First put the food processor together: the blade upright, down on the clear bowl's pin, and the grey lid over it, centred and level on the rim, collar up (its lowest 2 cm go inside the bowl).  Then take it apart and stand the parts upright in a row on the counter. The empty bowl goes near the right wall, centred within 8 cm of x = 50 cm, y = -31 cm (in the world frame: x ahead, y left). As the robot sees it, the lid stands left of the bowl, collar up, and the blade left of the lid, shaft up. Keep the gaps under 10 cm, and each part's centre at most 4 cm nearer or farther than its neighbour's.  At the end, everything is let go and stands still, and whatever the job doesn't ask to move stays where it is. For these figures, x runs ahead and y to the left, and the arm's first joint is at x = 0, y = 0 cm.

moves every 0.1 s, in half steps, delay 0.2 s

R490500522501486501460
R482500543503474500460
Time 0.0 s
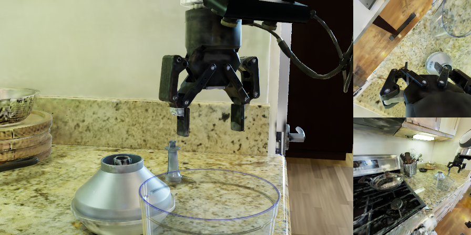C513 R512541401499600490416494445086e598414352

R473500568504462502461
R468502586506454500471
R466506596507450499481
R466506599507448499490
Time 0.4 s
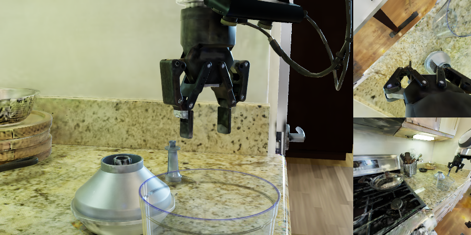C513 R509541408498600492427493432050e594415354

R466508599507448499500
R466506596507448499500
R477506573506462497500
R479506566504464496500
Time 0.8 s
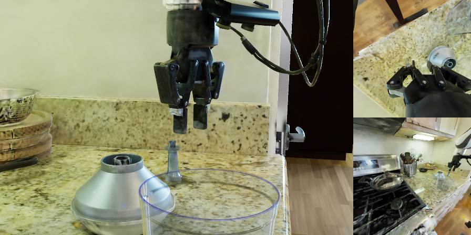C513 R505541419498600495443495418045e588417358

R482504560504464496500
R482502560504466496500
R488502549504474496500
R491504543503476497500
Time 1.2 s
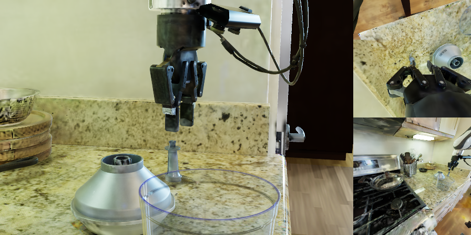C513 R501543426498600497457497410045e583419362

R494506538502478496500
R494506535503480497500
R496506534503482497500
R496504531503482497500
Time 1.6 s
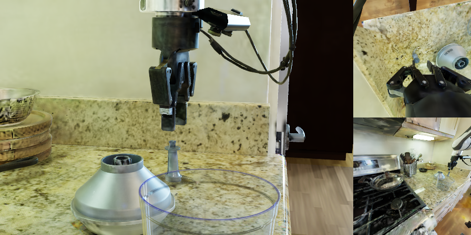C513 R499544431499600498465498406045e580421364

R493504531503482497500
R493504531503484497500
R496504528503486497500
R497502524501490499500
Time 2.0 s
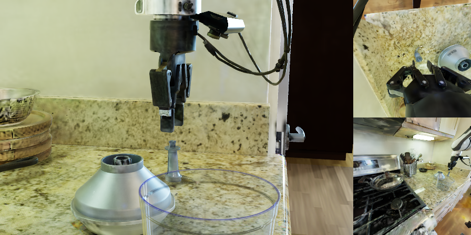C513 R498545433499600499471498404045e578422365

R501500518501492499500
R499498514501494499500
R499496511501494499500
R499496511501494499500
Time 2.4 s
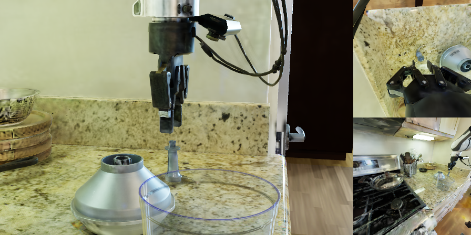C513 R498545435499600499473499404045e577422366

R501498510
R501500507
hold
hold
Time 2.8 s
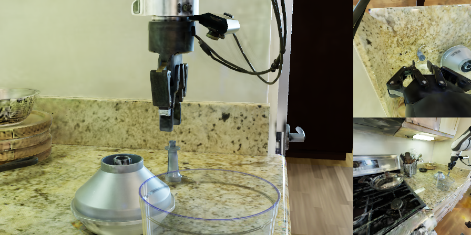C513 R498545436499600500475500403045e577423366

hold
hold
hold
hold
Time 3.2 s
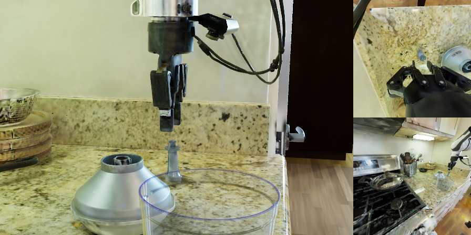C513 R498545436500600499476499403045e577423366

hold
R503514486
R504524475
R505528473
R504534480
R502534490
R500534494
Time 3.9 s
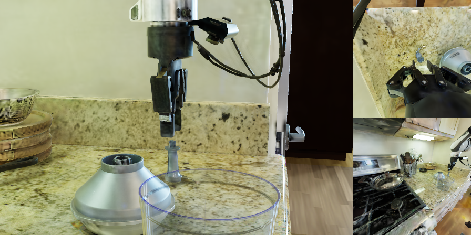C513 R499548433502600498477498403045e576423367

R499532496
R497528497503504503500
R496526496504504504500
R496524496504504504500
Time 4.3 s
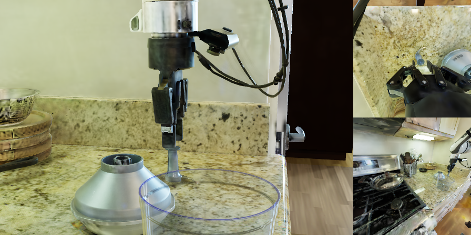C513 R499552433502600498477499403045e574424367

R496524496503504506500
R499520496503504506500
R499514496501504504500
R499508496501504504500
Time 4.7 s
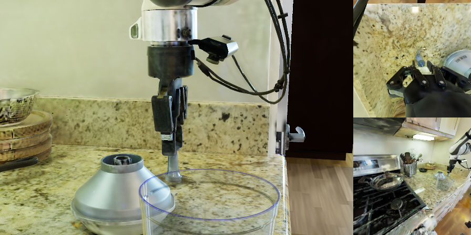C513 R499555433502600499477499403045e573425368

R496504496503504506500
R496504496503504506500
R496504496503504506500
R497504494
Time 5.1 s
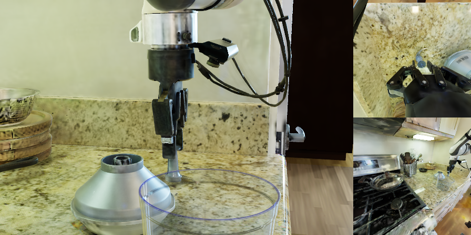C513 R499556433502600499477500403045e573425368

R499500493
R499498493
R499496493
R499494496
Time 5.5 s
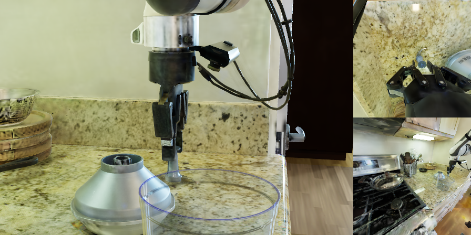C513 R499557433500600500476500403045e573425368

R499494496
R500494497
R501496499
hold
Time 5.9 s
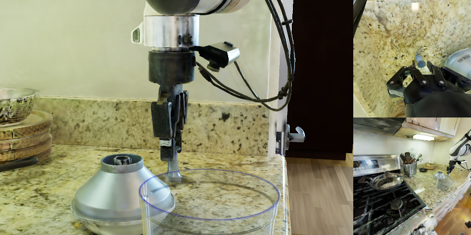C513 R498556432500600500475500403045e573425368

hold
hold
hold
R501500501499500499460
R501500501499500499460
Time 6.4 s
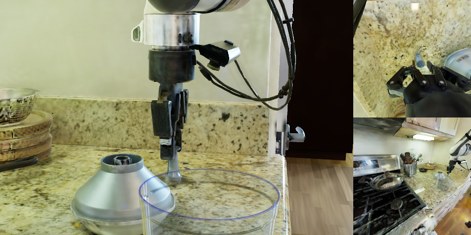C513 R498556432500600500475500403043e573425367

R501500501499500499460
R501500501499500499468
R501500501499500499472
R500500500499500499472
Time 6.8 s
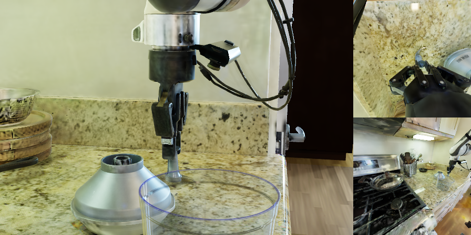C513 R498556432500600500475500403027e573425367

R500500500499500499472
hold
hold
hold
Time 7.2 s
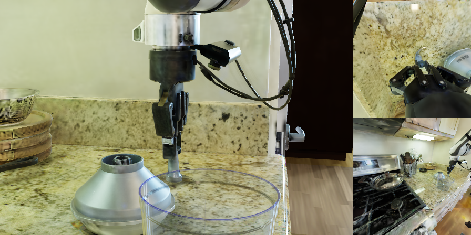C513 R499556432500600499475499403027e574425368

hold
R497472500
R497442500
R501404480
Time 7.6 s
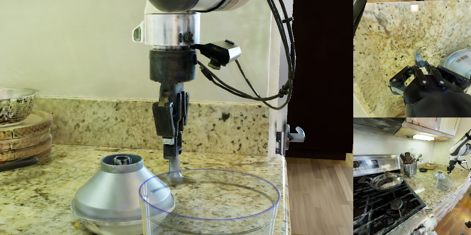C513 R499555432500600499475499403027e574424367

R505376461
R513372428
R521378405
R530410397507500499490
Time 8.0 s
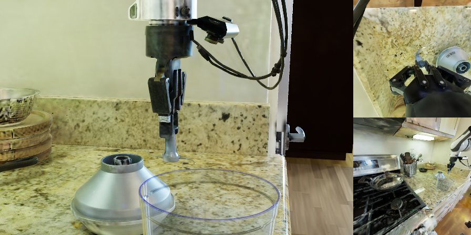C513 R497539426500600497475497403027e582420362

R535438395507498499490
R537458401507498499490
R533476432506500497490
R530482435507500499490
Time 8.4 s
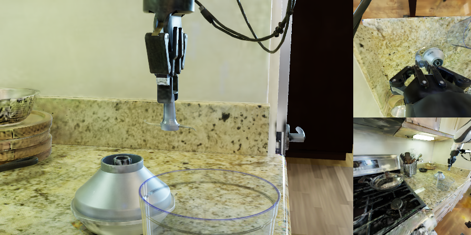C513 R498528412499600496475496403027e591415355

R529484431507500499490
R528482418509500498490
R524484437509500498490
R524484435509500498490
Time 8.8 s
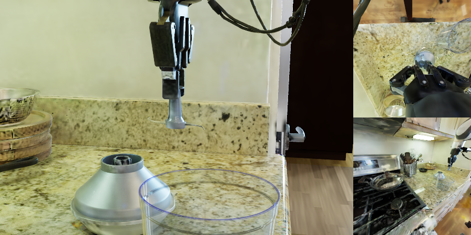C513 R500526401499600496475496403027e598414351

R527486432507500499490
R528488421507500499490
R525492439508500500490
R524492435508500500490
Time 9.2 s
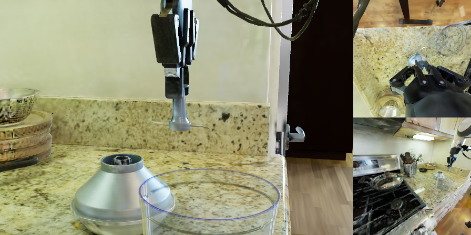C513 R501524390500600496475496403027e603413348

R525494429508500500490
R525494418508500500490
R521496437508500500490
R521496434507502502490
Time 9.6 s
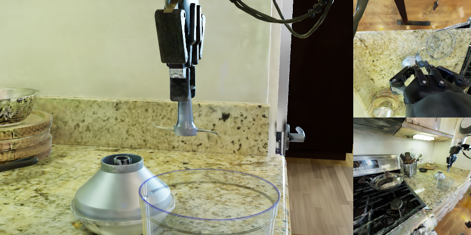C513 R503523376501600497476497403027e609412344

R523498433507502502490
R522500429
R520500436
R518502443
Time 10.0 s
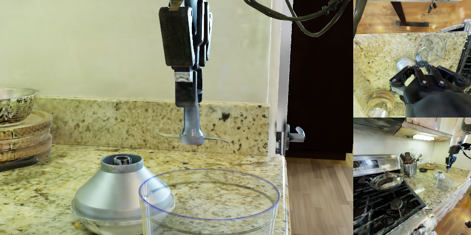C513 R505523367501600498476498403027e613412342

R515504454
R514506462
R511508468
R510508475
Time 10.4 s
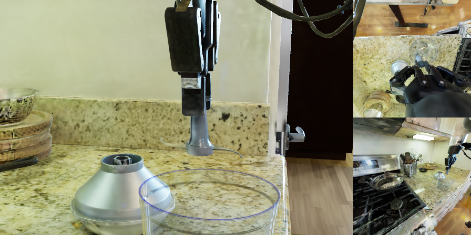C513 R506523359501600498476499403027e615413341

R507506478
R505506479
R505504479
R505506479
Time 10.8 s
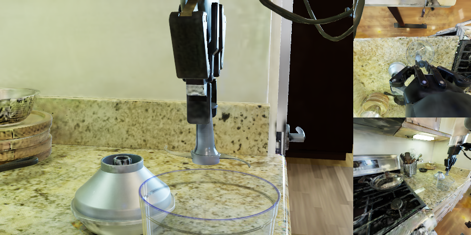C513 R507524355502600498476499403027e616413340

R503504486
R503504492
R502502496503502506490
R501502499503502506490
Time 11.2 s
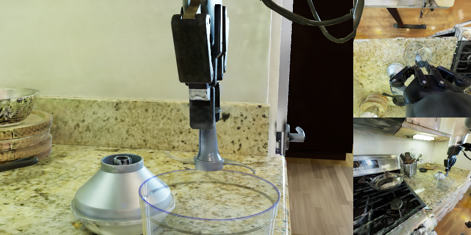C513 R508524353502600498476499403027e617413340

R500502500504502504490
R500502500504502504490
R499502501504502504490
hold
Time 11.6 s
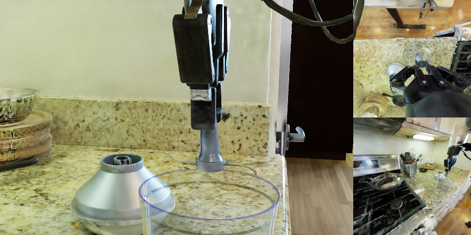C513 R508524352502600498476499403027e617413340

R500500506
R501500507
R500500506
R498500504
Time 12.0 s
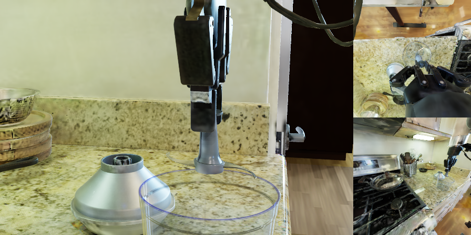C513 R508524352500600499475499403027e618413339

hold
hold
R501522501
R503542500500498503490
R503568500501498504490
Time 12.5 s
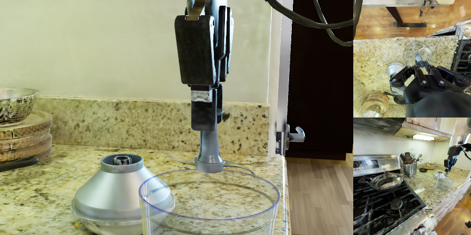C513 R508525353500600499475499403027e618413339

R503578500
R501578499501498501490
R499560499
R496550498501500501490
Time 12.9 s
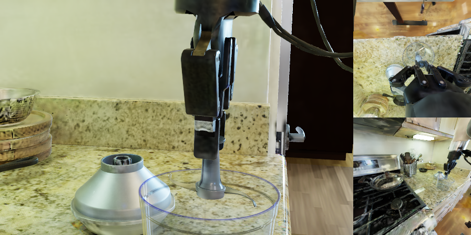C513 R509534353497600500475499403027e616413339

R494540500
R496536501
R497532503
R497530503500500500490
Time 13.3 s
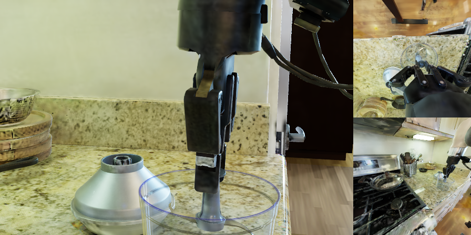C513 R509540352495600500475499403027e612413340

R496528501
R496528501
R496528501500498500490
R496524501
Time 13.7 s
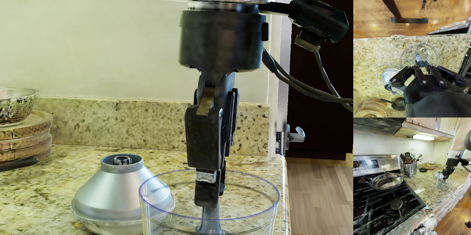C513 R509543353495600500475499403027e610412341

R499518501
R499512501
R497508500
R496506501
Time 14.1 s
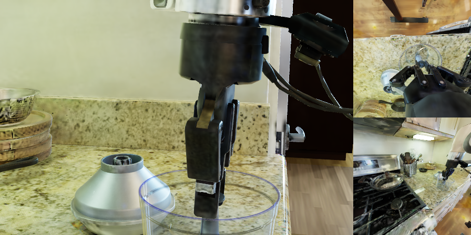C513 R509545353494600500475499403027e608412341

R496506501
R496506501
R496506501
R496502501
R496500501
R496498501
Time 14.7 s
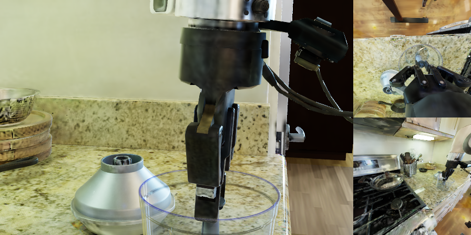C513 R509546353495600500475499403027e608412341

hold
hold
hold
hold
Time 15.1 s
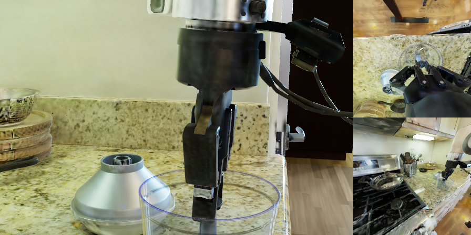C513 R508546353495600500476499403027e607412341

hold
R504502502
R504502502
R504506504
R504508504
R504510504
R503510503
R503510503
R500512503
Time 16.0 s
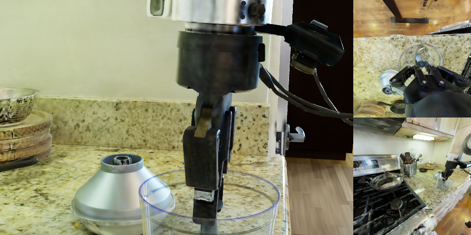C513 R508547353495600500476499403027e606412342

R500514503
R503516503
R503520503
R503522503
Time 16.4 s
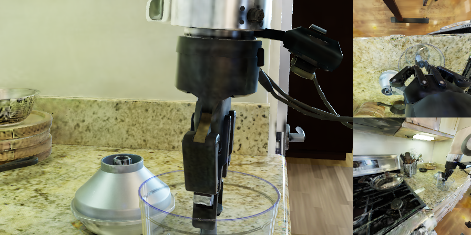C513 R508549353495600500476499403027e605413342

R503516503
R503518503
R504518504
R504516504
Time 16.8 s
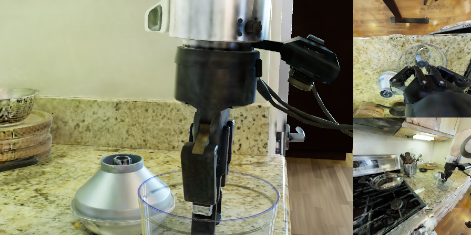C513 R508551353496600500476499403027e602413342

R506518503
R506518503
R506516503
R500500500
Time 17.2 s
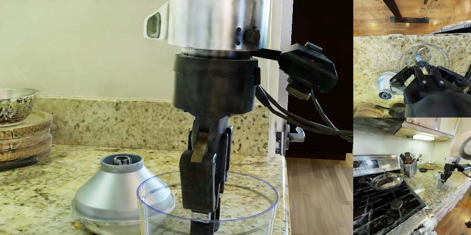C513 R508552353495600500476499403027e601413343

hold
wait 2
R500500500500500500518
R500500500500500500518
R500500500500500500518
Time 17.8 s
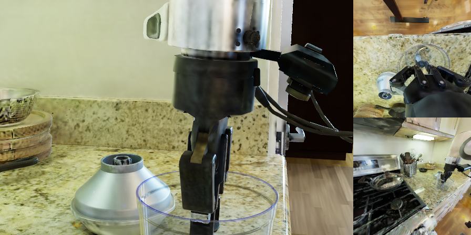C513 R508552353495600500476499403027e601413343

R500498500500500500511
R500470500
R500440500
R498398507
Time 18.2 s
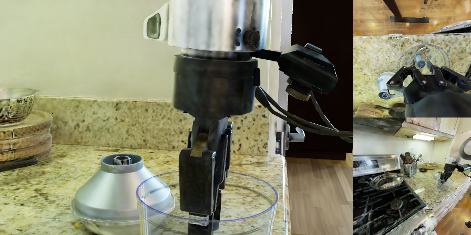C513 R507552353495600500476499403045e602413342

R499366514499500496500
R488382538499500496540
R479410557499500496540
R471444572499500496539
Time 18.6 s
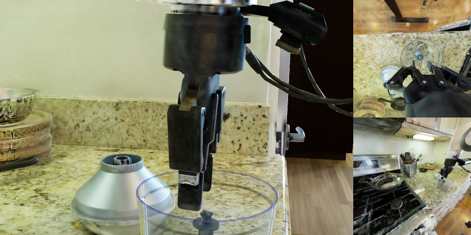C513 R504536356495600501476499403053e608412342

R479474557497498494530
R473492560498498491521
R465502562498498491512
R456504573498498491500
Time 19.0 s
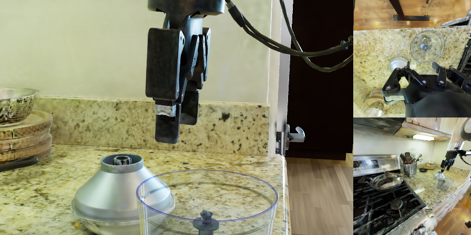C513 R500530365494600501475499403086e608413343

R463504558498498491500
R463510561498498491500
R460514563498498491500
R454516571498498491500
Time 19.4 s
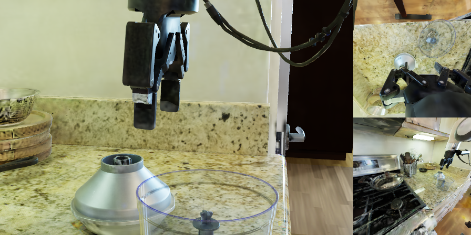C513 R494530374495600501475500403088e601413346

R465512556496498493500
R465526556496496493500
R465538554496496493500
R464544552497498494500
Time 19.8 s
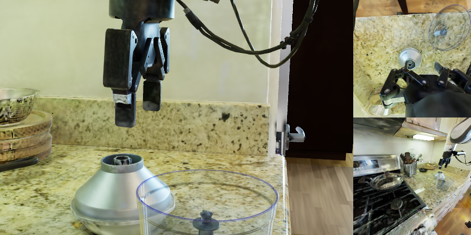C513 R489533384497600501474500403088e592414349

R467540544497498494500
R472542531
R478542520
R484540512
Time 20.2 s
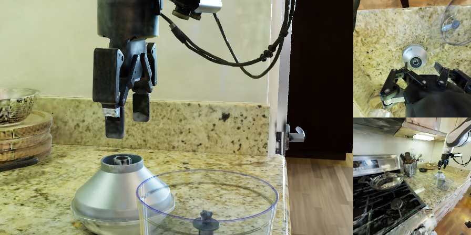C513 R485539391499600500475500403088e584417353

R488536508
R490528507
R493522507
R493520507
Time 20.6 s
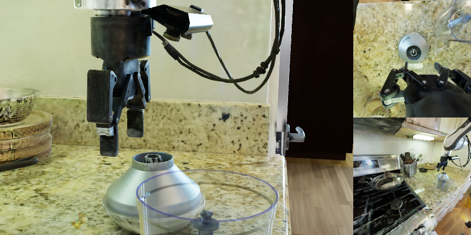C513 R483545392500600500475500403088e580419355

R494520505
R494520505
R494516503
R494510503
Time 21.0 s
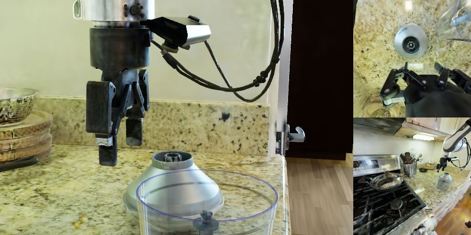C513 R483547393500600500475500403088e578420356

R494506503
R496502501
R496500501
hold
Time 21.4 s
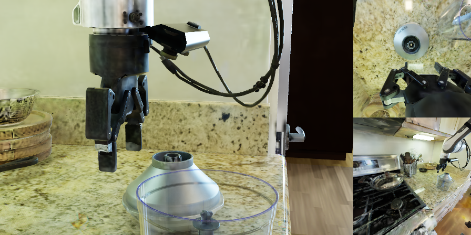C513 R483548393500600500475500403088e577420356

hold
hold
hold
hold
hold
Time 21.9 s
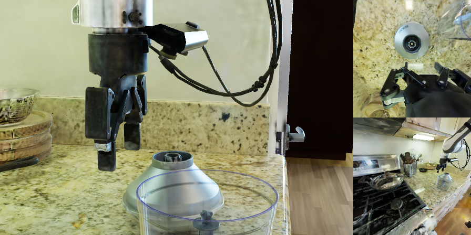C513 R482548394500600500476500403088e577420356

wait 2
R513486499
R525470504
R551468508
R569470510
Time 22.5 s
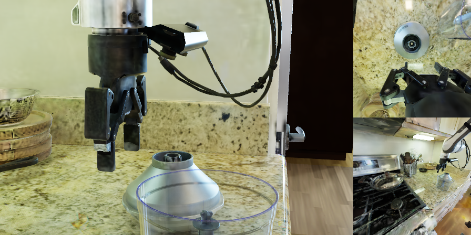C513 R483548394499600500476500403088e578420356

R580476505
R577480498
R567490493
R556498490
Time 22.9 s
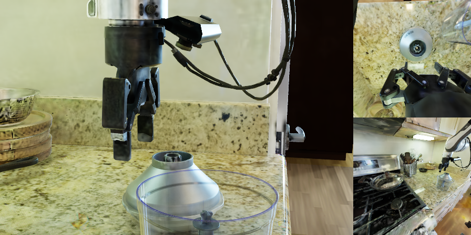C513 R489546397499600500475500403088e581418356

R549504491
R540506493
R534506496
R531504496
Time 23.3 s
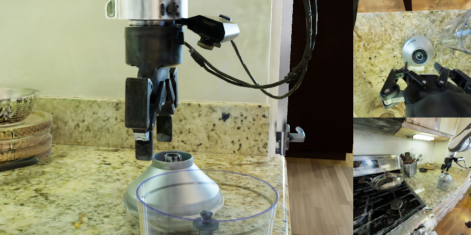C513 R495547397501600499476499403088e585417355

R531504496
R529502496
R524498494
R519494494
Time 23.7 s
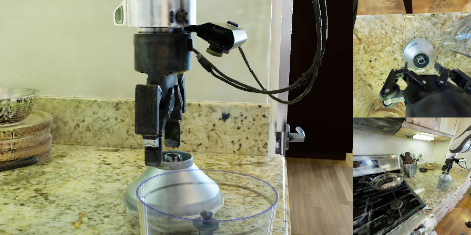C513 R497549398501600499476499403088e585417355

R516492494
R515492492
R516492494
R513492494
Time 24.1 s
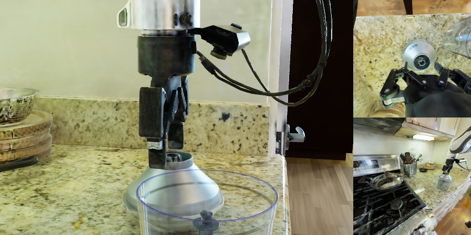C513 R498549398501600499476499403088e586417355

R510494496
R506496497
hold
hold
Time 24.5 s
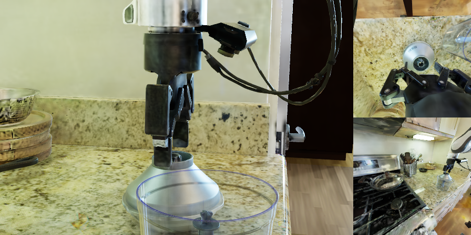C513 R500548397500600499476499403088e588416354

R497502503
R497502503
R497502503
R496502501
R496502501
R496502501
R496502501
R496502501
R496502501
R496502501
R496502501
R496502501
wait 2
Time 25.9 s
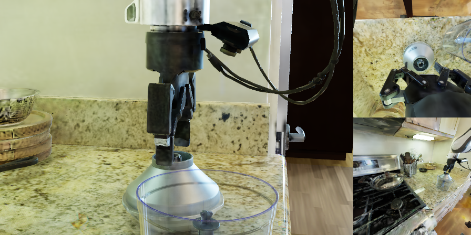C513 R500548397500600499476499403088e588416354

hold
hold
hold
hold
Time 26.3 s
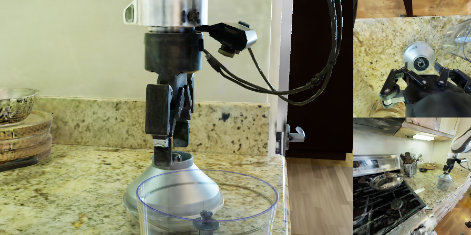C513 R499548397500600499476499403088e588416354

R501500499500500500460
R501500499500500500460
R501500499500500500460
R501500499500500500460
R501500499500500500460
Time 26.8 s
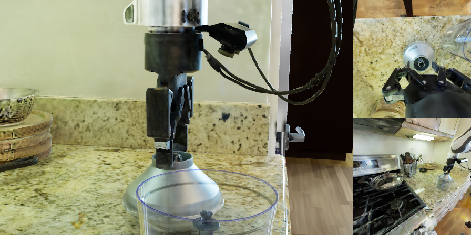C513 R499548397500600499476499403061e588416354

R501500499500500500460
R501500499500500500460
R501500499500500500460
hold
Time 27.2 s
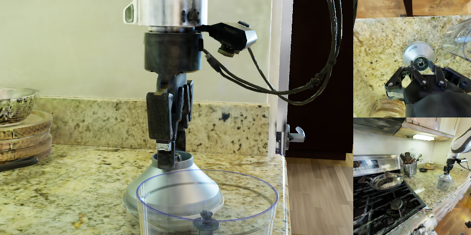C513 R499548397500600499476499403056e588416354

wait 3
R501468499
R501438499
R503390497
R503350497
R508328479
R514324462
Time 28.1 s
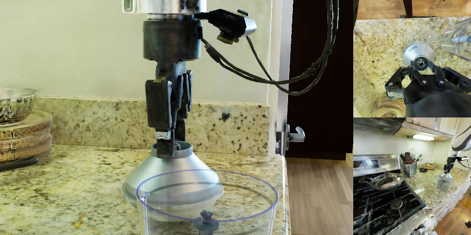C513 R499539397500600499476499403056e593415352

R522348426
R527372397
R529412387
R529444390503506497490
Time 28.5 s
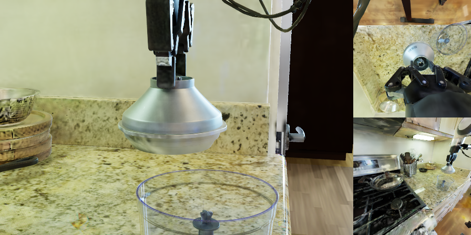C513 R500517389499600498478498402056e605413346

R534466398503506497490
R530480429501508499490
R530488429501508499490
R530494426501508499490
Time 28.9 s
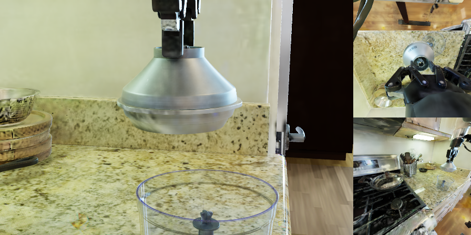C513 R502510373500600499479499402056e614413342

R529496422503508500490
R527494429503508500490
R524502443503506500490
R520508460503506500490
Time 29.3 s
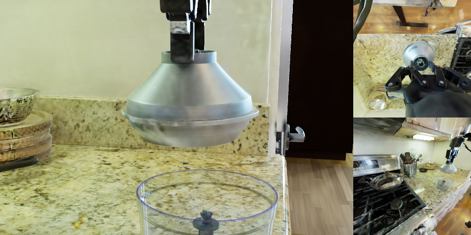C513 R505512361501600498479498402056e618413340

R517514471503508500490
R512514478503508503490
R507512480504508504490
R504508483504508504490
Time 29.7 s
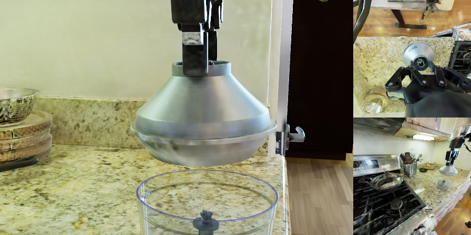C513 R507514357502600498479499402056e619413339

R504504483504506504490
R502504485503506506490
R502504485503506506490
R503500489504508504490
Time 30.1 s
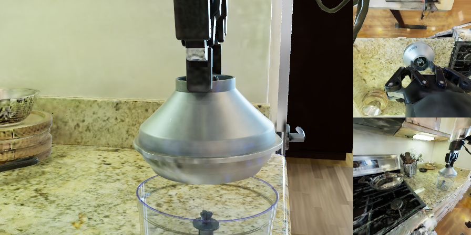C513 R508517354502600498479499402056e619413339

R502496493504508504490
R502492496504508504490
R500490497504506504490
R500490497504506504490
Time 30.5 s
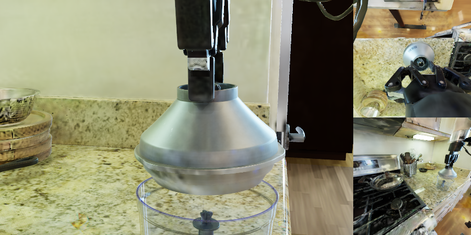C513 R508518353502600498478499402056e620413338

R500490497504506504490
R501490499503506503490
R501494501
R501496501
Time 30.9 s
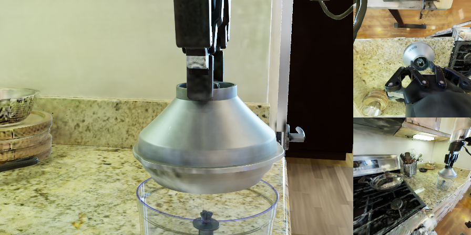C513 R508517353500600499476499403056e621413338

hold
hold
hold
hold
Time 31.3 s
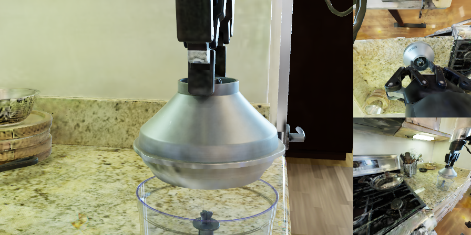C513 R508517353500600500475500403056e621414338

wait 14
R497504500
R499510501
R499514501
R499518501
R500522500
R503520500
R504522499
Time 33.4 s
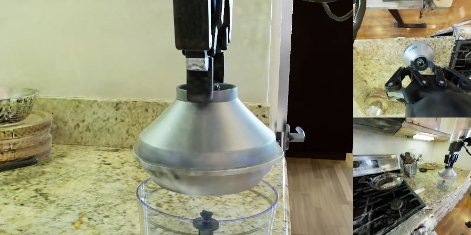C513 R507519353501600500475500403056e620413338

R506524500
R506522500
R506522500
R506524500
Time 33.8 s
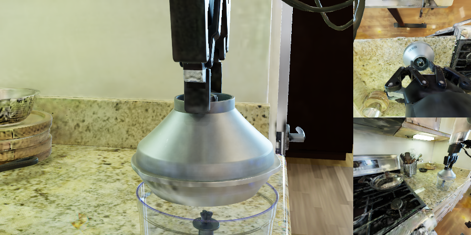C513 R507521353501600499475500403056e618413339

R506522500
R506522500
R506524500
R506522500
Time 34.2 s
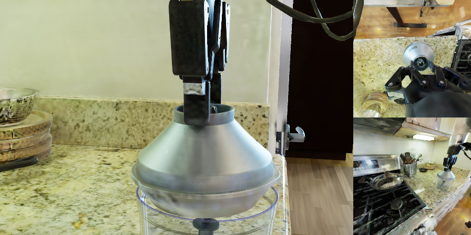C513 R507524353501600499475500403056e617413339

R507522499
R508524500
R508522500
R506522500
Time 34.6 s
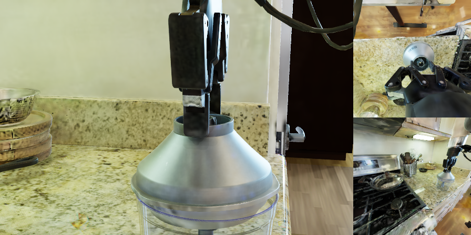C513 R507527353501600499476500403056e616413339

R506524500
R506522500
R507520499
R508520500
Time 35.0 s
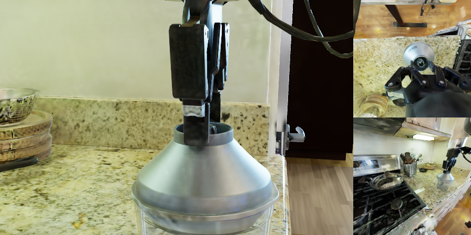C513 R507528353500600500476500403056e615413339

R508520500
R500500500
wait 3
R500500500500500500531
R500500500500500500531
R500500500500500500531
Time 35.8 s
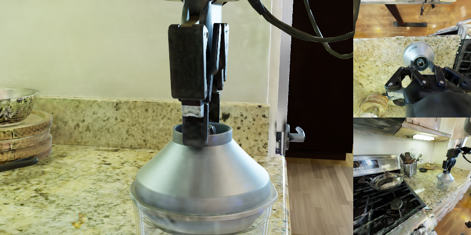C513 R507528353500600500476500403056e615413339

R500500500500500500524
R500500500500500500515
R500500500500500500505
hold
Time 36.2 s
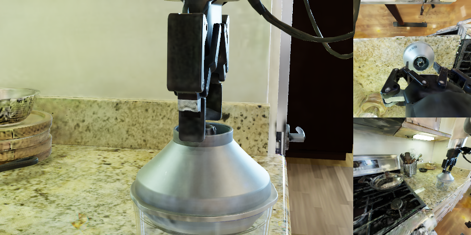C513 R507528353500600500476500403088e615413339

hold
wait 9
R500500500500500500460
R500500500500500500460
R500500500500500500460
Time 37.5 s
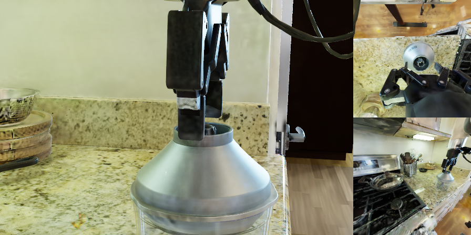C513 R507528353500600500476500403084e615413339

R500500500500500500460
R500500500500500500460
R500500500500500500460
R500500500500500500460
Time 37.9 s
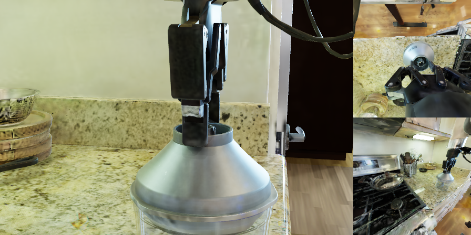C513 R507528353500600500476500403056e615413339

R500500500500500500460
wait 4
R500486500
R500474500
R500444500
R501418501
R500410527
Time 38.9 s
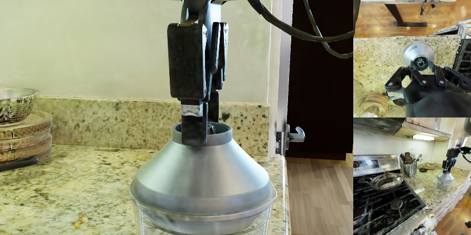C513 R506526353500600500476500403056e616413339

R500414554
R501430572
R499454588
R497472595
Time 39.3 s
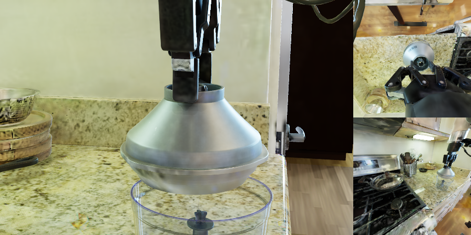C513 R504515359499600501474500404056e618413339

R494484600497494497490
R495490575496494496490
R491498576496494496490
R489502580496494496490
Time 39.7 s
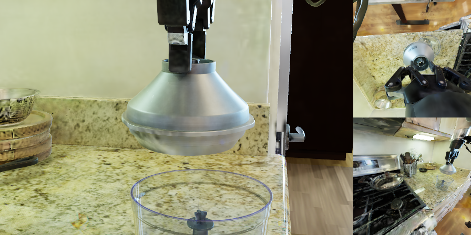C513 R503514371498600501473500404056e616413341

R487504593497494497490
R489502575497494497490
R487510577499492499490
R484518580499492499490
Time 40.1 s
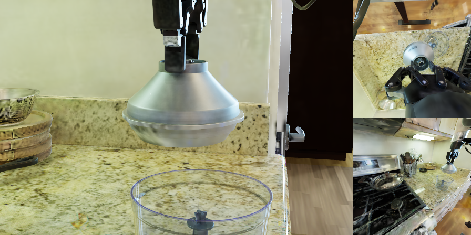C513 R502515381500600500472500404056e611412343

R482526590500492500490
R485520576500494500490
R487532572499494501490
R484542569499494501490
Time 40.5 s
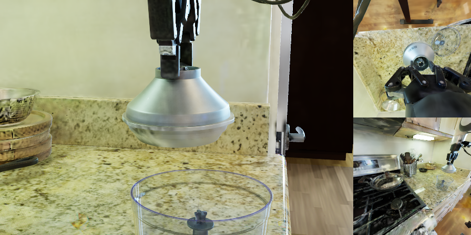C513 R501519392500600500473500404056e605413347

R485554573499494501490
R487542557497494500490
R489552550497494500490
R490560542499494501490
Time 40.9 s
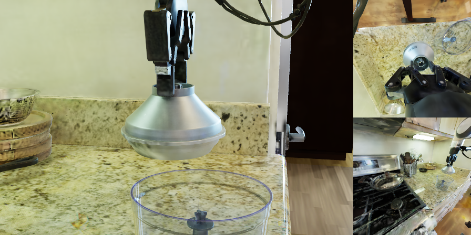C513 R499528401501600500473500404056e597414351

R490566536499494501490
R493558531499494501490
R497552524
R498542518497496503490
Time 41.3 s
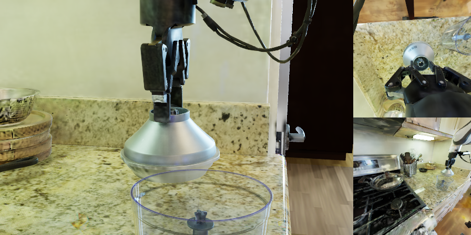C513 R498538405501600501474501404056e590415354

R499534514497496503490
R502526511497496503490
R502520509497496503490
R504516507496496504490
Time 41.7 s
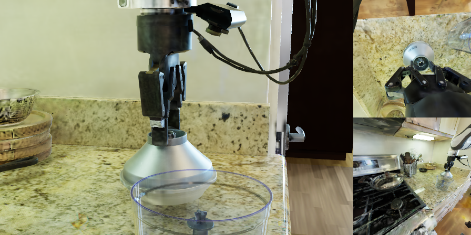C513 R497544406502600501474501404056e586417356

R505514509496496504490
R505514509496496504490
R505516506496496504490
R505512506497496506490
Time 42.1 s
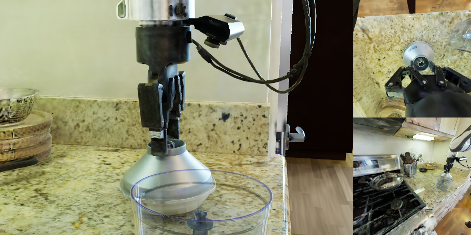C513 R497547407502600501474502403056e584418357

R506506503497498506490
R508506503496498504490
R510506502496498504490
R510506502496498504490
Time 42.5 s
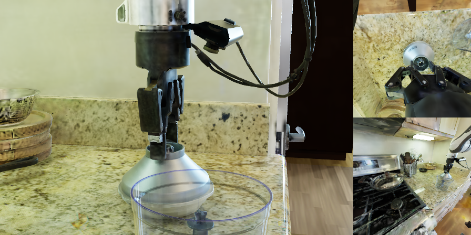C513 R496548407501600501474502403056e583418357

R510506502496498504490
R510504502
R510504499
R510504499
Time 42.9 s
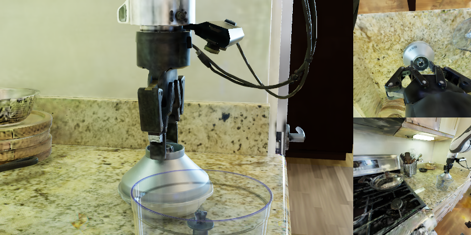C513 R496548407500600500475500403056e583418357

R510504499
R510504499
R510502499497498500523
R510502499497498500523
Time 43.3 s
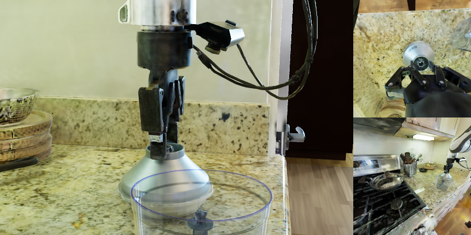C513 R496548407500600500475500403056e583418357

R510502499497498500523
R506498500500498500517
R500466494500500500507
R499436490
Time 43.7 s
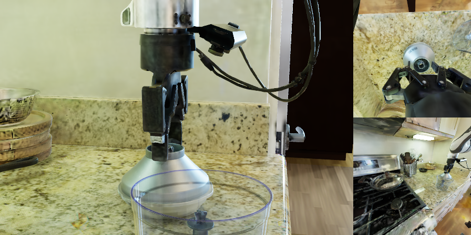C513 R498549407501600499475500403080e584418357

R502412452503500500500
R507398415506500497500
R512414392507500496500
R520436385509502495500
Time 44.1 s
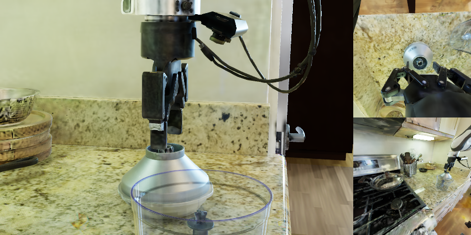C513 R496540402499600500477499403079e589416354

R525456391510504493500
R526474428507504493500
R524480432510504493500
R525484429510506493500
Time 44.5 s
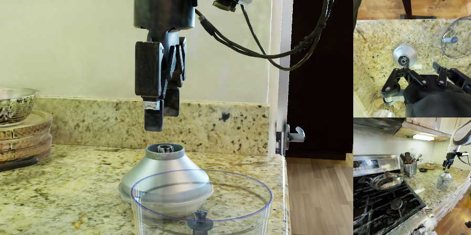C513 R497534386499600501478501403079e597414349

R522484415510506493500
R520484433510504493500
R520484430510504493500
R522484429512506495500
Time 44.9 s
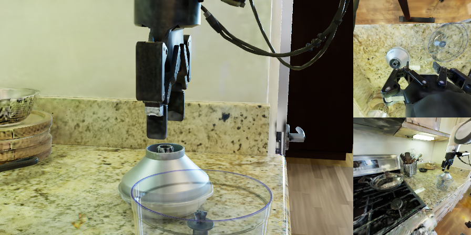C513 R498534375500600503478503403079e601413346

R522486418512506495500
R518488437512504495500
R519490434512504495500
R519492431512506495500
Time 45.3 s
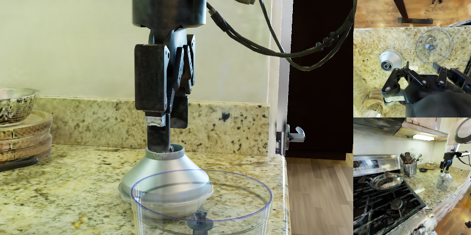C513 R499534364500600504478504403079e603413344

R519496420512506495500
R517494438512504495500
R517502438513504496500
R517508438513506496500
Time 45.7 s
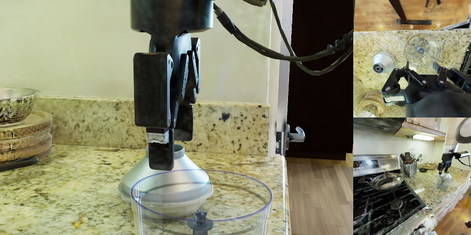C513 R501535352501600506478506403079e605413341

R517512436513506496500
R513510443511504498500
R506518459511504498500
R501524477510504499500
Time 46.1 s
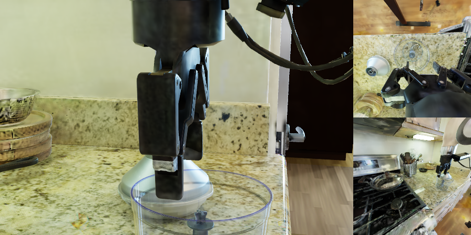C513 R503537343503600508478508403079e605413340

R496530487508504500500
R495530491508504500500
R493526490508504500500
R493522490508504500500
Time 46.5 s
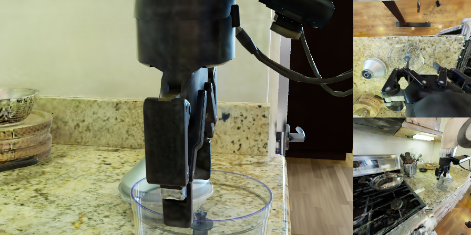C513 R504541340503600509477510403079e603413340

R492518488508504500500
R493516490507504502500
R493516490507504502500
R493512493507504502500
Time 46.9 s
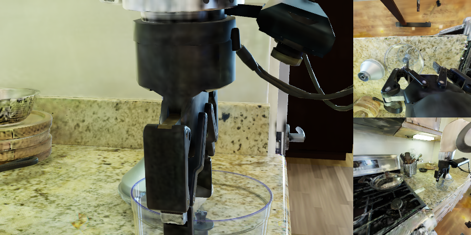C513 R504544338504599510477511403079e600413340

R495508494507504502500
R493502495507502502500
R493500495507502502500
R493498495507502502500
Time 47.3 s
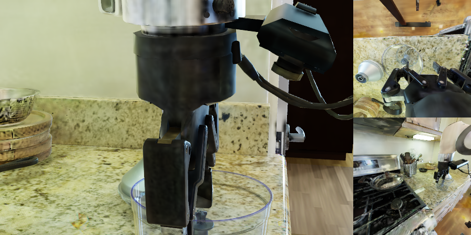C513 R504546338504599510477511403079e599413340

R493498495507502502500
R493498495506504500500
R494498497
R494498500
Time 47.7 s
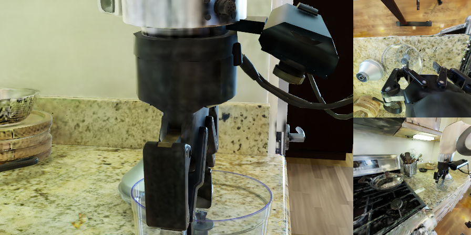C513 R504546337503599513476513404079e599413340

R496498501
R496498501
hold
hold
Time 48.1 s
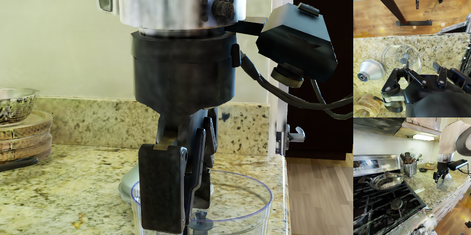C513 R503546337503599513475513404079e599413340

R503500503
R506500503
R503498503
R503498503
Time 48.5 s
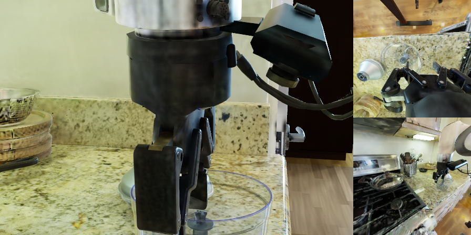C513 R503546337503599513475513404079e598413340

hold
hold
hold
R501500501500500500460
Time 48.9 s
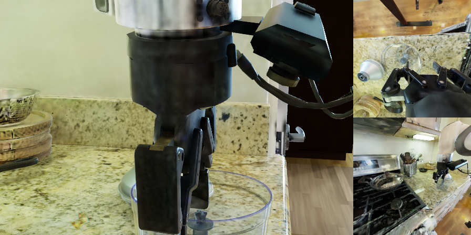C513 R503546337504599513475514404079e598413340

R501498501500500500460
R501500501500500500460
R500498503500500500460
R500498503500500500460
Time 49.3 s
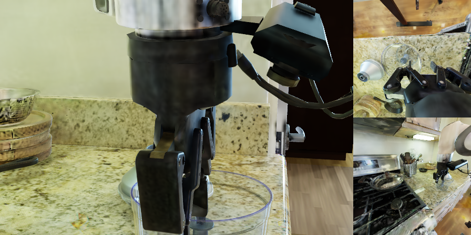C513 R503546337504599513475514404056e598413340

R500498503500500500460
R500500500500500500462
R500500500500498500472
R500500500500498500482
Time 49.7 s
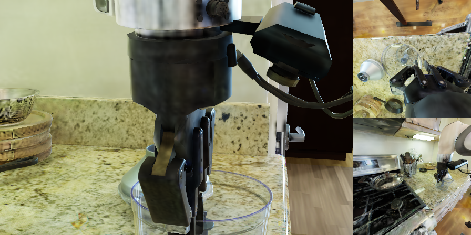C513 R503546337504599513475514404018e598413340

R500500500500498500491
R500500500500500500495
R500500500500500500495
R500500500500500500495
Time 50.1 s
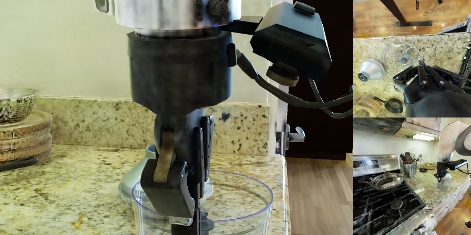C513 R503546337504599513475514404004e598413340

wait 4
R501470501
R500442503
R499404523
R500374541
R502374571
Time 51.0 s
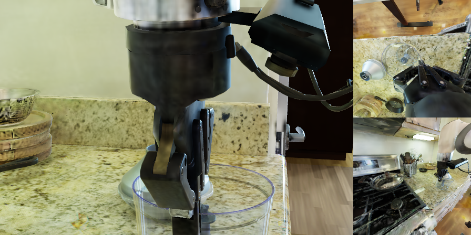C513 R503539340505599515475516404004e603413340

R506384592494498503495
R508414595494498503495
R507442591493498501495
R505460582493498501495
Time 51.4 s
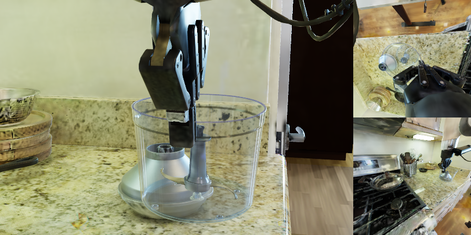C513 R503523355504599516474516405004e610413340

R502476552493496501495
R499480555496496501495
R499480561
R498478578
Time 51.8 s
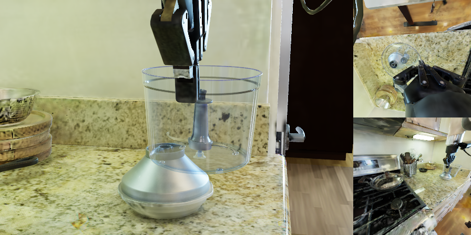C513 R504520366504599514474515405004e613413341

R497482562
R497484568
R495488572
R493490585
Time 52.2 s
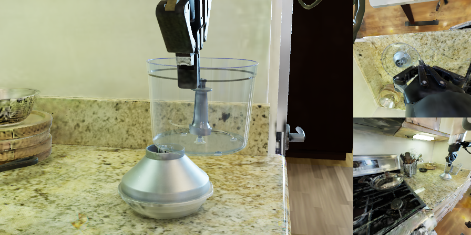C513 R504518375504599513474514404004e613413342

R493494566
R490498572
R488500576
R486500589
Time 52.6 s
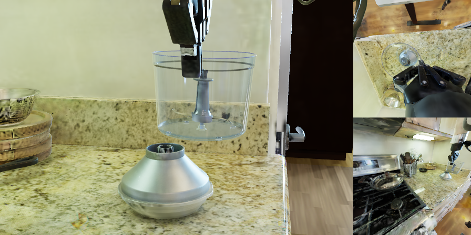C513 R506516387504599513474514404004e611412343

R484500569
R482504573
R481506577
R480508591
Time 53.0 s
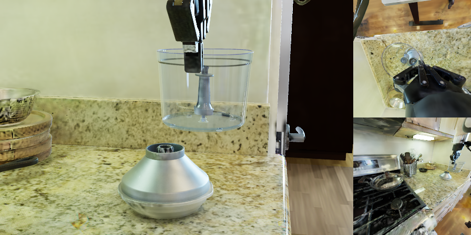C513 R506516397505599513474514404004e609412345

R481506574
R479512578
R478516582500494503495
R479520592501494504495
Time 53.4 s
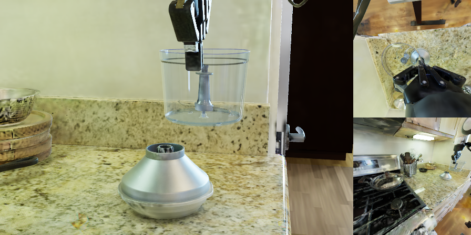C513 R507517408505599512474513404004e604413348

R478516574
R477528573
R477536573
R476546581
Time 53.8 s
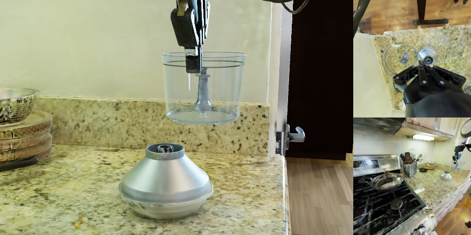C513 R507520419505599513474514404004e600413352

R477536564
R478554550
R474566534
R476574527
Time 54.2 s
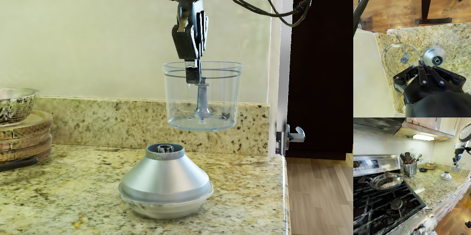C513 R507526429506599513475514404004e594415356

R478566520
R481560515
R483550508498498507495
R484544504498498507495
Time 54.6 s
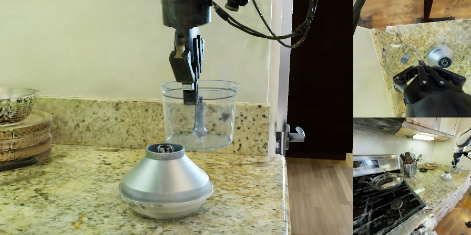C513 R506536432507599514475515404004e587417359

R484538501498498507495
R486532499498498507495
R487528498498498507495
R487526498498500507495
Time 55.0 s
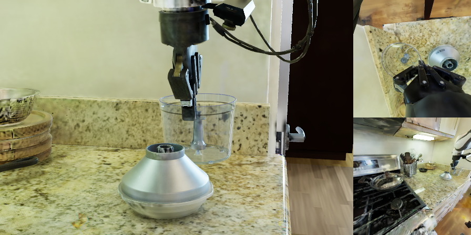C513 R506541432507599514476515404004e584418361

R487526498498500507495
R487526498500500508495
R489522497498500510495
R490516498497500508495
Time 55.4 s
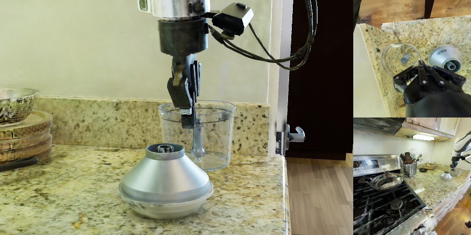C513 R505544432507599514476515404004e583419361

R490510498498500507495
R490506498498500507495
R490506498498500507495
R489506497498500507495
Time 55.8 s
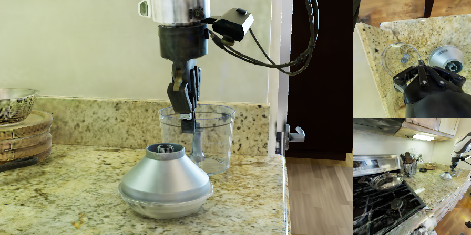C513 R505545432507599514476515404004e582419362

R492506497498498507495
R496506498
R499504499
R500504497
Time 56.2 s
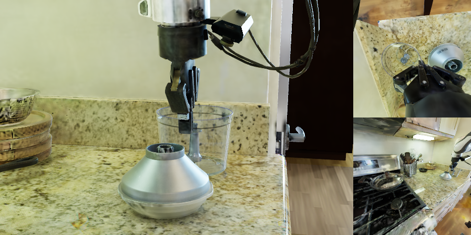C513 R504545432504599513476514404004e582419362

R500504497
R500502497500500500540
R500502497500500500540
R500502497500500500539
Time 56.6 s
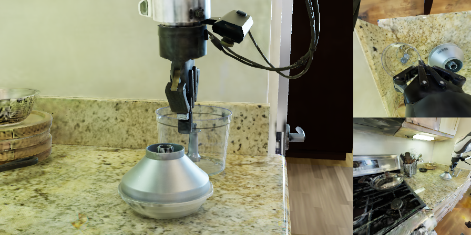C513 R504545433504599513476513404006e582419362

R501498499500500500530
R500474500500500500521
R500452500500500500512
R505424517494500500500
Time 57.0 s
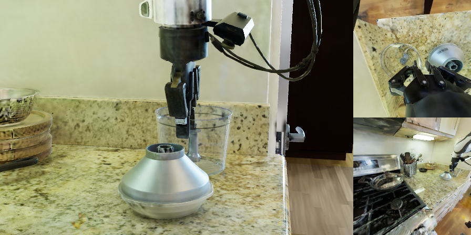C513 R504546432503599513476513404043e583419362

R511402533487502501500
R520418555484502501500
R522446566486500499500
R523474563487500498500
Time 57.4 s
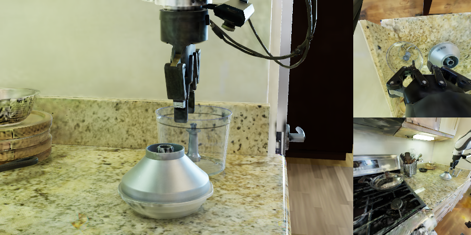C513 R505535438500600509475509403046e585418362

R513492547489500497500
R504512534490500495500
R498522521492500497500
R498526515493500495500
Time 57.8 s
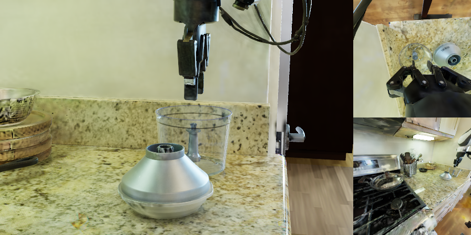C513 R508533444499600505475504403046e586418363

R497522514493500495500
R497518514494500497500
R495514515
R497514514496500498500
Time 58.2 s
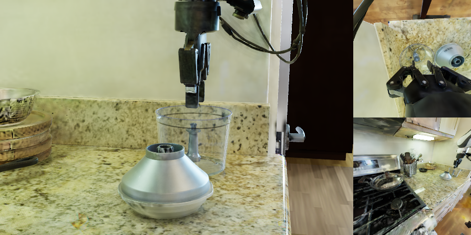C513 R508538445499600502475502403046e583420366

R495514515
R497510514
R495504513
R492500510
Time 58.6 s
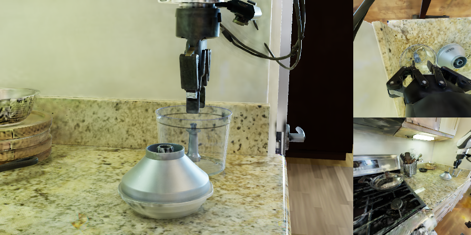C513 R509540446499600500475500403046e582421367

R492498510
R491496508
R491498508
R493498507
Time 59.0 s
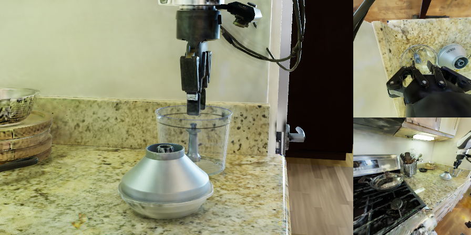C513 R509540447499600500476500403046e581421367

R496500504
hold
hold
R504498496
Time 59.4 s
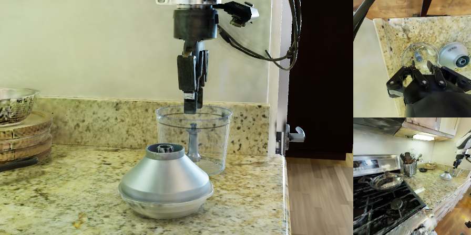C513 R508540448499600501476501403046e580422368

R504498496
R503498497
R503498497
hold
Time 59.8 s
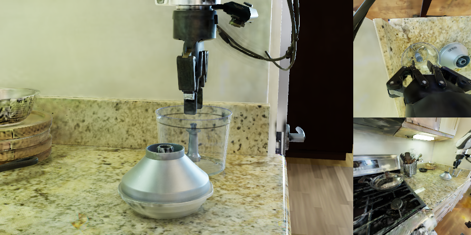C513 R508540448500600500476500403046e580422368

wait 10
R499516499
R499532499
R499536499
R497544503
R495546507
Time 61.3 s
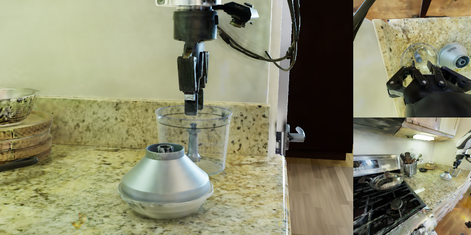C513 R508541447501600499475499403046e580422368

R494544508
R492540510
R492538510
R492536510
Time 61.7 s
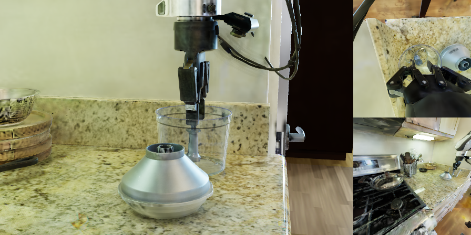C513 R509546446501600499475499403046e578423369

R492534510
R494532508
R494526508
R494520508
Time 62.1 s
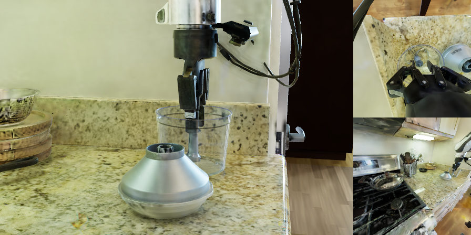C513 R509549447501600499475499403046e577424370

R495516510
R495514510
R495514507
R497510506
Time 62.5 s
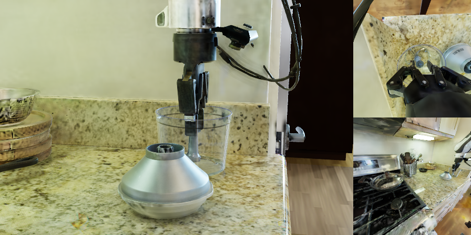C513 R508550447501600499475500403046e577424371

R497506503
hold
hold
hold
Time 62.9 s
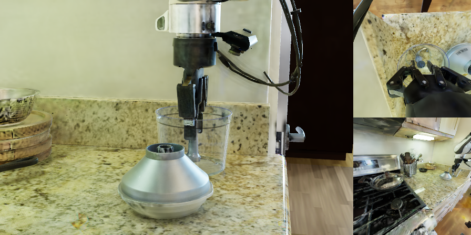C513 R508552448500600500475500403046e576425371

hold
R500498500497500500460
R500498500497500500460
R500498500499500499460
R500498500499500499467
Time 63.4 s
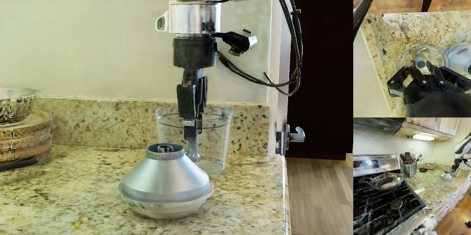C513 R508552448500600500475500403033e576425371

R500498500499500499472
R500498500499500499472
R500498500499500499472
hold
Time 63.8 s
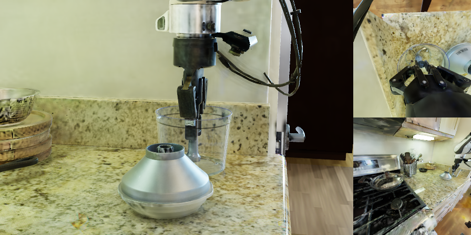C513 R508552448500600500475500403027e576425371

hold
hold
hold
R501488501
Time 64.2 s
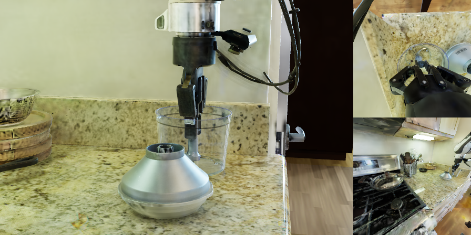C513 R508551448500600499475499403027e576425371

R501474501
R501458501
R501444499
R504412499
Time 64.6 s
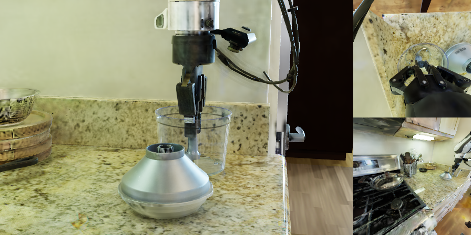C513 R507549448500600498475498403027e577424371

R507384496
R510356496
R514342498
R510368472
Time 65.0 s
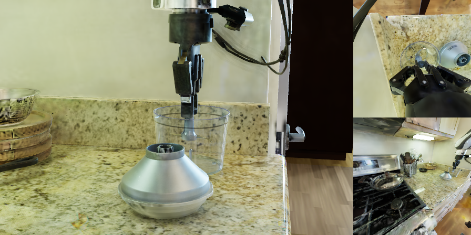C513 R506534448499600497477497403027e581421368

R505402449506504497490
R499436428504504496490
R491464410506504495490
R490482400506504495490
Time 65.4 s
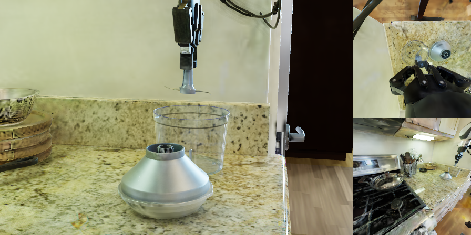C513 R504518443498600497477497403027e587418363

R493492398504506496490
R504496424506506497490
R508496425506506497490
R505498422506506497490
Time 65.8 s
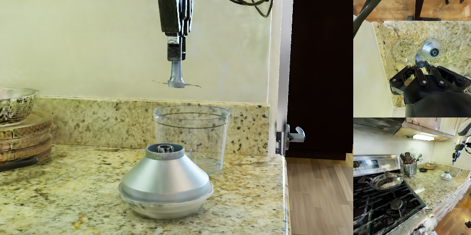C513 R500516430499600497478496403027e590416359

R500500411507504499490
R502500428507504499490
R501504426507504499490
R499506425508506500490
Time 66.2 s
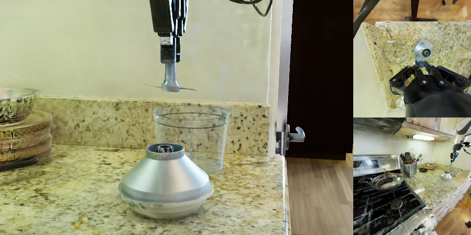C513 R498516418500600496478496403027e592415356

R494510416508506500490
R497508435510506502490
R496512433510504502490
R495518432508504503490
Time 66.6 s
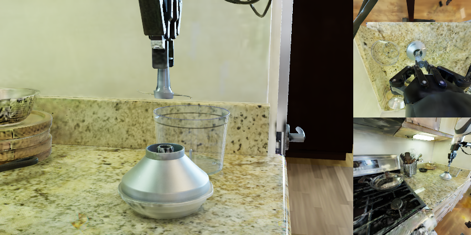C513 R495517407501600496477496403027e594414353

R492524420508504503490
R496520439508506503490
R494526437508506503490
R494532437508506503490
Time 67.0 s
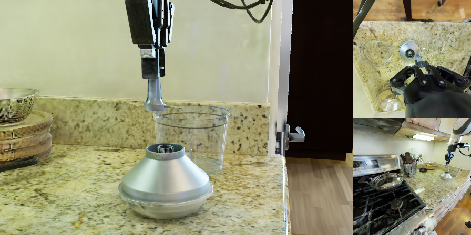C513 R492520395502600496478496403027e594414351

R492540429508506503490
R495532445508504503490
R495544447507504505490
R494556452507506505490
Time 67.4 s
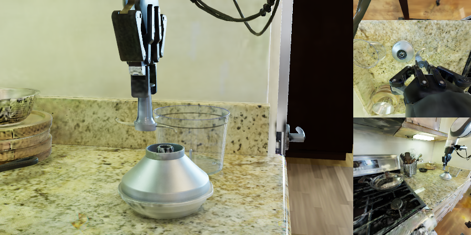C513 R490524386502600496478497403027e594414350

R493570447506506503490
R493558460506506503490
R493568466506504503490
R493574474506504503490
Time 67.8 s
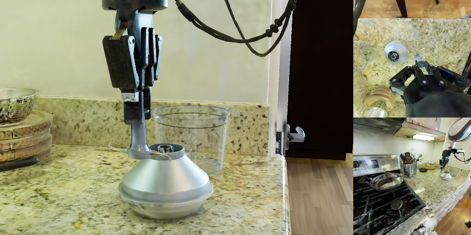C513 R489532378502600497478497403027e592415349

R495580477506506503490
R497572479506506503490
R498564486506504503490
R499554493506504503490
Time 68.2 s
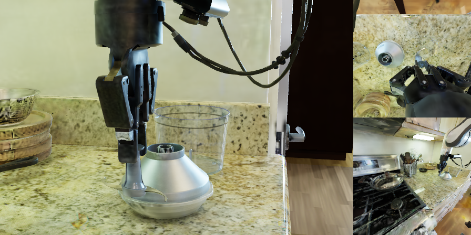C513 R488542374502600497477497403027e587416350

R500546497506504503490
R500540497506504503490
R500534497506504503490
R503528497506504503490
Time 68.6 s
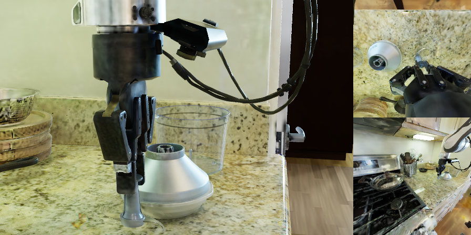C513 R488550374502600497477497403027e582417351

R503526497507504505490
R503524497507504505490
R504524496506504503490
R504520496507504502490
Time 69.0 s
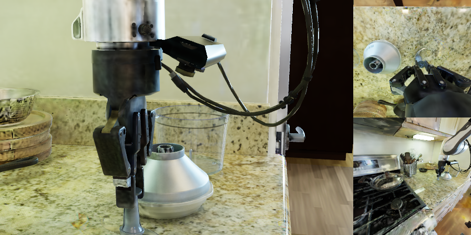C513 R488553374501600497477497403027e580418352

R503516497506504503490
R503510497507504505490
R501506499507504505490
R503504497506504503490
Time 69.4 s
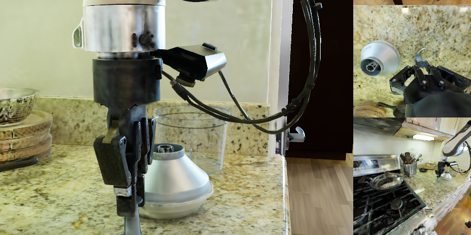C513 R488555374502600497477497403027e579419352

R503504497506502503490
R506504497506502503490
R506502500
R506498503
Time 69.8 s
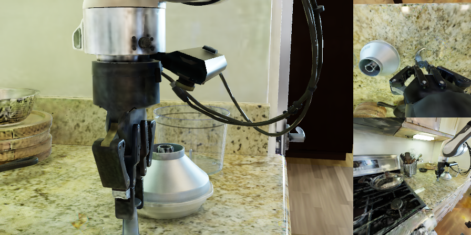C513 R487555373500600499476499403027e579419352

R504496504
R504496504
R503496503
R503496500
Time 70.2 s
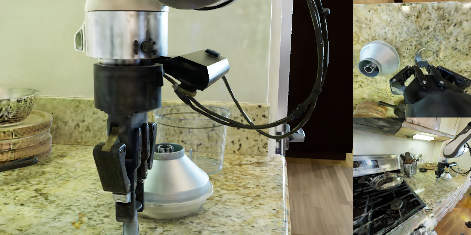C513 R488556373500600499475499403027e579419352

hold
hold
hold
hold
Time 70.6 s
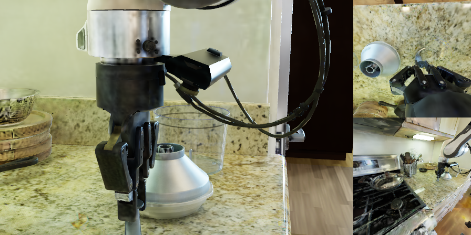C513 R488555373500600499475499403027e580418352

hold
hold
R500500500499500499518
R500500500499500499518
R500500500499500499518
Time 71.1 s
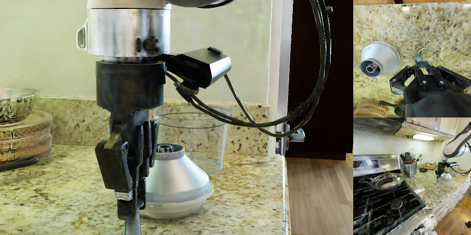C513 R488555373500600500475499403027e580418351

R500500500499500499511
R500470500
R500440500
R500402500
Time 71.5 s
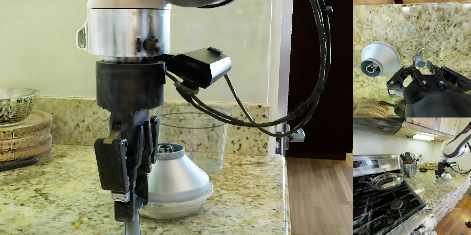C513 R488555373500600500475499403045e581418351

R500376500
R500402500
R501440499
R503478497
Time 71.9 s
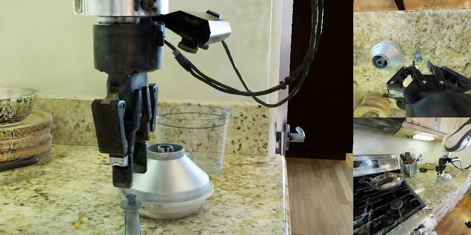C513 R488540374500600500475500403045e587416349

hold
R500506497
R497506497
R494506497
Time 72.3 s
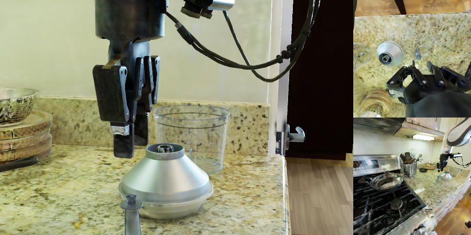C513 R489537374500600500475500403045e591415348

R494504497
R493500498
R494498500
R494496500
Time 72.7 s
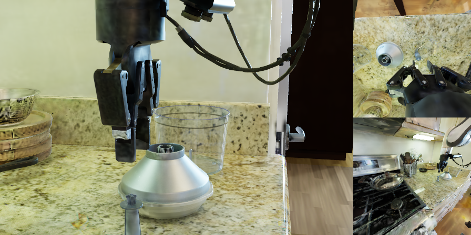C513 R489538373500600499475499403045e590415348

hold
hold
hold
hold
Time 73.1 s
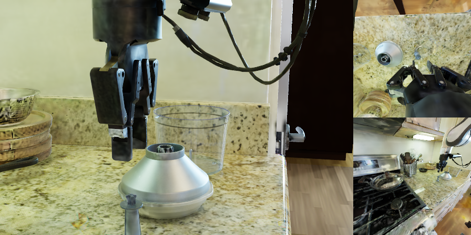C513 R488537373500600499475499403045e590415349

hold
hold
hold
hold
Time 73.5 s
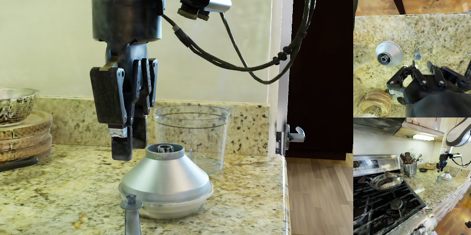C513 R488537373500600499475499403045e590415349

hold
hold
hold
hold
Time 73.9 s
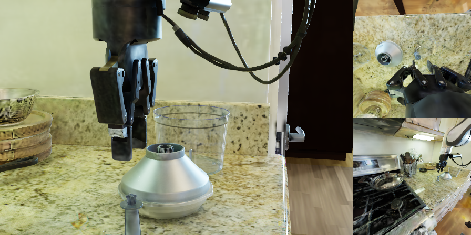C513 R488537373500600499475499403045e590415349

hold
hold
hold
hold
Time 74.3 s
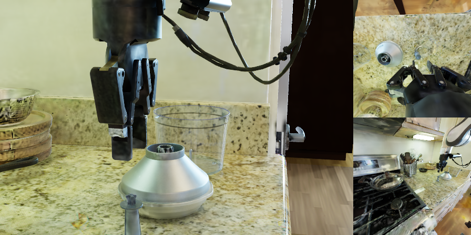C513 R488537373500600499475499403045e590415349

done
